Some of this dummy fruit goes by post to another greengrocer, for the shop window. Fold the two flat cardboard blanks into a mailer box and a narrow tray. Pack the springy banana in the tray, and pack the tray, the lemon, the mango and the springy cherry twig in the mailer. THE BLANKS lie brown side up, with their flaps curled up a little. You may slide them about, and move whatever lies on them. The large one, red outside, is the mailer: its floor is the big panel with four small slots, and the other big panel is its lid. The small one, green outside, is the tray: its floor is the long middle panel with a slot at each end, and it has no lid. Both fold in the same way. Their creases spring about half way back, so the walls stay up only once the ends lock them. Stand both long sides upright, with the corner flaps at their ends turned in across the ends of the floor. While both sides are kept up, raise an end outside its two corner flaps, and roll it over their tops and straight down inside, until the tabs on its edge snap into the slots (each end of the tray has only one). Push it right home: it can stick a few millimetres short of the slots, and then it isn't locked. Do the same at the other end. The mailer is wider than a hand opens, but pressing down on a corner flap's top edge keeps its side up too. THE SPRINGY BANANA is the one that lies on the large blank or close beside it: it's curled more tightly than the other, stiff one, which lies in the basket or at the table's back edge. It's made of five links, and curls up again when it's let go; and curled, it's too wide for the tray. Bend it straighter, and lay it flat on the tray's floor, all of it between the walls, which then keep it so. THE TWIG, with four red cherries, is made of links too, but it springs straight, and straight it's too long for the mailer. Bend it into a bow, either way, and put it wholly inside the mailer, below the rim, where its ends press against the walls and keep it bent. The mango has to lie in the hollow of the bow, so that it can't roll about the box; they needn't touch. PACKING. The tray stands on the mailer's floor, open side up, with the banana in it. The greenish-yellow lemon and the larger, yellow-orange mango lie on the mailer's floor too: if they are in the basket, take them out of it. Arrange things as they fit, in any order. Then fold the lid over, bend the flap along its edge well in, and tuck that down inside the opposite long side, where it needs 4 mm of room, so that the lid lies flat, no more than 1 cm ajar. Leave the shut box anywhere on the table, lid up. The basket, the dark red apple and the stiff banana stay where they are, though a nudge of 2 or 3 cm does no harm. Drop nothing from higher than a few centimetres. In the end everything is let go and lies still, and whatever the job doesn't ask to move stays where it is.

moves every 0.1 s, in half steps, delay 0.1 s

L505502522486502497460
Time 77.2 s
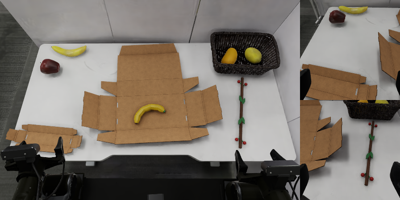C567 R578654274500549587600498501100 L419657286485550585599509513100

L510506542474504493460
L515514557463504488469
L517518565461504486488
L519526567461502484500
L519534567459500484500
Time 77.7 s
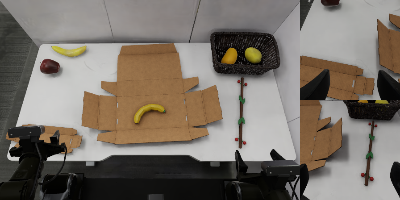C567 R578654274500549587600498501100 L420661293488569571599507509055

L521542567461500482500
L519548567461500484500
L559540561462530494500
L601532557464560504500
L631526554466580510500
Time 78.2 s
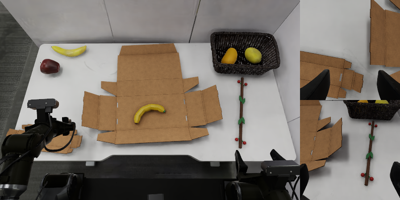C567 R578654274500549587600498501100 L427670305499588547600501500055

L640528547465584514500
L642530543467580516500
L642530541471574517500
L640530541477568515500
L638528541481564513500
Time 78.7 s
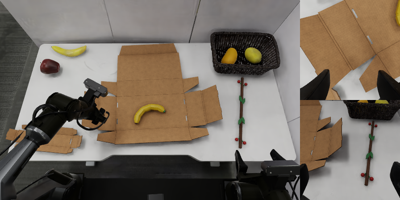C567 R578654274500549587600498501100 L455677314508597522584505446055

L638532541485558511500
L638536539487556511500
L630552540487550511500
L620564542487546513500
L598574539487536511500
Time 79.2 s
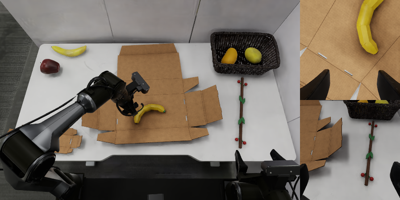C567 R578654274500549587600498501100 L482685324506599509556504417055

L582576534487530511500
L557560521488522509500
L541544514490516506500
L522524503494510502500
L512512497496504500500
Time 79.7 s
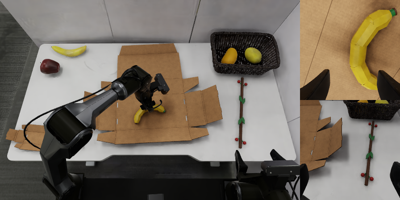C567 R578654274500549587600498501100 L495697331501600502541502409055

L508504494
L508502494
L508502494
L506502494
L506502496
L502502498
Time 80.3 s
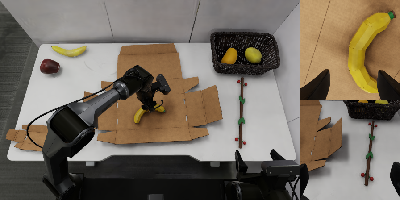C567 R578654274500549587600498501100 L496698330501600501540501408055

hold
hold
hold
L502528498500502500495
L504556496500502500495
L502578494
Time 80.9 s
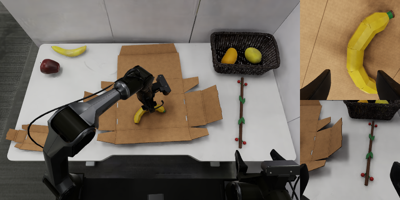C567 R578654274500549587600498501100 L496700330501600500540500408052

L504588498
L502560502502500498484
L502530504502500498484
L502508504502500498492
L502502504
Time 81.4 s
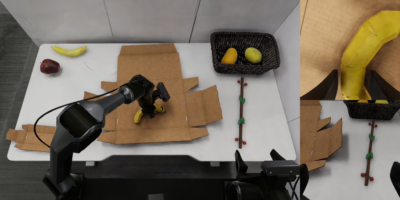C567 R578654274500549587600498501100 L496712329500600499539499408035

L502502504
hold
L500502502502500500478
L500502502502500500478
L500502500500500500489
L498502500500500500489
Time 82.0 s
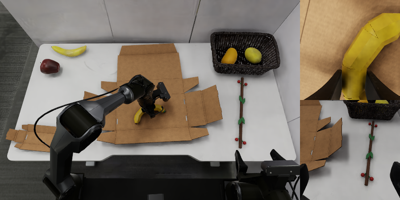C567 R578654274500549587600498501100 L496712329501600500539499408026

L498502500500500500489
L484452495508498494490
L467402488515496487490
L443368487519492485490
L428352498523486483490
L392388509515474489490
L360428513506466496490
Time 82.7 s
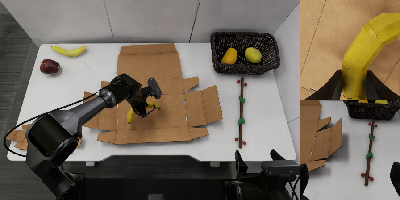C567 R578654274500549587600498501100 L488694327509599509544505410026

L341462516498458502490
L337476516496454504490
L339478516496452502490
L337476516498450502490
L337474516500448502490
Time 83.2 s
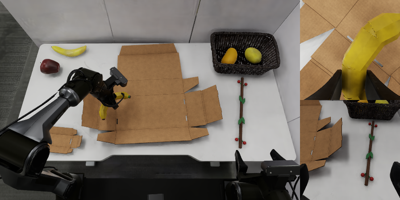C567 R578654274500549587600498501100 L457688331505599510569504428026

L336476514500446502490
L339482520498448502490
L339488526498448500490
L342494538498452500490
L344504546496454500490
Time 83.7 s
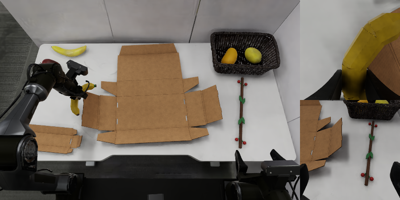C567 R578654274500549587600498501100 L425687336501599510591504459026

L384530544490468500490
L420554540486480499490
L455554528486490497490
L471540519488494499490
L481514511494498500490
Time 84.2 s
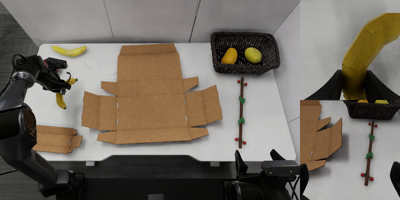C567 R578654274500549587600498501100 L406697344500600503597500477026

L486496507
L490488502
L492486500
L492488498
L492488498
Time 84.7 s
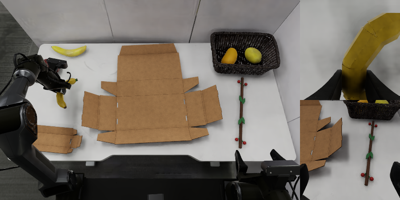C567 R578654274500549587600498501100 L405699346501600502597500477026

L494490500
L496492500
L496494500
L498496500
hold
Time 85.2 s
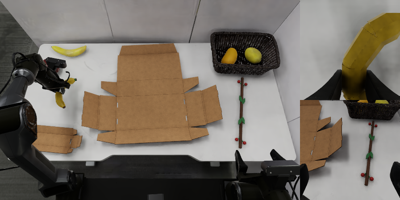C567 R578654274500549587600498501100 L404698346501600501597500478026

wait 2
L500542502
L500588502
L500598500
L500588500
L500550500
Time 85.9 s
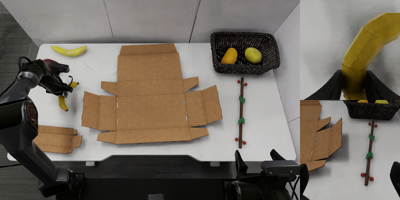C567 R578654274500549587600498501100 L404708345500600500597500478026

L500526502
L500514500500498500520
L502514498500498498520
L502514498500498498513
L502514498
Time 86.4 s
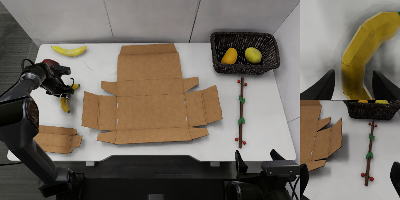C567 R578654274500549587600498501100 L404711346500600501597500477044

L502512496
L504510496
R499502520486500501460 L504460494
R500504542470500499460 L504408492
R499510560460500500460 L514382461504494492500
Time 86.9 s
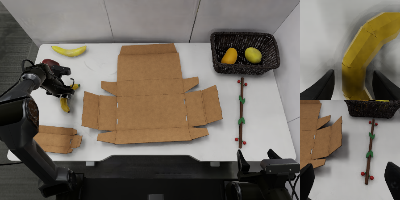C567 R578655275500554584600498501077 L404710345500600501597500478044

R499514568458500500460 L525380429509488482500
R499524570458500500460 L537412392509482474460
R499532570458498500462 L546442372504480468460
R499540570458500500478 L551458363504476466470
R499548568458500500495 L553460363508472466490
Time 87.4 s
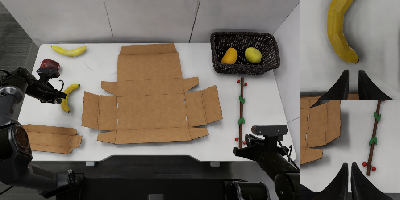C567 R578661288500578563600499501003 L409692329513599507599488488005

R484564551453490512500 L562464369515470469500
R470578534445482525500 L568470373519468471500
R455586522446476545500 L593488393517480469500
R447588515447476559500 L614504410512492465500
R448580511457482564500 L619516434502508462500
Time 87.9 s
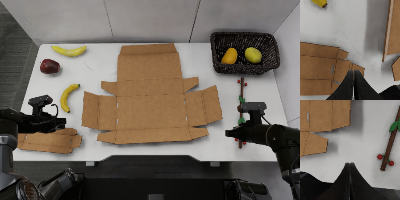C567 R574676297483594529599516507000 L422687303531593521594468507000

R450568510465488566500 L614522450492516460500
R462548508476494551500 L589516470490518466500
R470534501482496541500 L569510479491516474500
R480518497489496525500 L541502486495510484500
R486508495493498514500 L524500491496508490500
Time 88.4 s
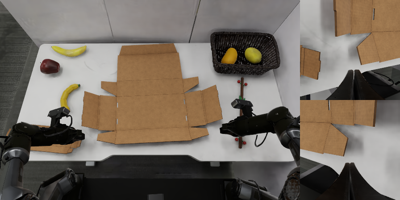C567 R568689300450586509587549505000 L439690295550585517586449502000

R490502492496498508500 L516498493498506494500
R492502492496498506500 L512498493498506494500
R494502492496498506500 L512496493498504494500
R494502490496498504500 L512496493498504496500
R494502492 L510498496
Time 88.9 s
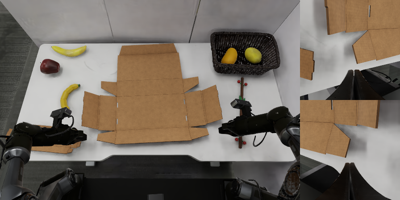C567 R567689300448585508585552505000 L441690294552584515585448500000

R496500494 L506498498
hold
hold
hold
hold
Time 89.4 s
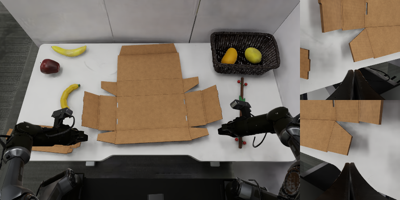C567 R566689299447584507584553505000 L442690294553584514585447500000

R500530502 L498530500
R500558504 L498560502
R502580506 L496584504
R504586510 L492590508504500504500
R489556511 L508560510506500506500
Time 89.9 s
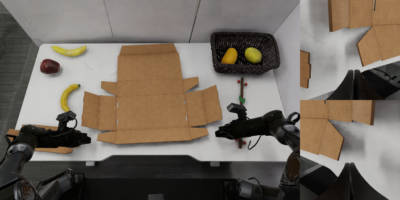C567 R566698299445583505584555504000 L443699293555583512583445502000

R470526509 L529528511504500504500
R456502510 L541502514
R452494510 L545494514
R457482514 L541484518
R461474518 L535476522504496504500
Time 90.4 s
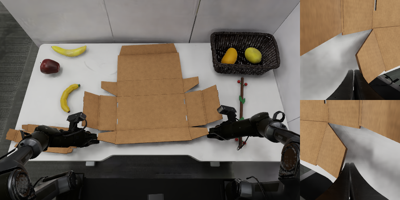C567 R558703299445584504584554505000 L450704294555583510583445500000

R461468520 L535470526506498504500
R459464524 L535466528506498504500
R467470522 L529472525506498502500
R475476519 L519480521506496502500
R483482517 L513486517506498504500
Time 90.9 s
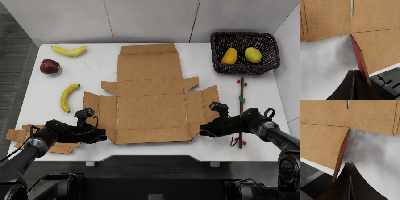C567 R550699301446584504584554503000 L458699297555583510584445502000

R485484517506502500500 L511486519508498504500
R485484517506502500500 L511486519508498504500
R487484517508502500500 L509486520508498502500
R491486516508502498500 L505488518508498502500
R497486516508502498500 L501490516508500502500
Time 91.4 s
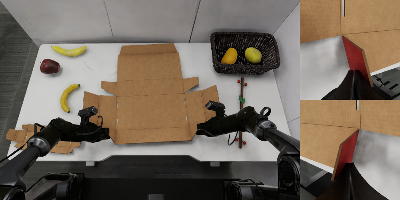C567 R547698301446584503584554503000 L461698297554584510584445502000

R499488516508502498500 L499492516508500502500
R499488516508502500500 L497490516508500502500
R499488516508500500500 L497492514508500502500
R501488516508500498500 L497492514508498502500
R501490512506500498500 L497494512508500502500
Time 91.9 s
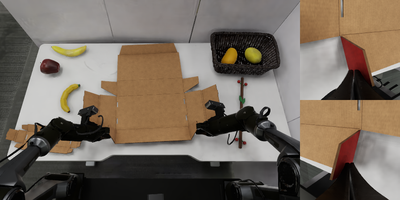C567 R547697302446584504584554503000 L462698298554584511584446502000

R500494508 L498496508
L500496506
hold
hold
hold
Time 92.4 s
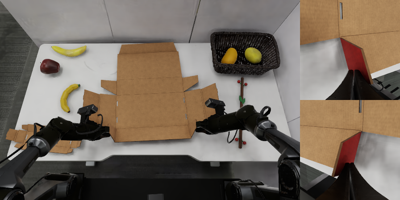C567 R547696303446584506584554504000 L461697299553584513584446500000

hold
R513456511516504497500 L489454513522498505500
R523410525532508496500 L475408525545496510500
R519422569524504493540 L475422567527498519540
R511456606504500490540 L479460601497502526540
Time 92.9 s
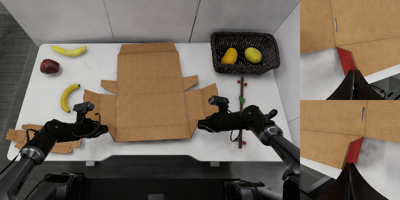C567 R548688307448584517585551509005 L460688304551582527586449492005

R504492632493498488540 L486496629481502529540
R501512638487496487540 L487516637477500531540
R497520638491496486532 L489524635482496533540
R497522638493498484517 L487524637488494533540
R499530636495500484505 L487532635492492534523
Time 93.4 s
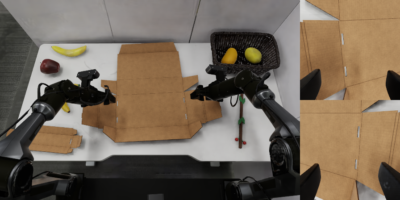C567 R549684336455588517589543511073 L458685332535591522594466494083

R499540634495502482500 L484540633494490534509
R499560610493504482500 L483560609492490534500
R500576586489504485500 L482576587488488533500
R501572554487504489500 L485572555487490527500
R502558536488502491500 L486560537489492521500
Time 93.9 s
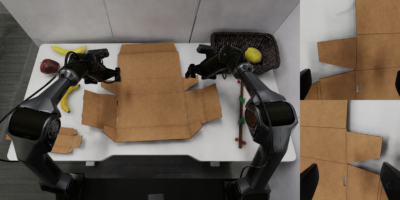C567 R548693361466592517594533509076 L457694357514597520599486500099

R503536516492502494500 L487536517493496512500
R502520504494500496500 L488520505494496508500
R502514496 L490512496496498506500
R502512496 L490512494496498504500
R502512496 L492512494496498504500
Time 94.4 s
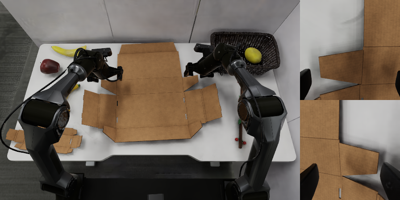C567 R548697365469594515595531507076 L456698361509598518600491502099

R502514496 L490512494496498504500
R502512496 L492512494
R500506498 L494510494
R500502498 L496506496
L498504496
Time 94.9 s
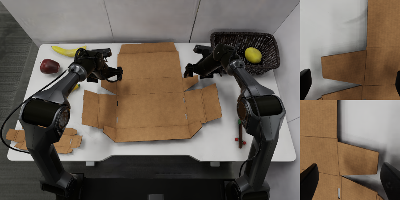C567 R548699364469594513595531507076 L456699361507598518600492503099

hold
hold
hold
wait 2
R498520502 L500520502
R496538504 L500542504
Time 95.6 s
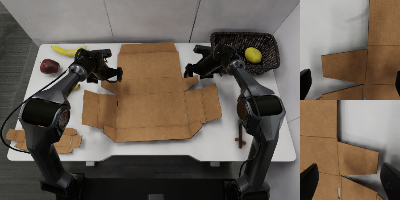C567 R548699364469594513595531507076 L455700360507598517600493503099

R496556504 L500556506
R498566504 L502560508
R492544502502498502488 L512538509
R486520501502500502488 L523516511
R484488499502500502478 L528482509504500498493
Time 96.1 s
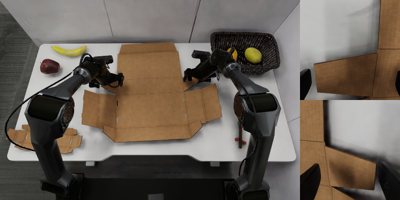C567 R548708364470595511595529507068 L455710359506599515600494503099

R484468497502500502483 L530458505504500498493
R484460495502500502472 L528446505504500498479
R478452495502500502479 L532440502504502498482
R472456495502500502460 L538444502506502498471
R470464495502500502469 L542450502506502498479
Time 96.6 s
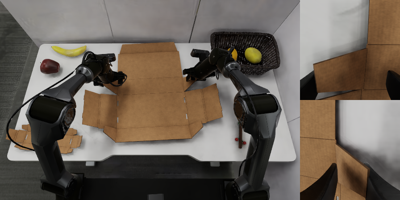C567 R546704364470595512595530507023 L459705359505599514600495504071

R480474497502500502484 L528450503502506494479
R488482499 L512446503500510490488
R492478496512500497500 L498440502497514486494
R492472494522500495500 L492438502497514484500
R494470490533502488498 L486442495497514484500
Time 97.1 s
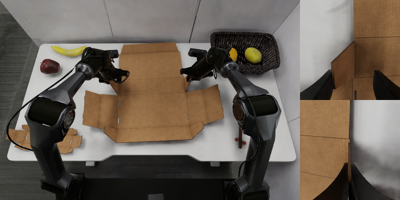C567 R543702362470595512595529506002 L462698358509599511600491499045

R496470492545504486498 L483448487497516484500
R496472490555506481498 L483458477497516484500
R498472490561508481498 L483466471495516484500
R497474488563510481498 L482474465495516484500
R502474494555510483498 L482476461493516484500
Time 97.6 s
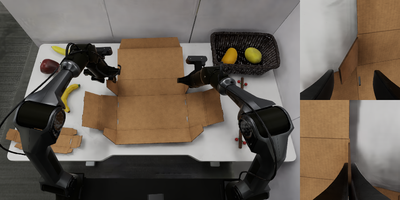C567 R542699356483590539599515508002 L458691354519598505598482490045

R494474496546506490498 L489480475497512488500
R490476502530502497498 L497484488500506492500
R490478504518498501498 L502486498502502494500
R492482504510496504498 L504486500
R494486502506498504498 L502486500
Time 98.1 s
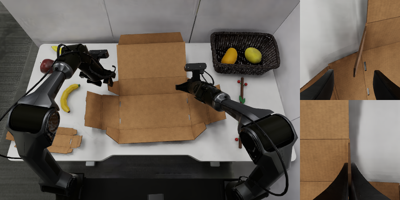C567 R543697355493580559600504506002 L456690350523597501596477485045

R492488502504498504498 L502488502
R494488502 L502490502
R494488502 L502494502
R496492500
R498496500
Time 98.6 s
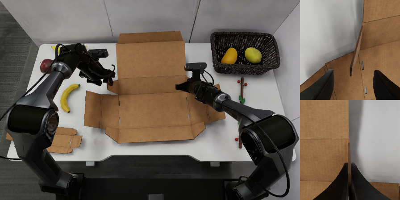C567 R542696355492579561600505507002 L456688350525597502596475485045

hold
hold
hold
hold
hold
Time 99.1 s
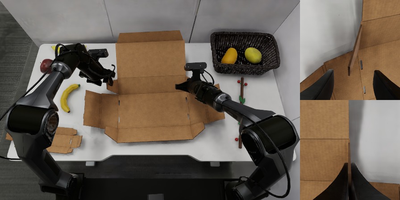C567 R542695355491579561600505507002 L456688350525597502596475485045

hold
L506518500
L512534497
L514538497
L514540499498502500500
L516540501
L516540499
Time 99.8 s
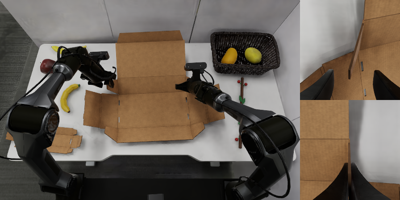C567 R542695355491579561600505507002 L457692349525597501596475485045

L514538499
L514534499
L512530499
L514522497498500500460
L516518497498500500460
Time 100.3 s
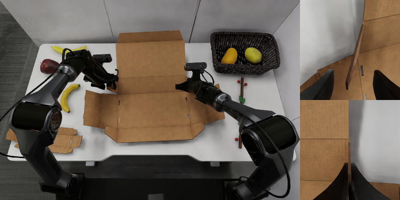C567 R542695355491579561600505507002 L459696349525597500596475485038

L518514497498500500469
L518512497498500500489
L512514499
L510514500
L510514500
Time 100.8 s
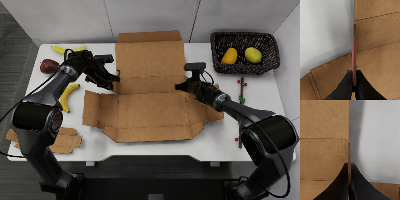C567 R541695355491579561600506508002 L460696348526597500595474485002

L508514500
L508514500
L508510500
L506508500
L502504500
R496498500
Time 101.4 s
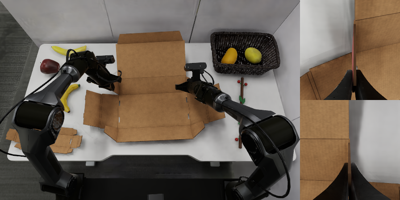C567 R542696355492579560600505507002 L461697348526597500596474486002

hold
hold
R498498502500500502538
R498498502500500502538
R498498500500500502528
R500498500500498498508
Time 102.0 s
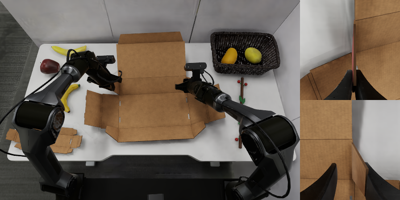C567 R542695355491579560600506507035 L462697348526597500596475485002

R505472478504496498500
R508446456508494500500
R500442428508486490500
R490456410505476476500
R477480399502466464500 L504508496505490512498
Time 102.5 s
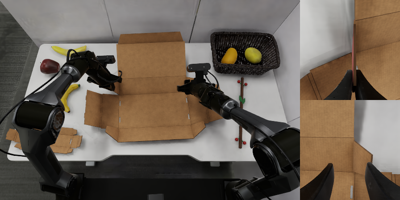C567 R541686349488576564599506512039 L462697348526597500596475485002

R475496395500460458500 L512512493509482524498
R471504395500456456500 L517512487521474529498
R471504397502454456500 L517514483532472531498
R471502397506452456500 L507516482539486514498
R473502397508450456500 L497518482542500500498
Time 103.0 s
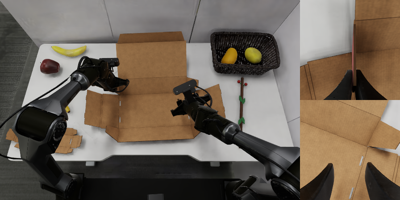C567 R533682328487577563590483540039 L464697346510598514599490494002

R473502399510446455500 L491520482544512492498
R475502401512446455500 L489520485544514492498
R475506403516444455500 L489522485544514494498
R477510403518442455500 L489522483542514494498
R488536416515444443500 L489522481538512496498
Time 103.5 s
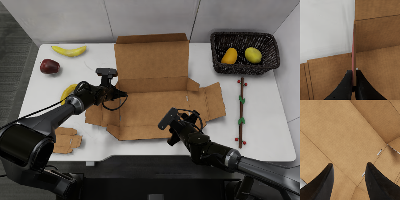C567 R524681307481576562560458568039 L464699344517589543598489484002

R498562428513448433500 L487520481532512496498
R509576447513456429500 L489520481526510499498
R518582461512462427500 L489518481522508499498
R521566477511472441500 L485516483518514497498
R519550487510480455500 L481516485512520495498
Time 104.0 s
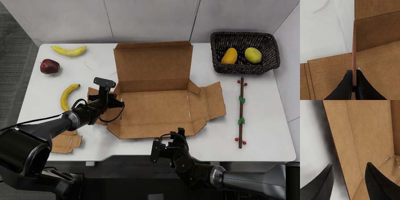C567 R520692294490578562514439578039 L463701342524576561595492471002

R518528497507490472500 L483514489508528494498
R516516501505496482500 L482514491504532494498
R516510503505498488500 L482512495500534494498
R514508503506500490500 L482512495498534494498
R514508503506500490500 L486510495496524496498
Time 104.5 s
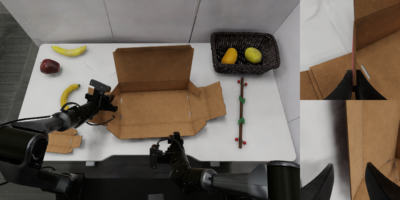C567 R521695292494577563501437577039 L461702341540570559587491451002

R516508505504502490500 L492510492496512498498
R514506505504502492500 L494510492
R510504504 L494508494
R506502502 L494508494
L494508494
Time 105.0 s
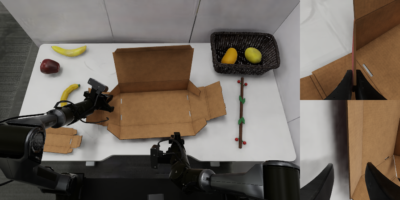C567 R522696293498576565498435576039 L460702341546569556583490445002

L496508494
L496508494
L496508494
L498508494
L498506494
L498506494
L498506496
L498506496
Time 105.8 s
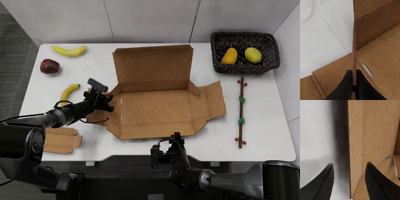C567 R523696293498576565498435576039 L460702341546569556583490445002

L498504496
L498504496
L498504498
hold
R507510514500498502500
R513522527
R514534537500496502500
R510540540
R502544538
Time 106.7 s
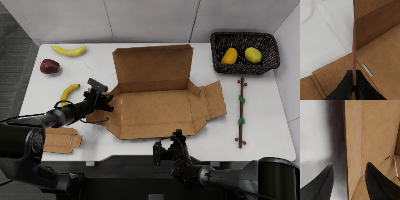C567 R525700297498575566497434575039 L460702341546569556583489445002

R496546536498496502500
R495532524496496502473
R496516510496496502473
R498506502496498502484
hold
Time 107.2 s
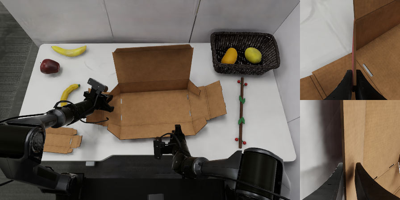C567 R525706302496575565496434575014 L460702341546569556583489445002

hold
hold
hold
R500492506500500500488
R499482514500500500488
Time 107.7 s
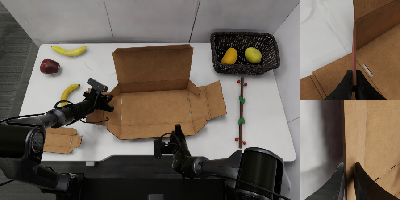C567 R525706303496576565497435576011 L460702341546569556583490445002

R499478518500498498492
R497478518496498498494
R497482516478498499500
R495484514464498498500
R491484514454498498500
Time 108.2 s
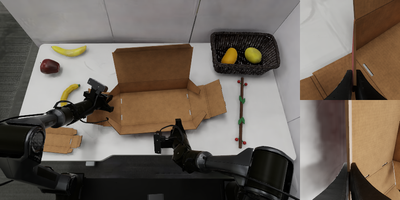C567 R525702307497578562495438578003 L459702341546569556583490444002

R491486512450498500498
R491488512448498501498
R491490512448498503498
R491492512448498501498
R491494512448500501498
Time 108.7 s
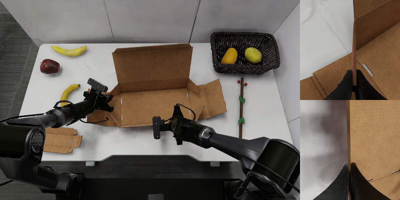C567 R525699312499594534494467594002 L459702341546569556583490445002

R490496510448500501498
R490498508452500500498
R492498504462502502498
R494500498476502501498 L500504498508498502498
R494500492486502503498 L500506494518498501498
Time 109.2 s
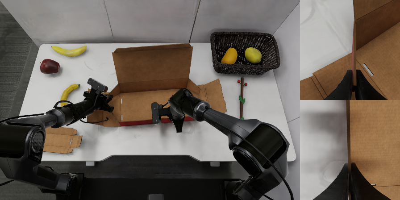C567 R524699316501600505493495600002 L459702341546569556583490445002

R492500492492502502498 L500510492526500503498
R494500492494502502498 L500512492528500503498
R494500490494502502498 L500508494520498501498
R494502492494502502498 L500504498510498502498
R494500492
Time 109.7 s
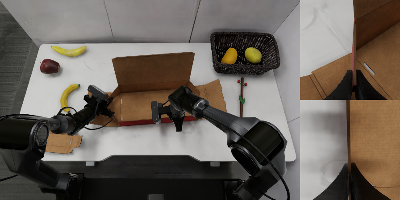C567 R524699316501600503494498600002 L459703340546560566582499443002

R496500494
R496500494
R498500496
hold
hold
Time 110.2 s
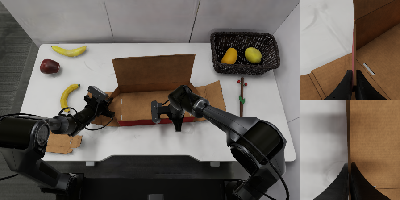C567 R524699316500600501495499600002 L460703340545559566583500444002

hold
R500502500500498500522
R500500500500500500522
R500500502502500500516
R502498506
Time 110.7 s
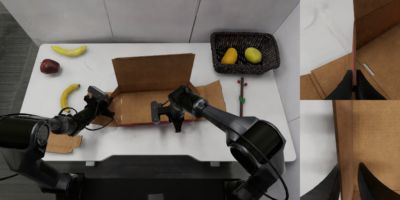C567 R524699315500600499496501600022 L460703340545559566583499444002

R502498506
R502498506
R500498504
R504462508510500508500
R508426508519504515500
R539418516511528521500
R569430525499554524500
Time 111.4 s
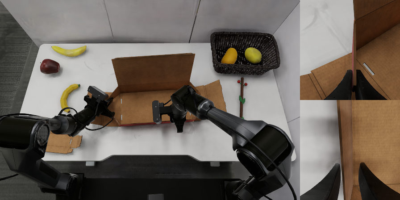C567 R525693315497600504497496600024 L460703340545559566583499444002

R593458525483572525500
R601474521475580527500
R601480517473582529476
R599480519473584531476
R599478519476584533489
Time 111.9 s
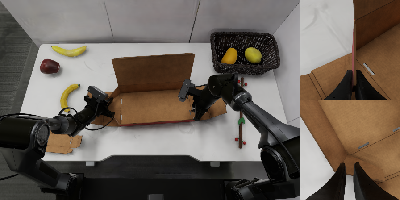C567 R545686322481598501546508589006 L460703340545559566583499444002

R597478521478584535500
R597478523480582539500
R595478525482580541500
R594488531482576543500
R590498540482572545500
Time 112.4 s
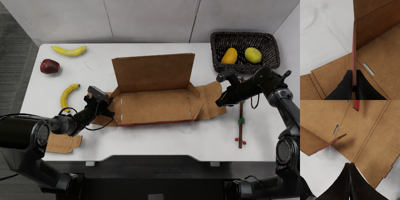C567 R568683327460591505582534545000 L460703340545559566583499444002

R578508544484562543500
R566514545486552541500
R546512536489536531500
R531506529493526522500
R515498517497514514500
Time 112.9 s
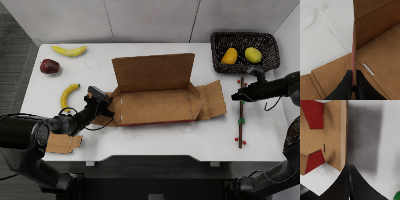C567 R584687333443581516582556507000 L460703340545559566583499444002

R504494510500508510500
R498494506500502506500
R498494504
R496494504
R496494504
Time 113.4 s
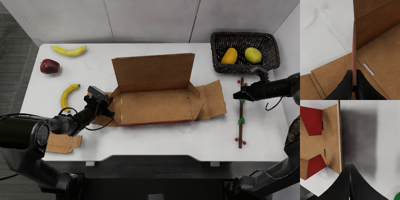C567 R585687335441579517581559503000 L460703340545559566583499444002

R498496504
hold
hold
hold
hold
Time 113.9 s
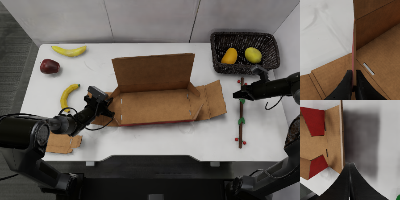C567 R585687335440578517580560503000 L460703340545559566583499444002

R488542503500500502500
R476586505498498504500
R448580503
R424550498
R436514497
R462498498
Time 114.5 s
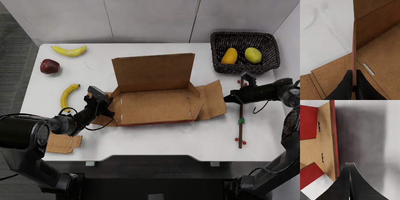C567 R577698335438577515578563502000 L460703340545559566583499444002

R472470499
R464448498
R444440495
R431444491
R427476488
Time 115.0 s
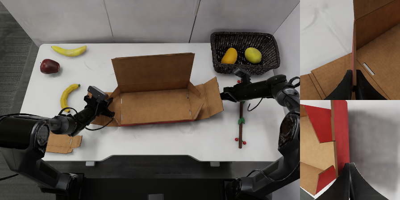C567 R570691336439577517579562502000 L460703340545559566583499444002

R427506486
R455538490500500500540
R486554497502500498540
R478552497502500500540
R456546494500498502530
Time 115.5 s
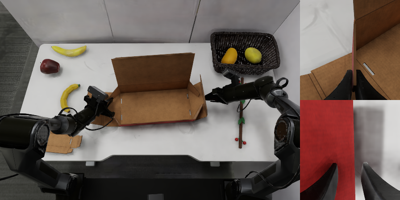C567 R561694335438577517578562502037 L460703340545559566583499444002

R439524491500498500511
R429506489
R425494488500498490500
R423486488499500482500
R435494489502500458500
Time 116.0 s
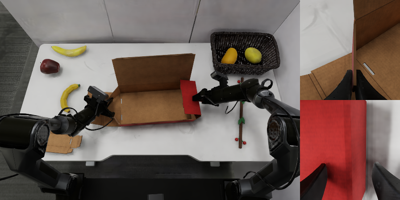C567 R549696335438577517578562503055 L460703340545559566583500444002

R449506490505500438500
R476522495510500417492
R492530500512500409492
R512544501510498421482
R518554501507498438485
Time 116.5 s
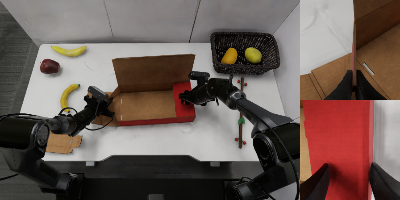C567 R540696333478596519598522503048 L460703340545559567583500444002

R524566499502498462477
R524572497499498478485
R518548497502496492493
R514530497
R510516498502496496476
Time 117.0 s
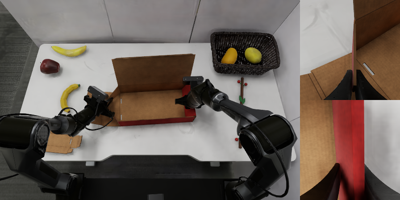C567 R543705333498598520600501503024 L459703340545559567583500444002

R510510498500496496477
R504508498500496498489
R500508498500498500493
R500508496500498500493
R500508496500498500493
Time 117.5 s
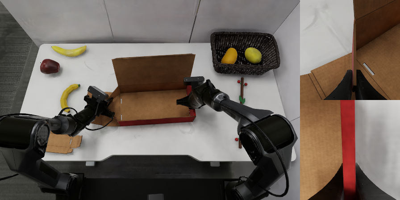C567 R545706334499598520600500505008 L460703340545559567583500444002

R500510496
R500512498
R500512498
R500510498
R500510498
R500510498
R500510498
R500510498
R500510498
R500512498
R500512498
R500510498
R500510498
R500510498
R500510498
R500512498 L498502500500500500538
R500512498 L498502500500500500538
R500510498 L502490506504500498527
R500510498 L509466522514502495508
R500512498 L509464522516502495500
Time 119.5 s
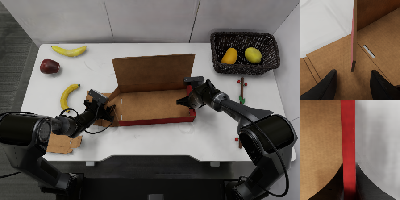C567 R545706334499598520600500505008 L458709336542566562584498445039

R500512498 L509466522514502495500
R500510498 L507472518512502495500
R500510498 L500470504508500498500
R500512498 L494464490
R500512498 L485462483503498514500
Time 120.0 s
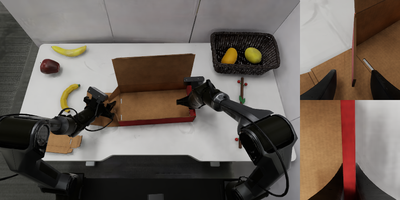C567 R545706334499598520600500505008 L459705339544561565583499445039

R500510498 L479470473501494528500
R500510498 L469478471496488536500
R500510498 L463482472492486538500
R500512498 L455486474484480533500
R500510498 L451486478479478529500
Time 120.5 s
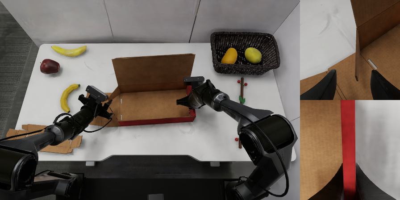C567 R545706334499598520600500505008 L455694336531564570584516448039

R500510498 L449488482473476519460
R500512498 L449490482467474512460
R500510498 L447494481460474502475
R500510498 L447496479456472496495
R500512498 L449498476451472484500
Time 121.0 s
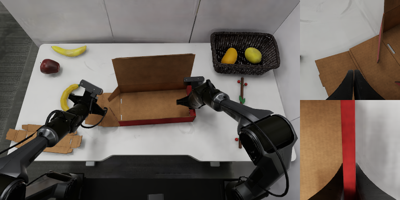C567 R545706334499598520600500505008 L446690334513578561590517459000

R500512498 L453498474451472474500
R500510498 L455500472450474464500
R500510498 L458504470450474454500
R500510498 L464510468449476442500
R500510498 L468510466453476432500
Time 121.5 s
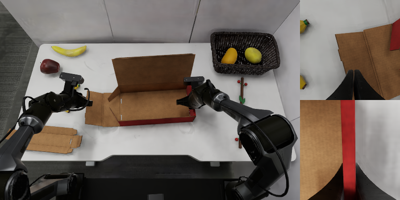C567 R545706334499598520600500505008 L435687332519590540597489479000

R500510498 L474508463458476418500
R500512498 L476504465465474408500
R500512498 L491500474479484431500
R500510498 L507496486490496458500
R500510498 L514496493497502480500
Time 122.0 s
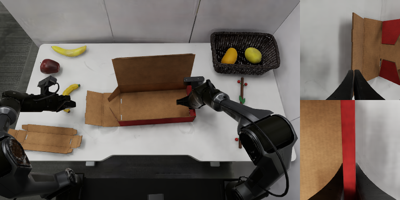C567 R545706334499598520600500505008 L427688327553580527582444505000

R500510498 L512498493497504488500
R500510498 L512500493498504490500
R500512498 L512500493496504490500
R500510498 L510500496498502492500
R500510498 L506500498
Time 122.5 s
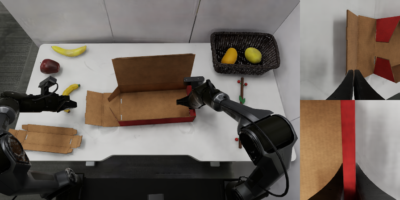C567 R545706334499598520600500505008 L428687327558577526579439504000

R500510498
R500510498
R500512498
R500512498
R500510498
R500510498 L502536498
R500510498 L504570498
R500510498 L504596500
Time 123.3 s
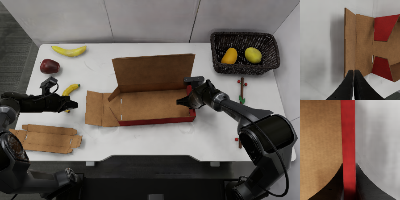C567 R545706334499598520600500505008 L429689326560576525578437503000

R500512498 L502604502
R500510498 L530566507
R500510498 L558528507
R500512498 L562480507
R500510498 L548448506
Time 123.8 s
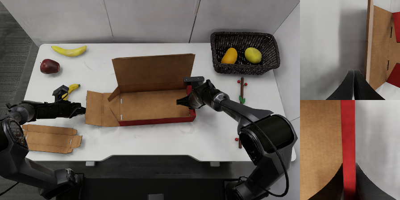C567 R545706334499598520600500505008 L435703326560576525578437504000

R500510498 L542432504
R500510498 L546428502
R500510498 L556434503
R500510498 L564440503
R500510498 L568472503
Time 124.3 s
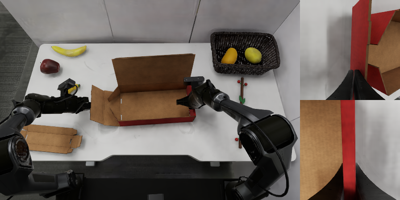C567 R545706334499598520600500505008 L445692328559576526578438505000

R500512498 L568500505
R500510498 L538534506502498502540
R500510498 L510554504502496502540
R500510498 L518552503500498500540
R500510498 L540542504502500498529
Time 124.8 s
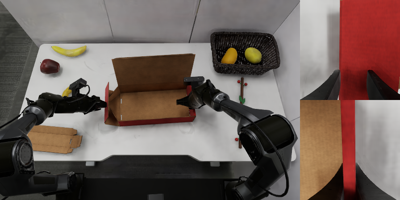C567 R545706334499598520600500505008 L454694328560576526578437505037

R500510498 L556518505502500502510
R500510498 L562500505
R500510498 L566488505499500512500
R500510498 L570480505499498516500
R500510498 L562484507500498540500
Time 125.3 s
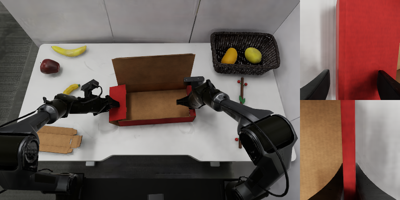C567 R545706334499598520600500505008 L466697329559577525578438505055

R500512496 L546494508501498556500
R500510498 L531494511502498548500
R500510498 L516506507503498558492
R500510498 L508520506501498570492
R500512498 L498534504499498570482
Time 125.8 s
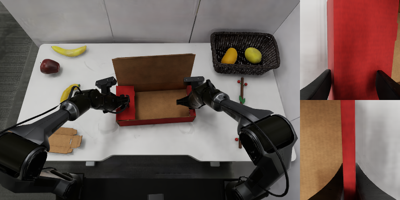C567 R545706334499598520600500505008 L473698329530593522595468505050

R500512498 L484542507501498562486
R500510496 L480552503502498536481
R500510498 L482552503501498518488
R500510498 L484536501502500506494
R500510496 L488522501
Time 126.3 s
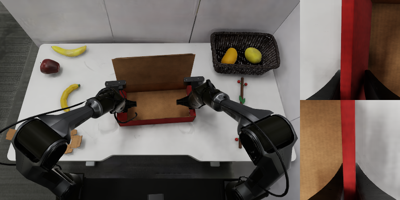C567 R545706334499598520600500505008 L470707329499598521600500506024

R500510498 L492510500502502502476
R500510498 L494506502502500502476
R500510496 L498504502502502500489
R502512496 L500504504504500500492
R502512496 L502504504504502500492
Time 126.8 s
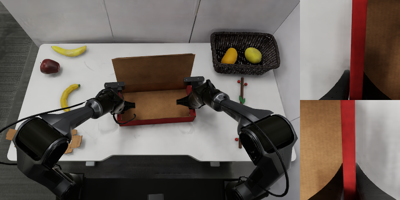C567 R545706334499598520600500505008 L468709329498598520600501506008

R500510496 L502504502504502500492
R500510496 L500506504
R502512496 L502508504
R500512496 L502506502
R500510496 L502506502
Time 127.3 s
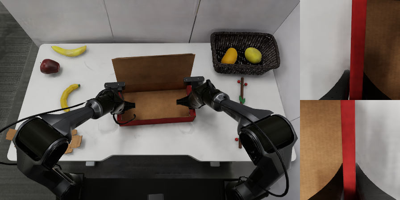C567 R545706334499598521600500505008 L468709329498598521600501506008

R502510496 L502506504
R500510496 L500506504
R500512496 L500506502
R502510496 L502506502
R502510496 L502506502
R500510496 L502506502
R500510496 L502506502
R502512496 L502506502
R502512496 L500506502
R500510496 L500506504
R500510496 L502506504
R504506506500504498493 L503504520502504498492
R507500514500508500493 L506500536502510498492
R513502523500516500493 L513500569502518500492
R516502531500520500493 L519498593502522500492
R516502531500520498493 L520500589502522498492
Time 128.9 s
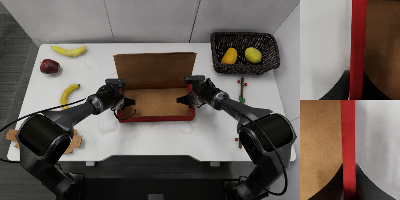C567 R545706336500598521600500499008 L469708335499598522600501500008

R513504527500516498493 L520500573502518498492
R511504515500510498493 L514502543502512498492
R506504508 L511502521500506498492
R504504504498500498519 L506502510
R504504504498500498519 L506502506
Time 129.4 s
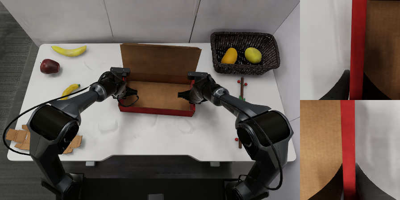C567 R547706339502598521600500490010 L470709345501598522600501491008

R504502504498500498514 L506502504
R504492506 L506502502
R502490506 L506502502
R500492504 L504502502
R500494502
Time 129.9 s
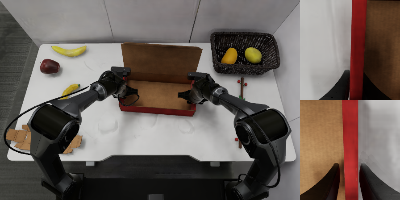C567 R547707339502598520599500490026 L471709346502598522600500491008

R498472498
R496448492
R493430488
R491422484
R489422483
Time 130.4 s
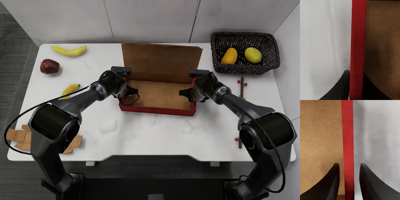C567 R548700339503598520599499489026 L471709346502598522600500491008

R487424481
R524428463504494502500
R561430443508490504500
R598462425502492502514
R620494420496498498514
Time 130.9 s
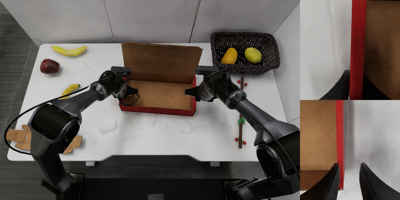C567 R553685332502598522600499492029 L471709346502598522600500491008

R628518420492504498508
R628524422492508498500
R623536426490512500500
R619548428486514503500
R599560439480514505500
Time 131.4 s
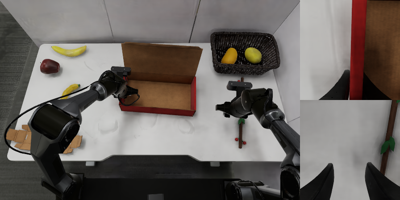C567 R581689315505599514599497486039 L471709346502598522600500491008

R582566448478512507500
R556560463480508507500
R539550470484506507500
R517530483492504504500
R504518492
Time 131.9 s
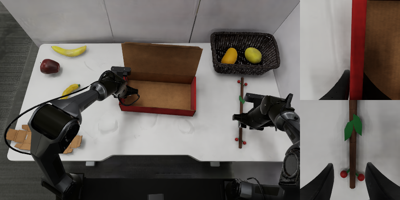C567 R596698307502600500598498479039 L471709346502598522600500491008

R498512496
R496510496
R496510496
R496510496
R496508498
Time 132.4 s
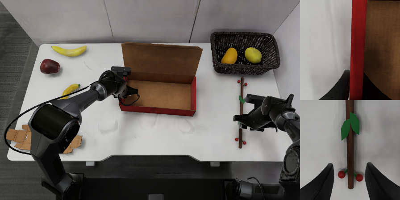C567 R596699306501600500598499479039 L471709346502598522600500491008

R498504498
hold
hold
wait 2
R502526498500500500491
R504550496500500500491
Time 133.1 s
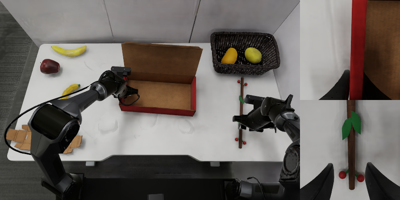C567 R596700306501600500598499479038 L471709346502598522600500491008

R504570496500500500494
R504574498
R502548502500500500491
R502522504502500500491
R502504504502500500495
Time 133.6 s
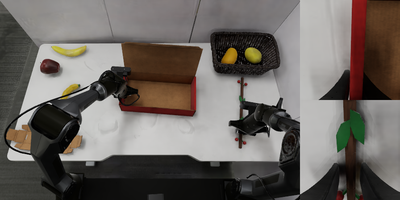C567 R596712305500600499598499478025 L471709346502598522600500491008

R502504502
R502504502
hold
R500504502500500500478
R500504502500500500478
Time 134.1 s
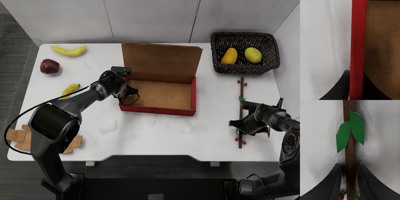C567 R596712305500600499598500478016 L471709346502598522600500491008

R500504500500498500491
R500504500500498500491
R500502500500498500491
R499470478500486500491
R496438456500472500491
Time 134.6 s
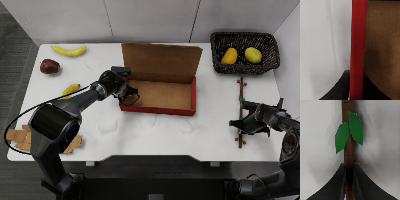C567 R596712305500600499598500480010 L471709346502598522600500491008

R496396454498446500491
R496368466498426498490
R470374467498410498490
R446386467500404498490
R412422492500406496490
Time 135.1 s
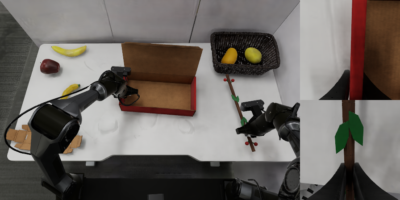C567 R594694299500600500598500522010 L471709346502598522600500491008

R391450521500412496490
R384470548502424492490
R385480562504432490490
R389492571503442488490
R396498577503452488490
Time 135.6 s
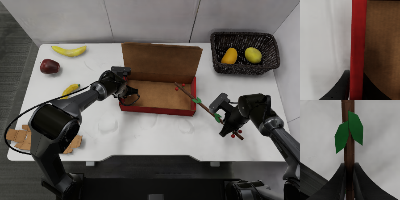C567 R571687306503600501569498573010 L471709346502598522600500491008

R400502585503462486490
R402504589503468484490
R404504591505478482490
R406504591505484480490
R416500580505492480490
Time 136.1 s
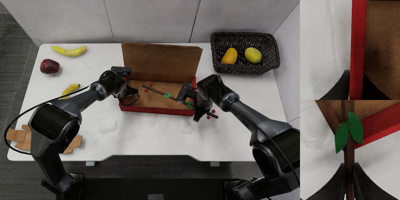C567 R548691324512599503547492588010 L471709346502598522600500491008

R427496572505496480490
R448492551505500484490
R466488536505500488490
R485484519506502492490
R496482508504502496490
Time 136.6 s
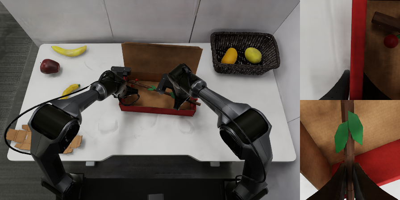C567 R535694336521598506542486590010 L471709346502598522600500491008

R502480504
R502478502
R502478502
R504480502
R502482502
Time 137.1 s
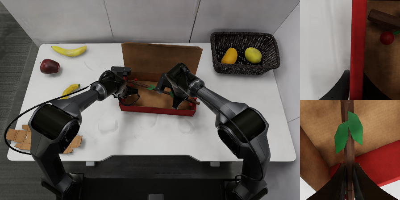C567 R534694337522597506542485589010 L471709346502598522600500491008

R502486502
R500488502
R498490500
R498492500
R498496500
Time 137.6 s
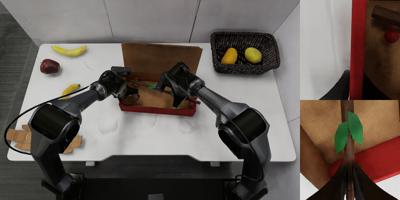C567 R535693337523597507542484589010 L471709346502598522600500491008

hold
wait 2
R488508509500496500490
R475518515500492500490
R475520515496476496490
R483524511492462492490
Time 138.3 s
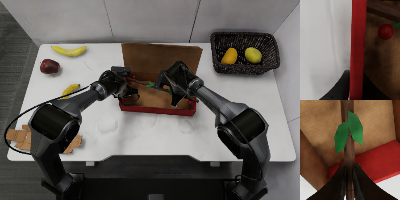C567 R533692339522597509541483590010 L471709346502598522600500491008

R486522509490450492490
R484520509490446492490
R485520511492446492490
R483520515492448492490
R483518517494448494490
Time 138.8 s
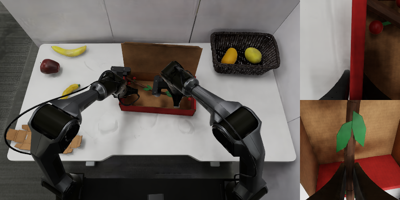C567 R531694340525596510512487599010 L471709346502598522600500491008

R483518519494448494490
R483516521496450494490
R481516523496452494490
R483516525496454494490
R483516525496454496490
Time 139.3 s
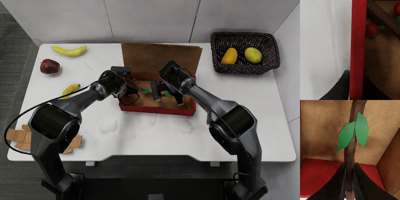C567 R530694343526596513480492598010 L471709346502598522600500491008

R485526529498448500490
R490538535500444504490
R494546532503456512491
R495552526505472516491
R495554516505484520491
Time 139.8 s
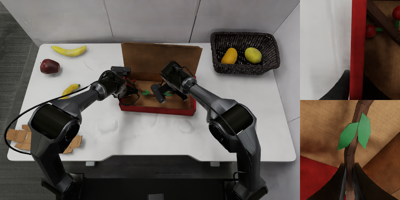C567 R529698349520596520452492587010 L471709346502598522600500491008

R494554510503490522490
R494550508503492524490
R496546510503492524490
R498532508503498520490
R500520508503502514490
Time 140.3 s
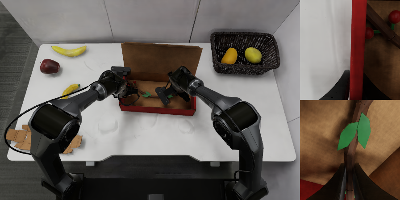C567 R530707351507597523449484584010 L471709346502598522600500491008

R498510504500504508514
R496506502500502506514
R496506502500500506512
R496506502
R498506500
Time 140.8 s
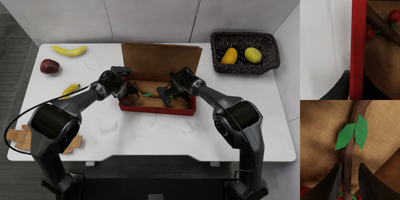C567 R530708352503597524451481585023 L471709346502598522600500491008

R498506498
R500506498
R501472488
R501436480
R501408474 L500500498500500500518
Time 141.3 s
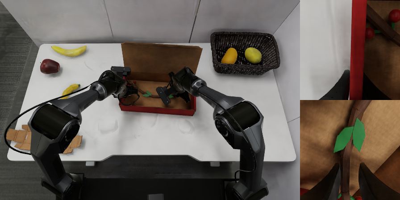C567 R529706351501597525451479584024 L471709346502598522600500491008

R503398470 L500502498500500500518
R518406463498524506500 L500476494500500500514
R532414460501546514500 L504438494
R566442461497572516500 L506412492
R594470461491586516500 L508398490506502498500
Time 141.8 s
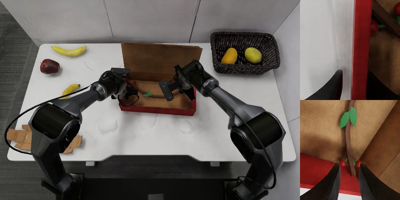C567 R532687346500596526464475590024 L471708345501598520600501492025

R615486472489594517500 L509396488506502498500
R619488480491598516500 L509398486506502500500
R618484494495600518500 L467404474
R616482502497600518500 L424408460
R613484517501600520540 L382442452500522510500
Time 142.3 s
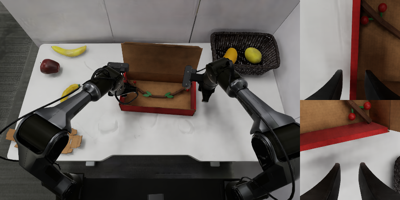C567 R555682343504597522529478593024 L469693341501598520600501491025

R608484529501600520540 L355476451493540522500
R600482547505598520540 L347500451487562529500
R595484559507596522529 L345506451485574531500
R588494570509592522517 L346506453481578529514
R582500576509590522506 L346508453479576527514
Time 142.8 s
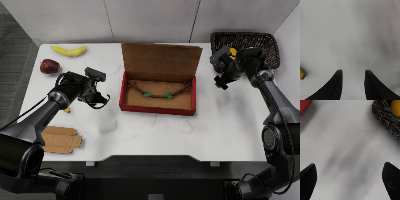C567 R577678352506597524583482552083 L440692330493599512591511460028

R570502587511584523500 L346508453477574521508
R563506593511580523500 L343508450475572517500
R547514600513574525500 L343506450475570511500
R535520604513570525500 L345508447472570509500
R520536591509560526500 L345514447472570503500
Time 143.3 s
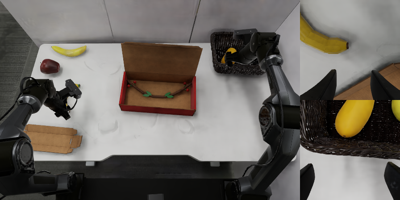C567 R591678371506595531600494498086 L409697320487599500561508421039

R514548575505552524500 L345514447472570499500
R509546552501540518500 L360510455478566497500
R506538536499530514500 L374506460482562495500
R503522518498518508500 L406500469486548497500
R502512506498508504500 L431496477488536499500
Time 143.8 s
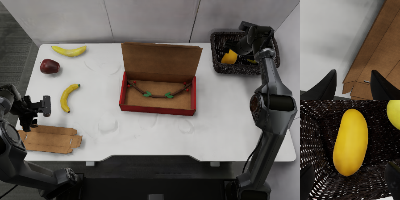C567 R593685384504594534594507468086 L380702311489599490523493403039

R502508500 L459490484492520500500
R502508500 L480488491496510502500
R504508500 L490486494
R504506500 L492486494
R502506500 L492486494
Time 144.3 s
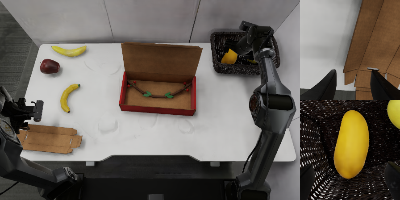C567 R593685385504594534594508466086 L374703309489599488512490401039

R502506498 L492486496
L494486496
L496488498
L498490500
L498492502
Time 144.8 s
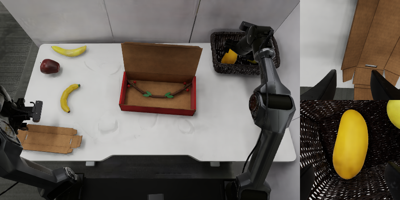C567 R593686384504594533594508466086 L373702308488598487511488401039

L498496502
hold
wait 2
R505532528502504500500 L500526500
R511564556504510502500 L500550500
R511582552502508502500 L500574500500502498500
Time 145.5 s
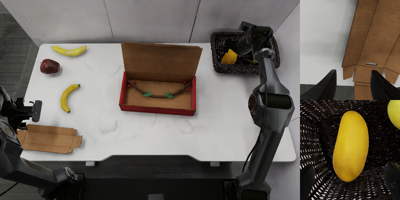C567 R594688387504594534593508465086 L373702308488598487511489401039

R508582534498504502500 L500588500
R505568516494502500500 L502566500
R503554512492500500500 L502538500
R500530508496500500492 L502518498
R500512502498500500492 L504514498
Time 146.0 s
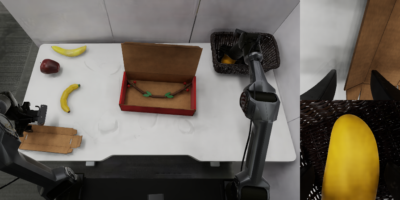C567 R595706391504596529592508461084 L373712309488599488509489401039

R500498504500500500495 L504514498
R500492506 L504514498
R500492504 L504512498
R500494502 L502508498
R500496502502500500466 L502504498500498498472
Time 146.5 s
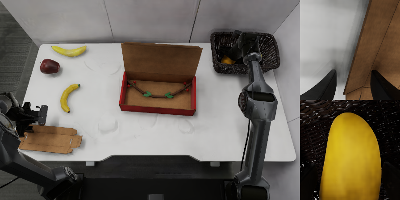C567 R595707391504596528592508461078 L373713309488599488510489401039

R500496502502500500466 L500502500500500498472
R500496502502500500479 L500500500502500500484
R500496502502500500487 L506508498500498498495
R500496502502500500487 L506508498500498498495
R500496502502500500488 L506510498500498498495
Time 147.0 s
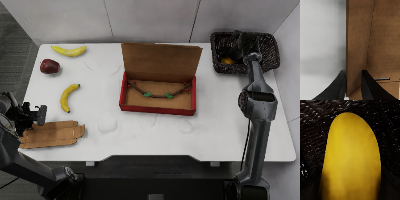C567 R595707391504596528592508461057 L372712309487598488509489401017

L506510498500498498505
R500460504508500498490 L506508498500498498490
R500424506516500497490 L506508496
R500380504524500497490 L506504498502498498486
R500350504528500497490 L506502502506500498488
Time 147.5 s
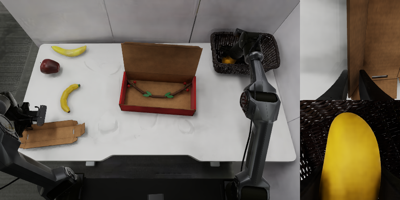C567 R595701391504595531592509461057 L372711308487598487509488401010

R497354488522498497490 L506500506510500500492
R495368474516498497490 L504498510512500501500
R486420425496498500490 L505494512514500501500
R480464383480496501490 L503488512514500501500
R471492355472478493490 L503484512512500503498
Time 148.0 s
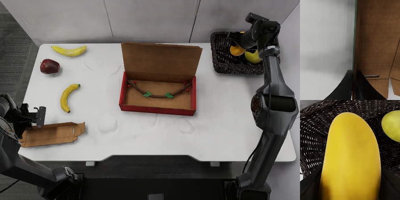C567 R594676385505591541592512462057 L372711307487599490510492401002

R465500350475462485490 L502480510512500503498
R445502361481444479490 L502482508510500504498
R426504375487432477490 L500486508506500502498
R403508395493420476490 L500490506
R387514405495414476490 L500492506
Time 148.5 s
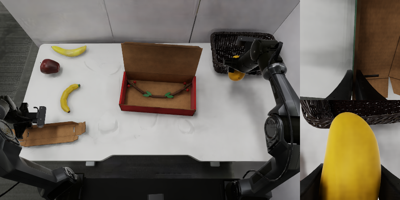C567 R584676355504596526599499490057 L373710308485599494510496401002

R374516426499408476490 L500490506
R365518441501404478490 L500492506
R358518467507402478490 L500492506
R353516487509402480490 L498494506
R350518507513406481490 L498496504
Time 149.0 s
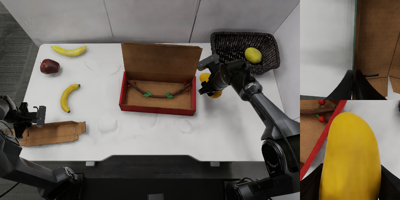C567 R557679341499596527585486551057 L373709308485599495510497401002

R349524519515408481490 L498496504
R349532531517412481490 L498496504
R350534537519414481490
R364532537519424483490
R378532536519434485490
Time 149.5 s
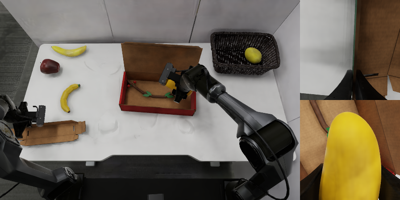C567 R527684345491594534539472588057 L373709309485599496510498401002

R409524528515452489490
R433518523512464491490
R463510514508478494490
R478506509504488496490
R488504505502494498490
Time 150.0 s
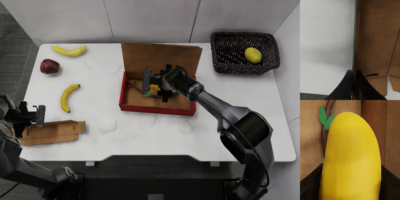C567 R512688349486592537512464593057 L373708309485599496510498401002

R490502504
R492502504
R492504504
R494504502
R496502500
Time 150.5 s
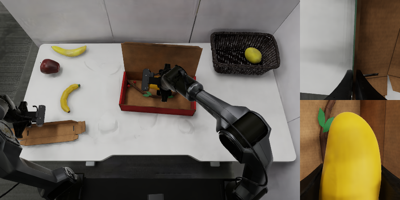C567 R511689350486592538511464593057 L373708309485599496510498401002

hold
hold
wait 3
R500524508
R501546516
R499562524
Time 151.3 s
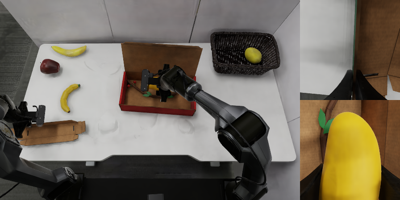C567 R511690350486592537510464593057 L373708309485599496510498401002

R495566530
R496564532
R496562536
R497538526504502502514
R501516518504502502513
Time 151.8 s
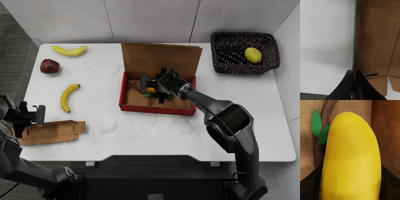C567 R509704354486592536508465593058 L373708309485599496510498401002

R503500512504502502509
R504502506
R504502504
R502502504
R509460482 L550502498502502500498
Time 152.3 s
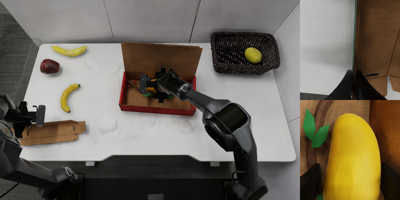C567 R509705356486591538508463592068 L373708309485599496510498401002

R516420461 L602504497502506500498
R525392437496498510500 L642506493500508498498
R528382425497496520500 L654508493500506498498
R533418396489494523500 L652508493500506498498
R542452380481494521500 L652508493500506498498
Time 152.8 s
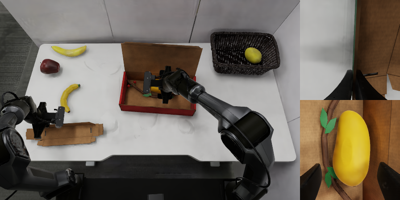C567 R512689347480590538510463592068 L395708308486599497505498400002

R548480368479494519527 L652508491500506498498
R548490366479494519527 L654506489500504498498
R546494366481496521515 L654506487500504498498
R544496368483496523500 L654506487500502498498
R538510368483498521500 L653506483498502496498
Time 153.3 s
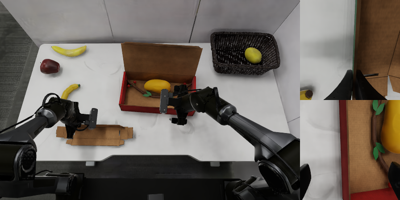C567 R523685321468591524511478597095 L426709309485599501497501400002

R532524370481496519500 L651506481496502496498
R517546389475496513500 L651508485
R506560410472496507500 L651508485496502498498
R497552438476498505500 L651508483496502500498
R496542454480498503500 L651508483496502500498
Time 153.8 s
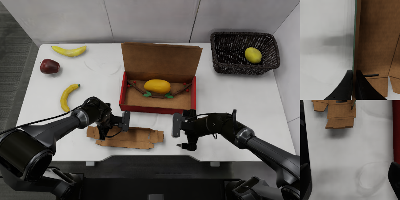C567 R528692299459591510510494599095 L457709308488599503491502400002

R497526472488498503500 L635510483
R499514482492498502500 L619512484
R499508488 L587514486494496502498
R499506488 L561512487494496502498
R499506488 L531510486494496502498
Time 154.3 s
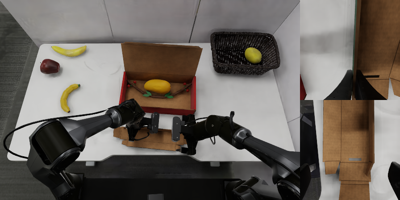C567 R528696296458591505509499600095 L483710307488599503489502401002

R501506488 L511508487
R502506490 L504508490
R500504492 L502510490
R500502496 L500510490
L500508490
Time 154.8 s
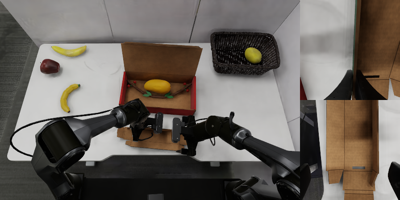C567 R528696295458590504509501600095 L485710307488599503490501401002

L500506492
L500504494
L500504496
hold
hold
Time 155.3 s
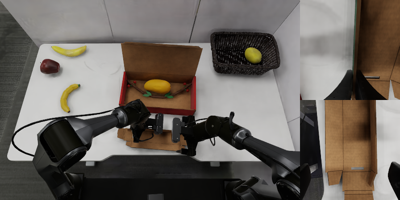C567 R528696295458590503509501600095 L486711306487599501491500400002

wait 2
R498520500
R498540502
R498554502
R498554506
R498554506
R498552506 L498502500498500500498
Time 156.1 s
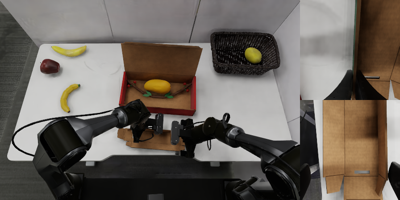C567 R527705294458591502509502600095 L486711306487599501491500400002

R498534506
R500516506
R500504508502502500489
R500502510500500500489
R503494514500500500484
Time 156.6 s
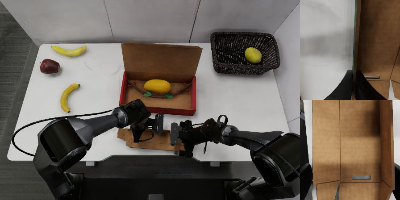C567 R527711295458591503510502600088 L486711306487599501491499400002

R501484516502500500490
R499480518502500500474
R499480522504500500474
R499484524506500500476
R497492520508498502482 L496508498
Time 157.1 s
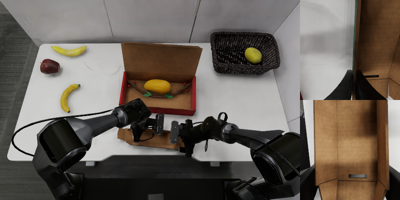C567 R528710296458591501511504599065 L486710305487599500489498401002

R497492512506496502500 L496506500
R496492510504496502500
R496492508 L496500502502500500518
R496492508 L498500502502500500518
R496492508 L498498502502500500513
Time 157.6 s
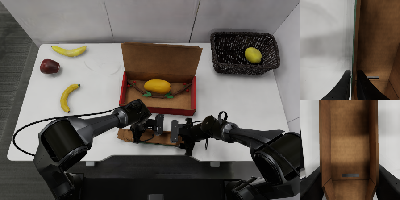C567 R528710297459591502510502599055 L485712304487599499491497400012

R496492508 L504494506
R496494506 L506492506
R498496504 L504492506
L504492506
L506462506502502494500
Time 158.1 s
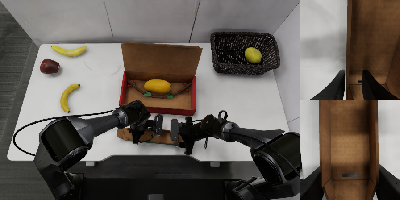C567 R528709298458591503510502599055 L485712304486599498491497400019

L506432504501502488500
L465442484501502478540
L418468456499500474540
L428522457497500480532
L465560476497500488513
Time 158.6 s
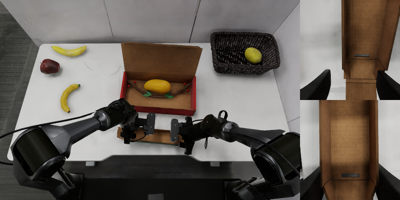C567 R528709298458591502510502600055 L478704302496600500491500400057

L498548494500502494500
L504528498
L504512496498500498464
L502508492496500500464
L500508492496500500478
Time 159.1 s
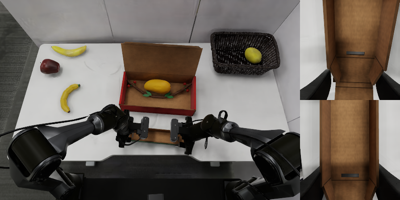C567 R528709298458591503510502600055 L476710301501600501490501400043

L502508492
L510506494498500500486
L518504493498500500486
L514502497498500500493
L512498499
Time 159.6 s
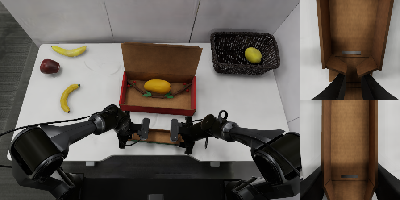C567 R528709298458591503509502600055 L476711300500600499490499401017

L506464500
L500430500
L490432500492476490500
L478452501483454481500
L470476499475438475500
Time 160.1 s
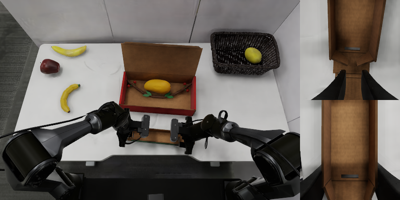C567 R528709298458591503509502600055 L476704301503600498496498400017

L468484498473432473500
L468486494471432473482
L470488493471430471482
L470492493469430471495
L472496493468428469500
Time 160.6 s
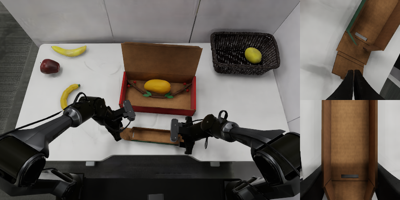C567 R528709298458591503509502600055 L470702302526596487542477412000

L474500493466428470500
L476502495466428470500
L480506497464428470500
L482512495462426470500
L482516495460424468500
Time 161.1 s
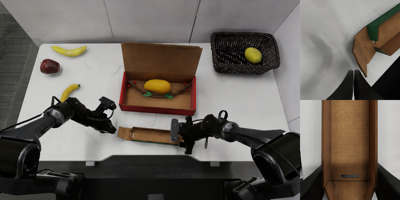C567 R528709298458591503509502600055 L465703303551585488572450452000

L484516495460424468500
L492508496473450475500
L500498496485476485500
L506494496496494492500
L508494494498502494500
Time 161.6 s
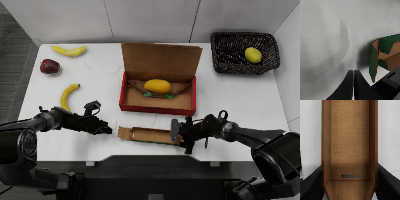C567 R528709298458591503509502600055 L461706304565576496575435493000

L508494492498502494500
L508494492498502494500
L506496494
L504498496
hold
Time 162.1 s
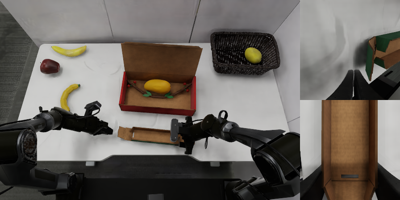C567 R528709298458591503509502600055 L462705303567574495574433493000

hold
hold
L514516503500502500500
L528530507
L542518506
L548500504
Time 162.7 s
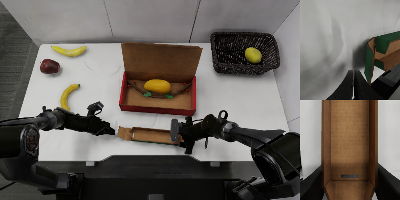C567 R528709298458591503509502600055 L465707303568573494572431493000

L540486502502502504520
L530480503502500504520
L524488507504498504532
L524496509506498504520
L531502511506498502510
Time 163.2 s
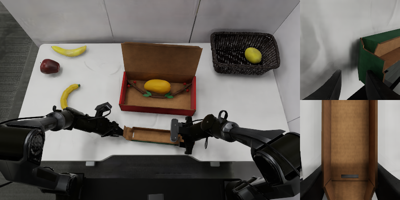C567 R528709298458591503509502600055 L473706301568573492573432493032

L536504508
L538502506504500506490
L536500504504500510490
L528498507505498526494
L522496509506498538500
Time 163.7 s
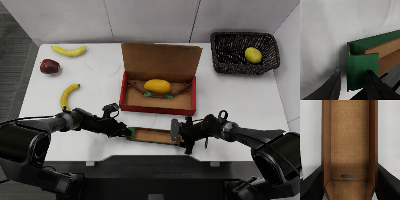C567 R528709298458591503510502600055 L480707301566575493575434492028

L517492513510498546500
L513490513512498547500
L513492515512496547500
L515492515512496545500
L517492515514496543500
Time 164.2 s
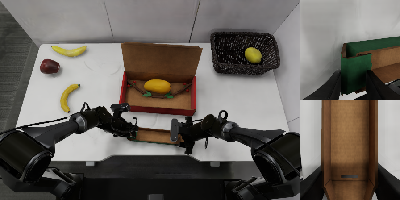C567 R528709298458591503510502600055 L483708300539592494591460490028

L519494515514498543500
L513502515512498539492
L507506516510498532492
L505510514509498526495
L505510512509498518500
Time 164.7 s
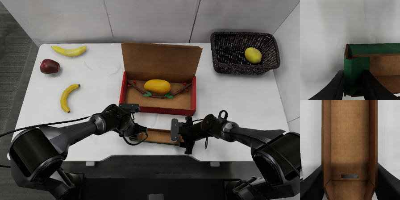C567 R528709298458591503510502600055 L483709301512599497599488489021

L501510512507500516500
L499510512507500514500
L498508510507500512500
L500504508506500506500
L502500508
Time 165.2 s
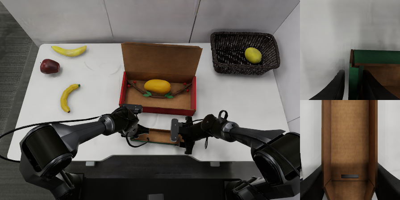C567 R528709298458591503510502600055 L483712301501600499599499490020

L504498508504502500480
L504498508504502500480
L504498508504502500492
L504498508504500500492
L504498508504500500492
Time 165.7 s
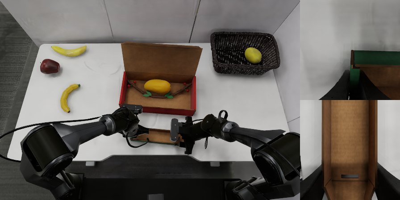C567 R528709298458591503510501600055 L482712301501600500599499490008

L504498508
L504498506
L504498506
L504498504
L502498502
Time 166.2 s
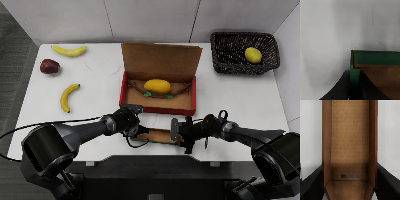C567 R528709298458591503510501600055 L482712302500600501599500489008

hold
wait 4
R500500498500500500514
R500500498500500500514
R500500498500500500508
hold
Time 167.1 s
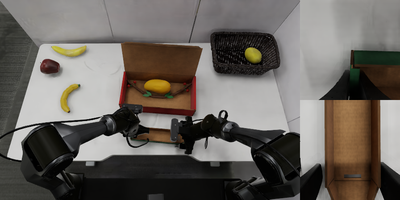C567 R528709298458591503510501600067 L482712302500600501600500490008

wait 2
R500474500499502488500
R500470502499502486500
R502446504499504472500
R520458507500502460500
R538474506498506450500
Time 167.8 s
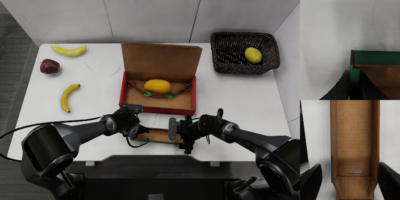C567 R528704297466594502510502599068 L482712302500600501599500490008

R554492505497506446500
R556496505497504444500
R536528506500504462500
R518560507501502478500
R504554508502502494500
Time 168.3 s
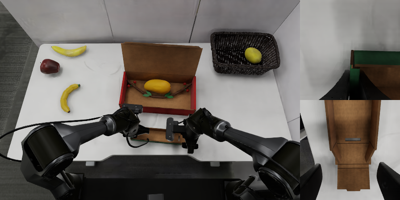C567 R537703297499600499512501599068 L482712302500600501599500490008

R496532508
R496514508504500500462
R496508508502500500462
R496508506502500500476
R496508506502500500494
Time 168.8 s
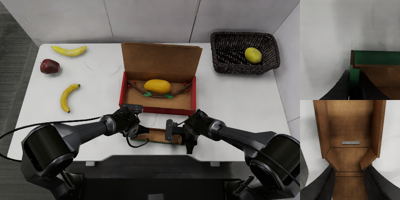C567 R537708297500600499513501599033 L482712302500600501599500489008

R486506507502500500486
R480502507502500500486
R480500507502500502493
R486498507
R494464504
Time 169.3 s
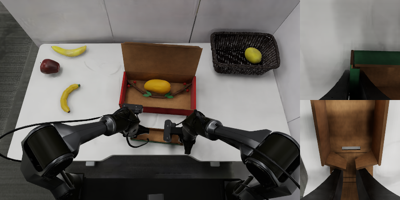C567 R536709297501600499512501599018 L482712302500600501599500489008

R498432504
R508434504493520512500
R520452499483542521500
R528474495477560529500
R528480491476566533500
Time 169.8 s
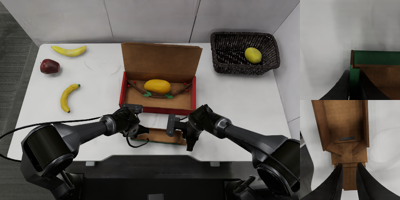C567 R538701298494600496525506597018 L483712302500600501599500489008

R527486489476568533482
R525486489476568535482
R524490491476570535494
R524494491474572537500
R522498493474574537500
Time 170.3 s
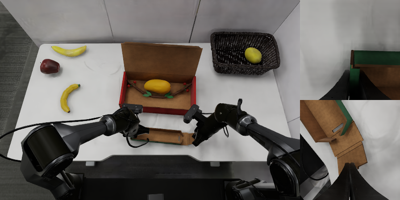C567 R545701297469594489565530570000 L483712302500600501599500489008

R520502495474576537500
R516506495472576537500
R516510497470578538500
R514512497470580538500
R514512499470580538500
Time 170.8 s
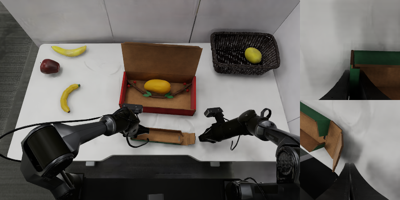C567 R551703296444583497581555520000 L483712302500600501599500489008

R506506500481554527500
R500500502491528516500
R494494502498508510500
R494494498500502506500
R494494498500500506500
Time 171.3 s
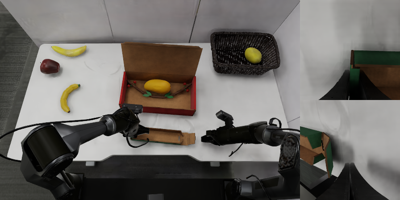C567 R553706295436576506576565491000 L483712302500600501599500489008

R494494498500500506500
R494494498
R496496498
hold
hold
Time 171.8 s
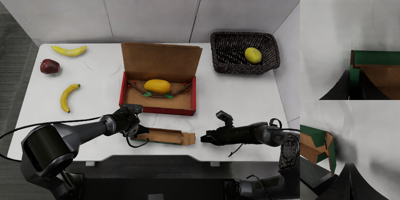C567 R553705295434575506574567491000 L483712302500600501599500489008

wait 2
R486516503
R472532505
R458520506
R452502508
R462488508500502496520
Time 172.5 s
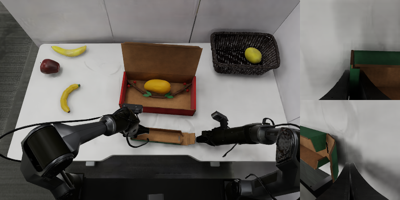C567 R548707295432573506573568490000 L483712302500600501599500489008

R472480507500502498520
R478488509502502498532
R477498511504502498520
R471504513506500496510
R467506516506500496500
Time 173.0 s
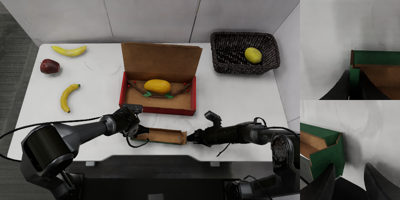C567 R541706295432574505573568489037 L483712302500600501599500490008

R465504514504500494491
R465500514502500490491
R473498513499502476494
R481496513498502462500
R487496515500502454500
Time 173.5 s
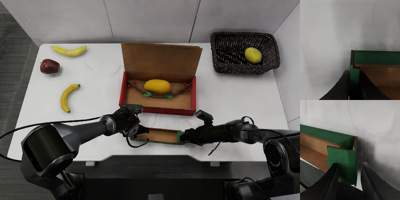C567 R534706296438578504577562488029 L482712302500600501599500490008

R491494514502502450500
R491494516504502450500
R491496516504502452500
R489496517504502452500
R487498517504502454500
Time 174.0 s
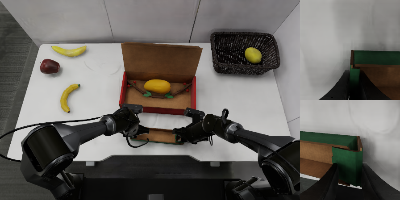C567 R531706296467594500594533488028 L482712302500600501599500490008

R493504516504502458492
R499510516504502466492
R501512514505502474495
R501512512503500480500
R502512510503500484500
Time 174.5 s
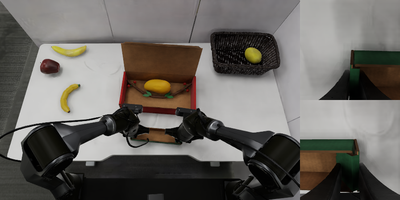C567 R531708297492600499599508487021 L482712302500600501599500490008

R504512510503500486500
R504510508503500488500
R500504508504500492500
R498500508
R496498508504498498479
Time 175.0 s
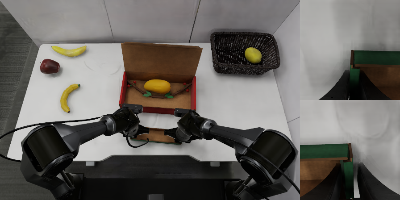C567 R532710297500600498599500487021 L482712302500600501599500490008

R496498508504498500479
R498498508504498500492
R496498508504500500493
R496498508502500500493
R496498506
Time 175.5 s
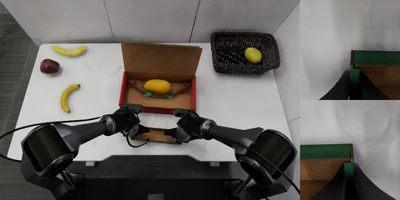C567 R532710297501600499599499488008 L483712302501600502599500489008

R496498506
R496500504
R496500504
R496498504
hold
L500500500500500500518
L500500500500500500518
L500500500500500500514
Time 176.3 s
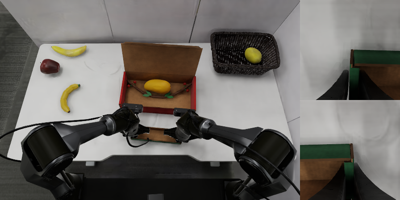C567 R532710297501600499599499488008 L483712302501600502599500490017

hold
hold
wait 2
L502478500
L504456500
L508436500
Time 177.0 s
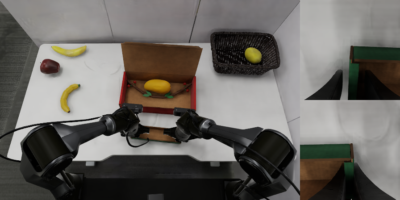C567 R531710298501600499599499487008 L483711302500600501599500490025

L510430500
L468424498513504489500
L428420496525504479500
L389440513531496478500
L372464538533486482500
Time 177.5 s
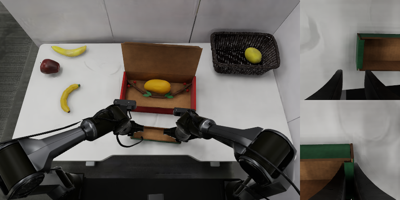C567 R531710298501600499599499488008 L477696301507599508599494489025

L369486558533478488529
L369496568532474494529
L369500572530472501517
L367500573530472505500
L365500573526472509500
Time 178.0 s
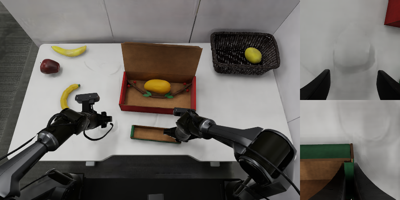C567 R531710298501600499599499488008 L449693312509595529599488507054

L363500571525474511500
L363508569519476515500
L363520563513478517500
L376532552507484516500
L390536547503488514500
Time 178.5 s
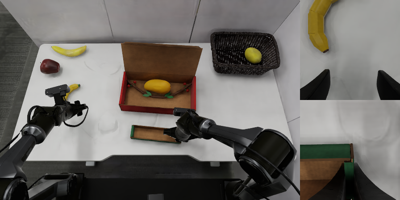C567 R531710298501600499599499488008 L421695325495592540597494525054

L420530536500494510500
L441524529500496508500
L467512520502500506500
L483504515
L491500512
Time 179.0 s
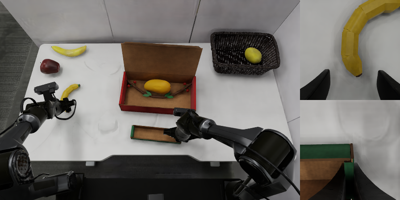C567 R531710297501600499599499488008 L408701329488592538595500530054

L492500510
L492500510
L494500510
L496500510
L498500506
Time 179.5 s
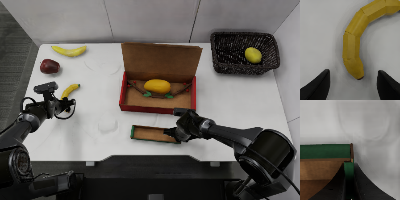C567 R531710297501600499599499488008 L407701330488591539596500530054

hold
hold
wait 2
L494522508500498500495
L489546517500496500495
L487562525
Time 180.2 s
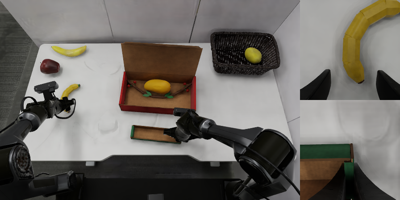C567 R531710297501600499599499488008 L407703332487591539596501529051

L487566527
L493544518502496498485
L496520510502498498485
L500502506502498500492
L500500502
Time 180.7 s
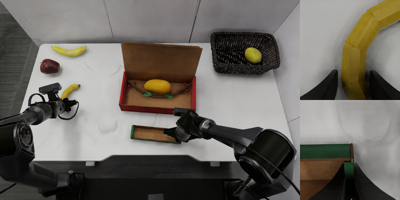C567 R531710297501600499599499488008 L405712335487591539595501530036

hold
hold
L502500500500498498476
L502500500500500500476
L500500498500500500482
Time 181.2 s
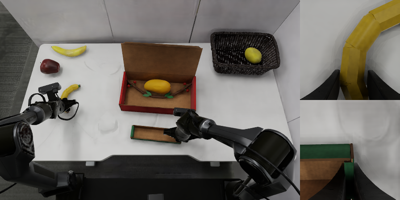C567 R531710297501600499599499488008 L404712335486591540595500531031

L500500498500500500482
L500500498500500500482
L502448500516500503490
L502394500532500506490
L535374482534508508490
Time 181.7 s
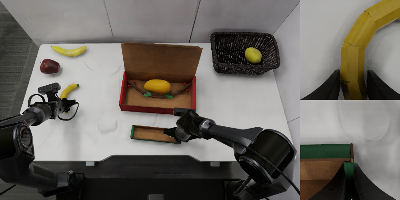C567 R531710297501600499599499488008 L405709335486589542595500532028

L566380465530516507486
L603424441514528503486
L623458426502538502486
L632480419498546502490
L634486417498552502490
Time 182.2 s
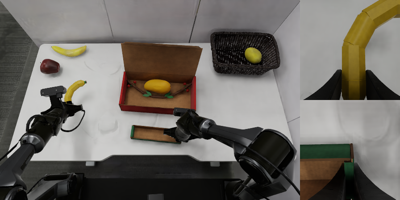C567 R531710297501600499599499488008 L422691326492582557599499515026

L634486417500558502490
L632484417500562502490
L632484417498568504490
L632486415496570506490
L634492423491566512490
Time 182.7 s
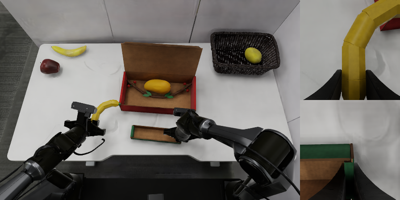C567 R531710297501600499599499488008 L450690308515584552596501470026

L639496433487562519490
L644504455485550527490
L647520469484540535490
L631526484490526535490
L618526490493518530490
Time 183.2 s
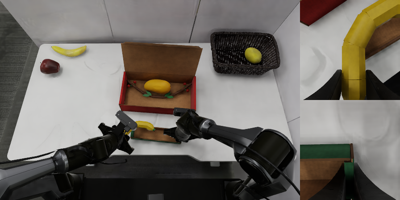C567 R531710297501600499599499488008 L479693296518592535576510435026

L584518496497510520490
L558512497499506514490
L528504499500502508490
L512500499
L502496500
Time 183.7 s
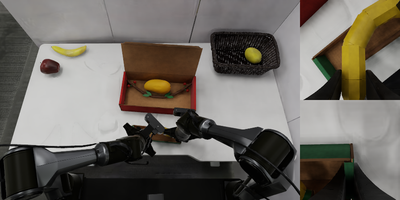C567 R531710297501600499599499488008 L494697295509595531569517430026

L500494502
L500494502
L500494502
L502494500
L502496500
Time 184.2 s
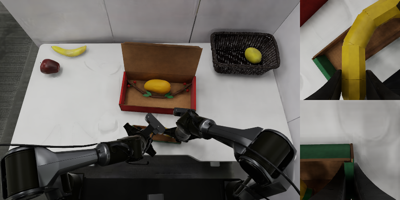C567 R531710297501600499599499488008 L494697295508595532569517430026

hold
hold
hold
L512522495500500504490
L522544491500500508490
L518540497496518508490
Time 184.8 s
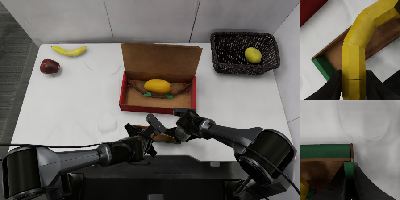C567 R531710297501600499599499488008 L495698295506595532569519430026

L508526506492534504490
L503512512490548500490
L497510512486552499490
L492508510486552499490
L490508508486554499490
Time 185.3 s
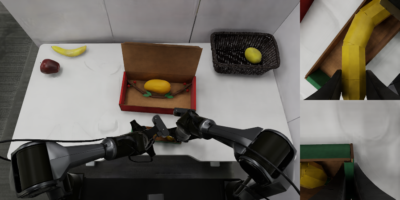C567 R532710297501600499599499488008 L496702296510596525549517415026

L490508508486552499490
L490508510486552499490
L492508510486552501490
L492508510486552501490
L493512512486550499490
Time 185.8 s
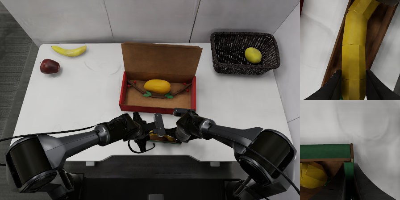C567 R532710297501600499599498488008 L495702299518598511517508402026

L493516514486548499490
L494530506489530487490
L496544498491514476490
L496554490492502468490
L496558490492496466490
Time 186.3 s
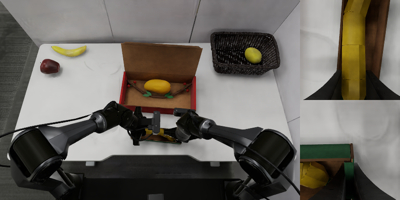C567 R532710297501600499599498488008 L494705302528596501496502400026

L494544492495498478490
L494530492496500490490
L494520492498500498514
L492516494498500502511
L490516492498500502507
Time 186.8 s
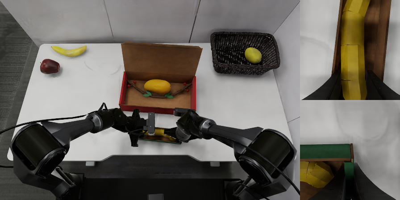C567 R532710297501600499599498487008 L495709302541591499497501400031

L492514494
L492514494
L492512494
L486498495
L480486495
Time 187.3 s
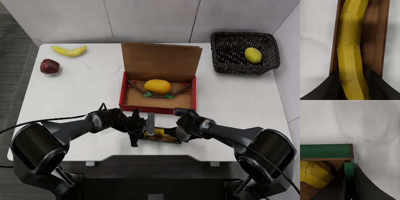C567 R532710297501600499599499487008 L495709302542591499497501400033

L472468495498498504511
L468450496498500502511
R504502496 L472452495498500500507
R510504492 L478458499498498500505
R514504491498504496493 L488470499
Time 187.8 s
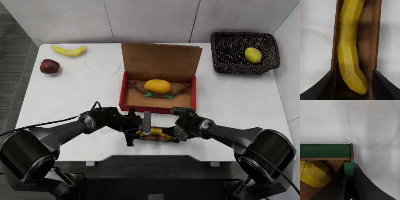C567 R530709298499600501599501489008 L491704301540592499496501400043

R508502498 L494482500
R504502498 L498488502
R502500500 L500488502
L500488502
L500488502
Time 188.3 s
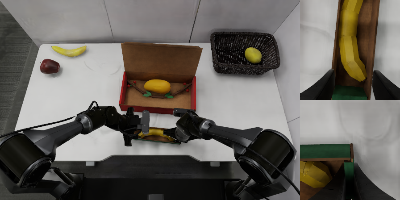C567 R531710297501600499599499487008 L490702301540592499496500400044

L500490502
L500494502
hold
hold
hold
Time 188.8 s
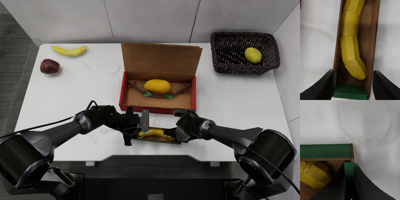C567 R531710297501600500599499488008 L490701301540592499497500400044

hold
L454484504
L408466508
L402464503
L420474494498506502500
R502456500 L438480495512504507500
R504412498 L442480499527502511500
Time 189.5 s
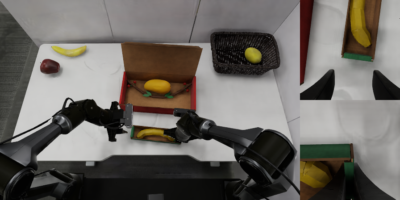C567 R531709297501600500599499488008 L476694304541591501499502400044

R506378496 L445482513555508517500
R502362498 L445482527577514524500
R500386508 L450480540587516524500
R501412516 L456476546587518522500
R490452551504498500493 L462476550581516514500
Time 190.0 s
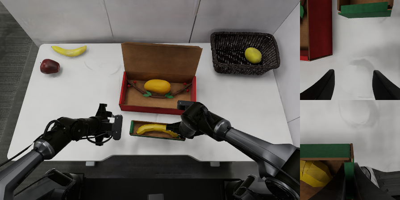C567 R533688297502600499599498487008 L464690307530588536488541410044

R480476583510498502493 L468474550575516510500
R473494605514498501493 L472476551564514505500
R471504612514496499493 L473474553558510501500
R470506616516496499493 L475474553548508498500
R468504618516496501493 L477478553540510494500
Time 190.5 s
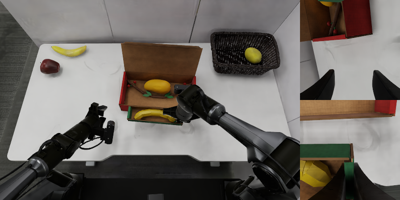C567 R530685312503600505599498488008 L455686319528565571478576439044

R471502610516498503493 L484484551527514487500
R473500599514498503493 L488492547519518483500
R478500575512498503493 L494494546511522475500
R483498557510498502493 L500492548509524470500
R488498537506498502493 L505488552504532462500
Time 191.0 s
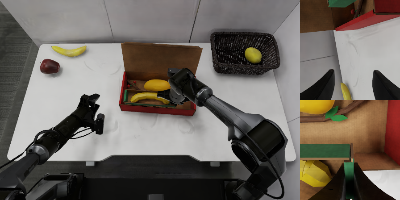C567 R526686330503599512599498489008 L449683330537550578480587455044

R489496525 L507490552502538456500
R493496516 L506490550498550454500
R495496512 L508492546498560452500
R494496510 L509494526496544464500
R494496510 L512496503497526478500
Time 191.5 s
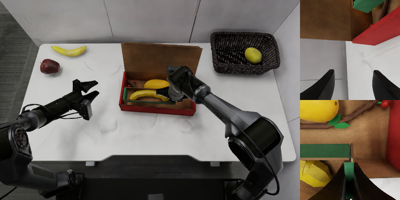C567 R525686332503599514599498490008 L448682343568535564491591459044

R494498508 L512498491495510488500
R496498506 L510500492498506490500
R496500504 L508500494498504492500
L510500496498504492500
L506498498
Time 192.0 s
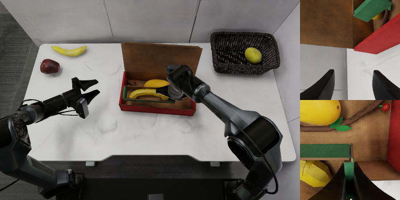C567 R525686333503599514600499490008 L449681343574532559494591459044

L504500498
hold
hold
hold
hold
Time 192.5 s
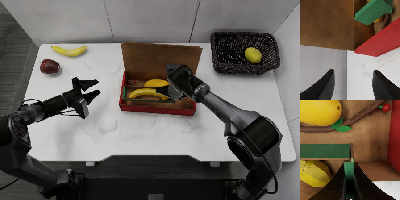C567 R524686334503599515600499490008 L450681343576531558495591458044

R498526498492500500493
R498552496484500501493
R498574496478500503493
R496580492474500503493
R494586494480500503493
R490588494488500503493
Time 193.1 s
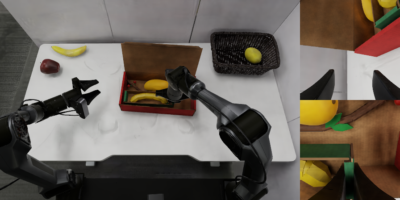C567 R524698333502600503600498490008 L450681343576531558495591458044

R490570498
R494550496
R500526494
R502512492
R503510488496500498515
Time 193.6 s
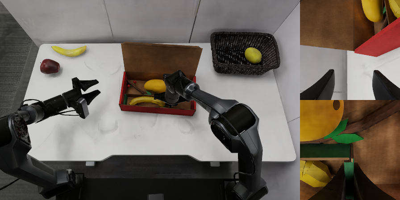C567 R523708335500600501600500490008 L450681343576531558495591458044

R505510488494500498515
R505510488494500498511
R505510488
R505508488
R506506492
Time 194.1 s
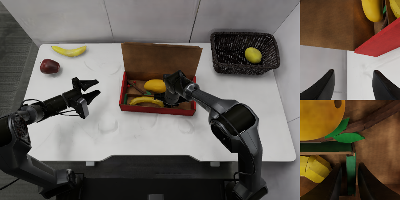C567 R522709334500600501600500490021 L450681343576531558495591458044

R504464496502500498500
R502422498508500498500
R512380501516488503500
R518352509527476511500
R561374519524474507500
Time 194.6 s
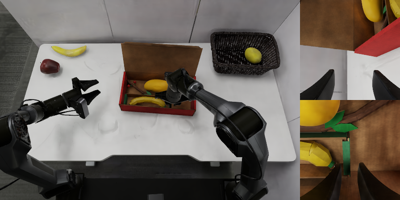C567 R523699333499600504600501493021 L450681343576531558495591458044

R603410523518480501500
R639448527510490496500
R649466527508494494500
R650472529508494492500
R646472529508496492500
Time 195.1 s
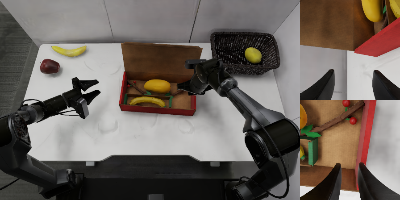C567 R546685338497599513600503502021 L450681343576531558495591458044

R644472537510494492540
R644472541510494492540
R643472551512492491540
R639472561514492491532
R635478567513490489519
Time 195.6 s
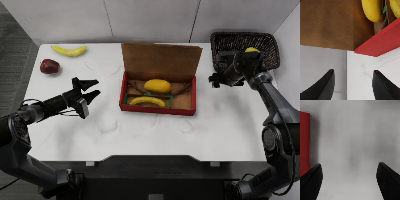C567 R575681346501598518600498505073 L450681343576531558495591458044

R633484568511488487507
R632486570513486485500
R632484572513484485500
R628484580515480481500
R621484590517476479500
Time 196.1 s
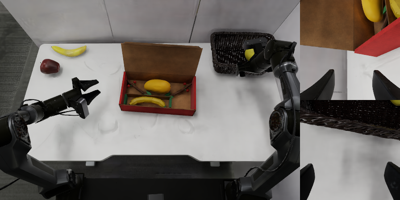C567 R603679361507596526599490512086 L450681343576531558495591458044

R593490610521470477500
R570496625523464475500
R544514620519462477500
R525528611515462477500
R512528582511470483500
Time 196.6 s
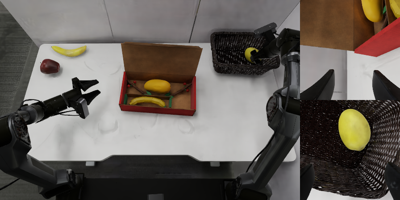C567 R620682383513591539591473531086 L450681343576531558495591458044

R505518558507478488500
R498502534506488494500
R495490520506494498500
R492484510
R492484508
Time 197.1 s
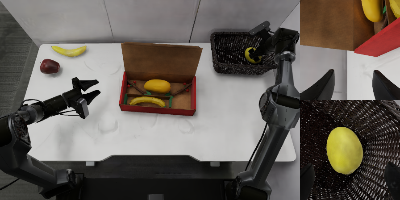C567 R622688391514589543585467541086 L450681343576531558495591458044

R492484508
R492486506
R494488504
R496492504
R498492502
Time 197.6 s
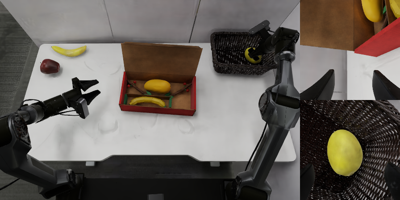C567 R622687392513589544585467541086 L450681343576531558495591458044

R498492502
R500496500
R500496500
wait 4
R509528520506502498500
R516558537512504497500
R516580537510502498500
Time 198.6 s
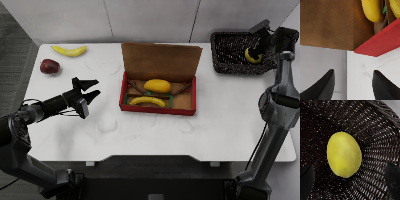C567 R622687393514588546585466540086 L450681343576531558495591458044

R513596527502502500500
R509592512494502500500
R506582504494502502500
R506552502496502500492
R506528502500502500492
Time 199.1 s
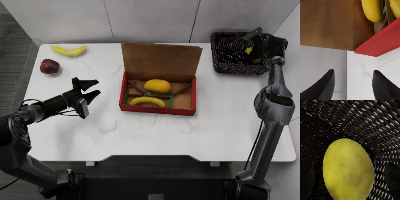C567 R623702397514588546585466540084 L450681343576531558495591458044

R506520500500502500495
R506516500
R504516500
R504514500
R504514498498502500466
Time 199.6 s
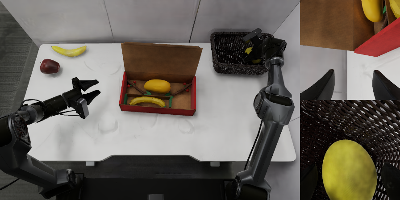C567 R623703397514587547585465539078 L450681343576531558495591458044

R504512498498500500466
R504508498498500500479
R500506500498500500485
R500506500498500500486
R500506498498500500486
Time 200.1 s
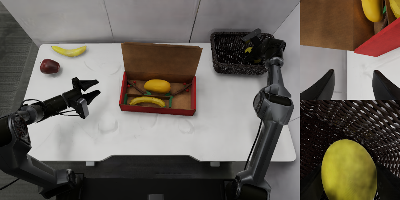C567 R623704398514587547585465539059 L450681343576531558495591458044

R500472498502500500490
R500436498506500498490
R498390496510500496490
R500346496518500495490
R497332484516500495490
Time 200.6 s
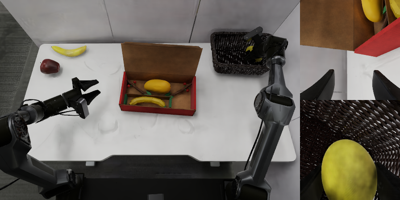C567 R623698397514587548585465538059 L450681343576531558495591458044

R493342470512500495490
R472398423492498502490
R454446384478498507490
R443476359470498509490
R437484353472498509490
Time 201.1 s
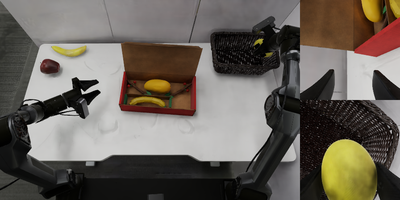C567 R619677384514588545586467540059 L450681343576531558495591458044

R421484360478496507490
R407486368482492507490
R390492387486486505490
R379496402488482505490
R372498412490476502490
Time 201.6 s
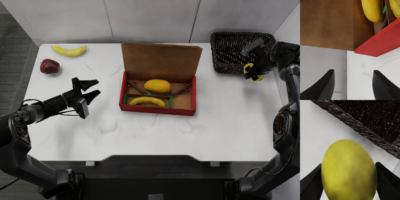C567 R604678358507596529586480548059 L450681343576531558495591458044

R370500414492472502490
R366502420494468500490
R364504427496464500490
R355504447498460500490
R350504465502458500490
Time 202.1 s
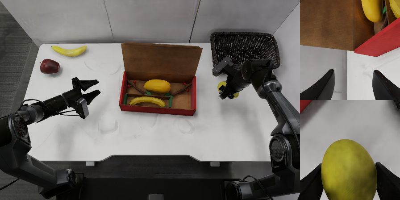C567 R573681339499598519572488568059 L450681343576531558495591458044

R345502488504458502490
R344504500506458502490
R363512515506466502490
R377520526506472502490
R411516526504482502490
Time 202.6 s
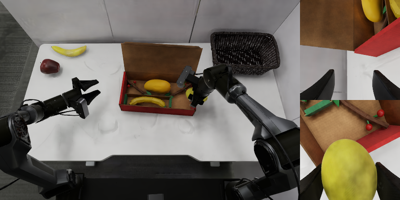C567 R543684336493598517550489586059 L450681343576531558495591458044

R435510523504488502490
R465500514504494500490
R482494509
R492492506
R496492506
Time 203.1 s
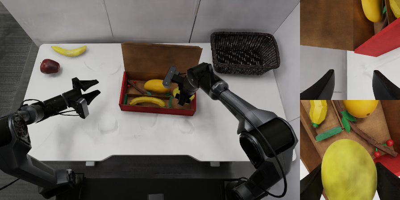C567 R533687339492598517545489589059 L450681343576531558495591458044

R496492506
R496492504
R496496502
R498496502
hold
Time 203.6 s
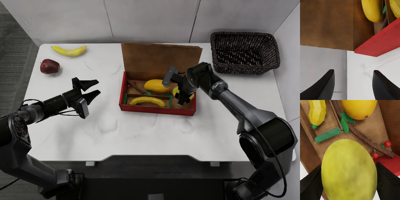C567 R532686339492598518544487589059 L450681343576531558495591458044

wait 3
R504524502492500496490
R506548504484500493490
R508566504477500489490
R512576499471500487490
R514568495475500489490
R514558495482500493490
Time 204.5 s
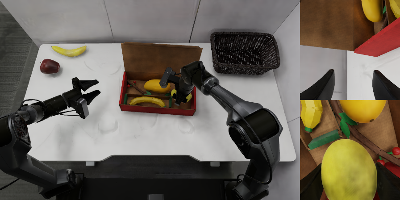C567 R532696341496600509544494590059 L450681343576531558495591458044

R512552493486500495490
R512548493488500497490
R510534496490500496514
R508518496494500498513
R506508498496500500509
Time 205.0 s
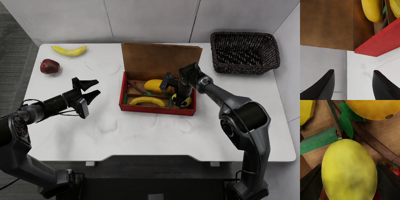C567 R534705340500600501544499590066 L450681343576531558495591458044

R504504498
R504504496
R506504496
R504466498
R502428498
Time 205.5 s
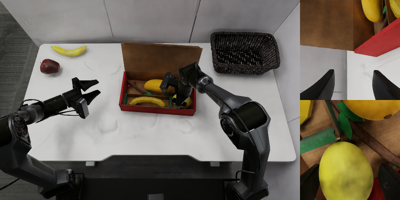C567 R534705341500600501543499590070 L450681343576531558495591458044

R500404498512500505500
R496394498527500513500
R483378513541488518500
R471368527549474518500
R464358536555466515484
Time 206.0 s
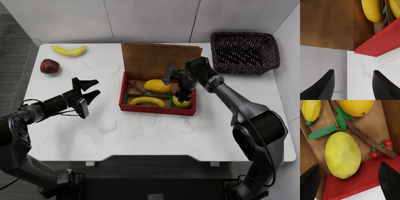C567 R534686342494599514542490590070 L450681343576531558495591458044

R460352536557462513484
R458348540559462511491
R458342542561462509500
R458342542562464505500
R458340540562466505500
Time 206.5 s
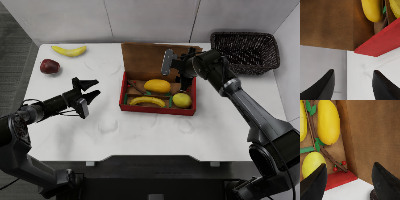C567 R526658350478587545521459589055 L450681343576531558495591458044

R463358560560472501500
R468374580556478499500
R479416609538488500500
R486460631520494499500
R495522612506498500500
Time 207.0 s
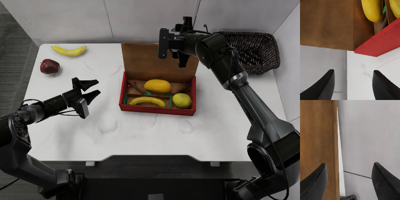C567 R519633366468566568508430571055 L450681343576531558495591458044

R500566580
R498568546
R496546532
R495522518
R496512508
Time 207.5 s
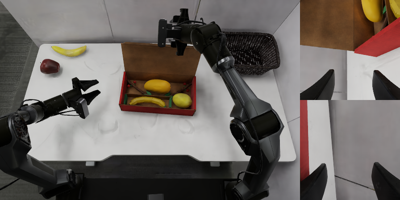C567 R519643380468566568506430571055 L450681343576531558495591458044

R496510502
R496508500
R496510500
R496508500
R496508500
R498508500
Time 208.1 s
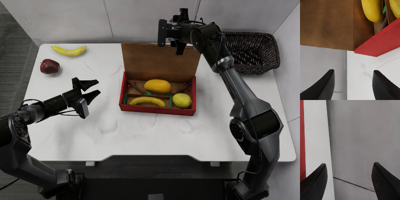C567 R519643381468565569507429570055 L450681343576531558495591458044

R498508498
R498508498
R500508498
R500508498
R500506498
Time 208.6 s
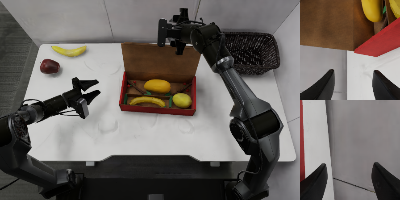C567 R519643381467564569507429570055 L450681343576531558495591458044

R500506498
R500506498
R500506498
R500506498
R502506498
R502506498
R500504498
R500502498
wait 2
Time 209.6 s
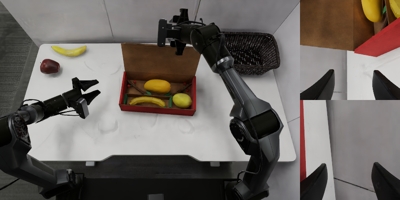C567 R519643381467565569508429570055 L450681343576531558495591458044

R483504449 L528502499
R465508400 L554506497
R448512374 L574508496498500500500
R438506379508498502500 L578506498
R441496395512498505500 L550500502
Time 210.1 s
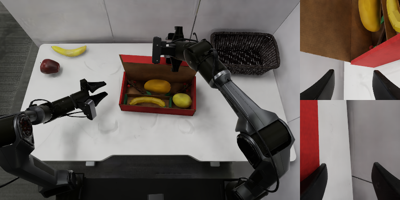C567 R514651365470571564506434575055 L459683341577531556496590456044

R441492405514498507500 L524494505
R442500413516498507500 L504492506
R440508415516498507500 L498492506
R438520421514498509500 L500492504
R436530425515496511500 L500494504
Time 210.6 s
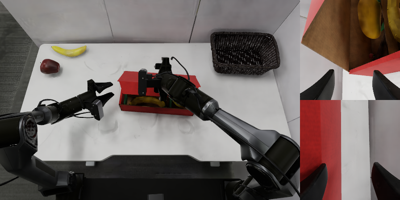C567 R505662343473571565505434575055 L463684341576532556496590456044

R435544433513494511500 L500494502
R433556439513494511500
R446534459511494511500 L537504514
R459512474506494510500 L575514526
R469488483506492510500 L575520528506498500500
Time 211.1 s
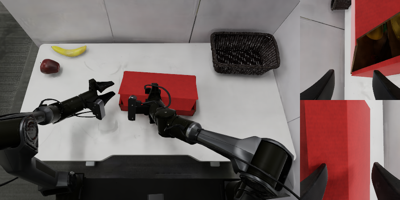C567 R497675331473568568507431572055 L465683342576531557495590457044

R473482487506492508500 L555522525512496497500
R477482485504492508500 L525518517510496498486
R477482485504492508500 L510510510506498498486
R477480489504492506500 L504502504502500498462
R478474495506492508500 L504502500500502498469
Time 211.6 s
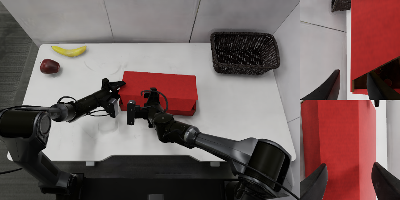C567 R496678327473568568508431572055 L475686346575529560495592462024

R480472499506492506500 L504502500500502498483
R480472499506494508500 L504502500
R480472499506494506500 L504502500
R480472499504492508500
R484490505504494506500
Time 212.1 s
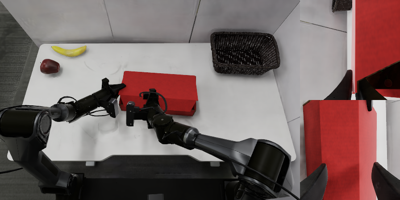C567 R495677327472568568507431572055 L475686346575528560496592462002

R489506511504496506500
R491512518504498504500
R497522520
R501524524
R503520526
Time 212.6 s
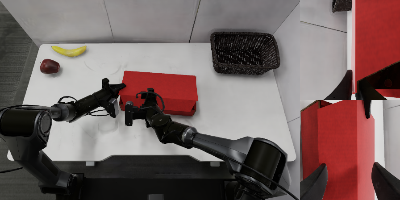C567 R493678328468565569507429570055 L476686346575528560496592462002

R505520530
R508520534
R508516536
R508514540
R508510532
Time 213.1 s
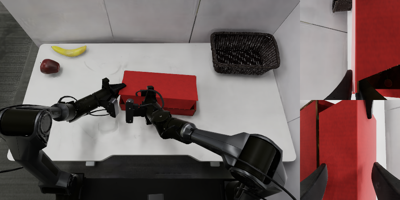C567 R492681332467565568507430571055 L476686346575528560496592462002

R507506526
R509504520
R509502518
R509502518
R509502518
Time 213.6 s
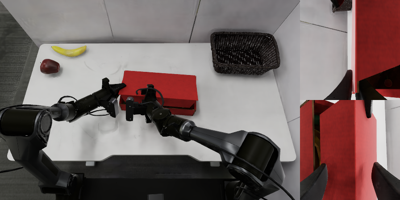C567 R492682333467566568507430571055 L476686346575528560496592462002

R509502516
R509502512
R506500508
R506500506
R506500506
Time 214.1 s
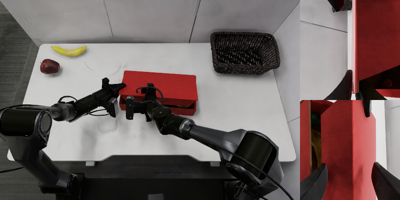C567 R492682335467566568507430571055 L475686346575528560496592462002

R506500504
R506500504
R506500504
R506500504
R506500504
R506500504
R504500502
R504500502
R504500502
R504500502
R504500502
R504500502
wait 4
R502508502500500500495 L500508496506500498498
R502516500500502500495 L500516494512500497498
R502524496500502500489 L500520494514500501498
R500530492500500500491 L498526492512500503498
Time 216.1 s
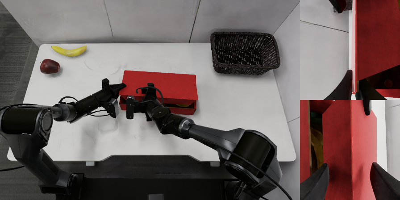C567 R493683335468566568507430571049 L476687346575526561497593465002

R499526488500498500489 L498524494508502506498
R497522486500498500492 L498526494506502508498
R497520482500498500494 L498522494502502508498
R497518478 L498522494502502508498
R494518462 L498520494500502508498
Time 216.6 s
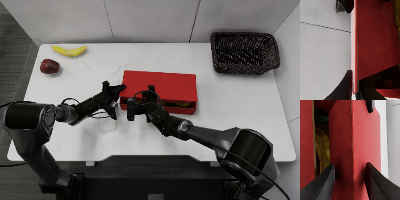C567 R493686335468564570507428569037 L476688346575523562497595469002

R493518446494500500500 L498520496500500508498
R494516450492498500504 L498520498500500508498
R490514456490496502500 L496520500500500508498
R486512463490494502500 L492520504500498506498
R482510465490494504500 L492518504500498506498
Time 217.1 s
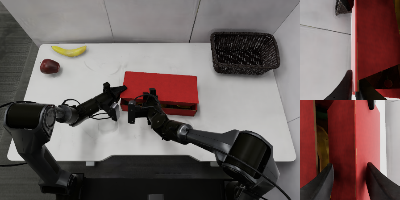C567 R495687333471563572508426567040 L477688345576522561497595470002

R482508465492492504500 L492514504498498506514
R480508465492492504500 L494508504498498504512
R480506467492492504500 L460502496494498502508
R477498473494492506500 L424486492490498496500
R479494481496492506500 L399468491488496493500
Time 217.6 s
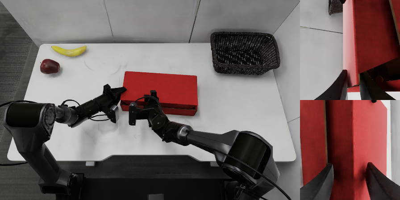C567 R496689331472565571507428569040 L473692343575527560491594468014

R481496485496494504500 L394452493488496491500
R485498489496496504500 L410436496492498490540
R490500492 L422428502494500490540
R492498496 L444434507498500492532
R496498500 L458442508500498494512
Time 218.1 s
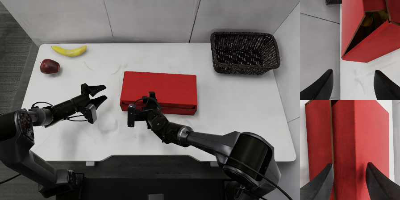C567 R494688329469566569508430571040 L454688340575533557492590458051

L478452509502498494500
L489458511506498494500
L495464512506498494500
L497464512508498494500
L497464514508498494500
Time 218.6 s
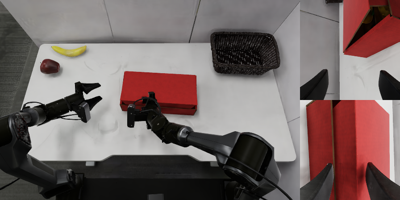C567 R494688329469566568508430571040 L451686339575535556492589455059

L495464514508498494500
L496470510506498494500
L500478506504498494500
L502486502
L500492502
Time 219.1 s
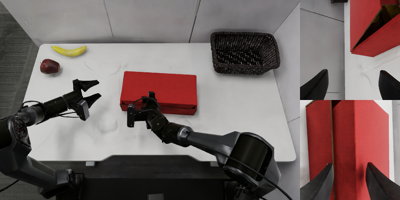C567 R494688329469566569508430571040 L451682341575532557494590457059

L500496502
hold
hold
hold
hold
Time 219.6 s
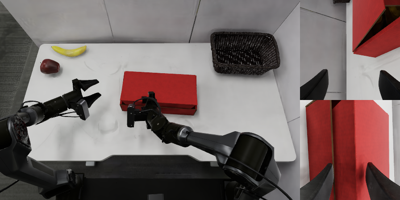C567 R493688329469566569508430571040 L451681341575531558495591458059

hold
R500490498500498500521
R500480496500496500521
R500496498500498500512
R500516500
R500538502
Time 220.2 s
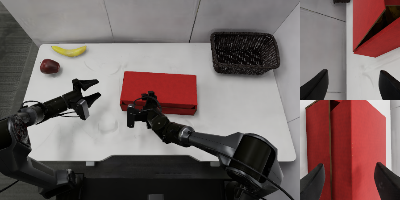C567 R493686329467565568507429570061 L451681341575531558495591458059

R502556502496502496500
R506570500494502492500
R508572500491504488500
R510558500494504490500
R510546500494504492500
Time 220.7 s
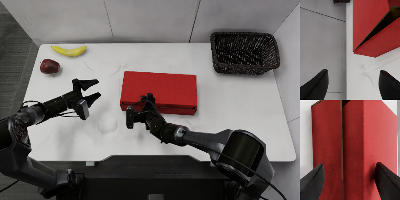C567 R492693330468567568506430571061 L451681341575531558495591458059

R510532500496504494500
R508526500496504496500
R508506498500502500500
R508488494502502502500
R515458475502500504500
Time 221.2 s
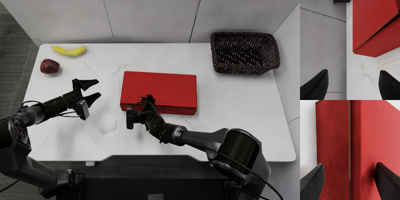C567 R492695329469567567505431572061 L451681341575531558495591458059

R522428459504500504500
R548422454
R572432456
R592446463
R601450467
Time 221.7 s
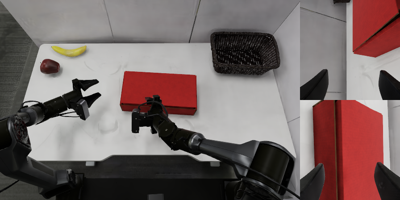C567 R499680322465564568507429570061 L451681341575531558495591458059

R595458473
R585466476496500496500
R561478481
R545488484
R523500489
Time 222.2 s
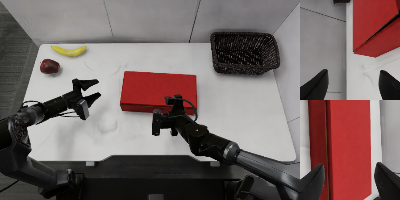C567 R515670318467564569507429570061 L451681341575531558495591458059

R514506491
R506510494
R506510496
R504512496
R504510496
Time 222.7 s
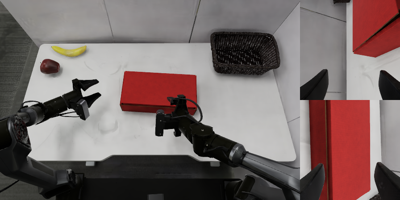C567 R517669318467565569506429570061 L451681341575531558495591458059

R504508496
R502506498
hold
hold
hold
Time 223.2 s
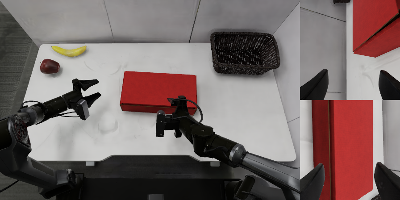C567 R517670317467566568506430571061 L451681341575531558495591458059

hold
R477526519496500500500
R452552540492500500500
R433574555488500501500
R425580560488498501500
R442594551488498501500
R462606540488498501500
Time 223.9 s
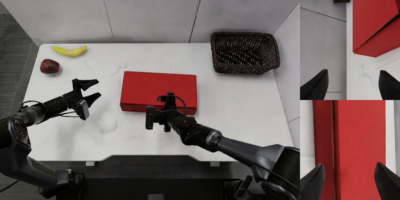C567 R508683325468570563507435576061 L451681341575531558495591458059

R481590525490500498500
R489566515494500496500
R492532510
R496514508
R496506508
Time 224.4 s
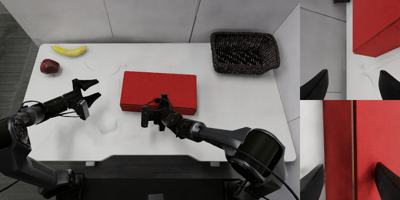C567 R505697328468575558507441580062 L451681341575531558495591458059

R498506506
R498506506
R498506506
R498504506
R500504504
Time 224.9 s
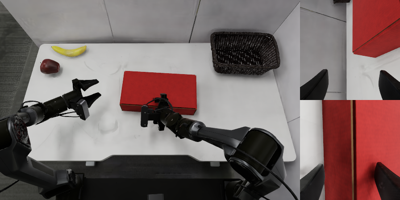C567 R504697329467574558507440580062 L451681341575531558495591458059

R502504502
R504504500
R504504500
R502504500
R502504500
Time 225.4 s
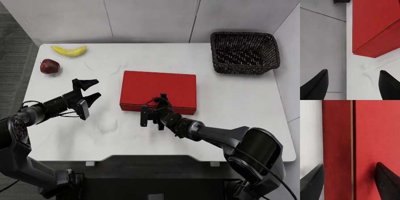C567 R504697329468574559507440580062 L451681341575531558495591458059

hold
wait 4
R509470484
R516438467498500498500
R540420454
R554406449
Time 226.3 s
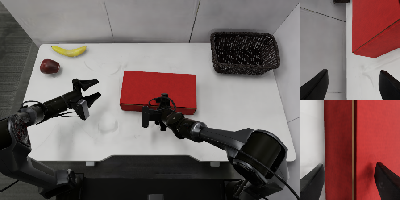C567 R507694327471576558505441580062 L451681341575531558495591458059

R563408447500498506500
R570412449502496506500
R566420455502498506500
R560428461502498506500
R543442470502498506500
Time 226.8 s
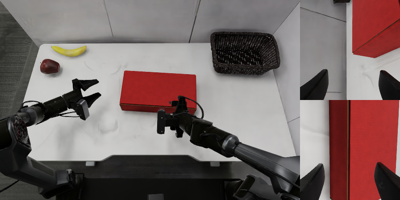C567 R521680317471577557505441581062 L451681341575531558495591458059

R529452479504498506500
R513466487504498508500
R504474494504498508500
R498478498504498508500
R494478498504498508500
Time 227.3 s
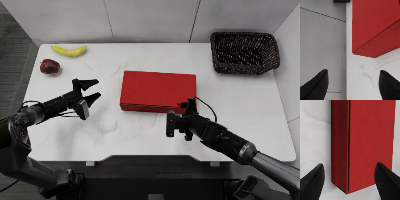C567 R527675314471577556504442581062 L451681341575531558495591458059

R494476498506500508500
R494476500506500508500
R494480500504500508500
R496488500
R496492500
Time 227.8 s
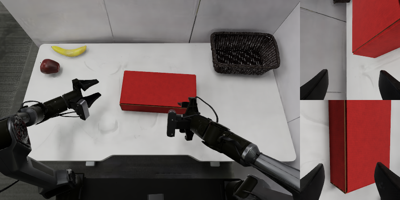C567 R527673314470576558506441581062 L451681341575531558495591458059

R496496500
R496498500
hold
hold
hold
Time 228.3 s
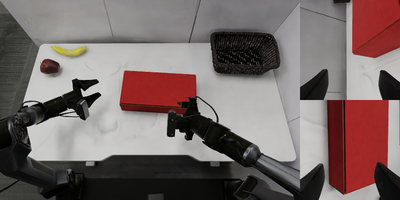C567 R526672314469575558506440580062 L451681341575531558495591458059

hold
hold
hold
hold
hold
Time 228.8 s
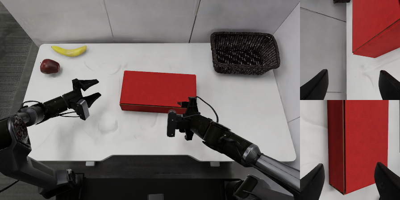C567 R526672314469575558506440580062 L451681341575531558495591458059

hold
hold
hold
hold
hold
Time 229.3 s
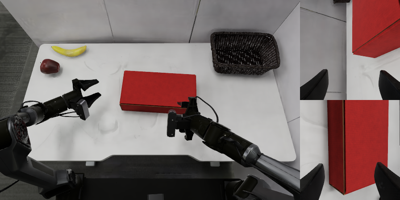C567 R526672314469575558506440580062 L451681341575531558495591458059

done
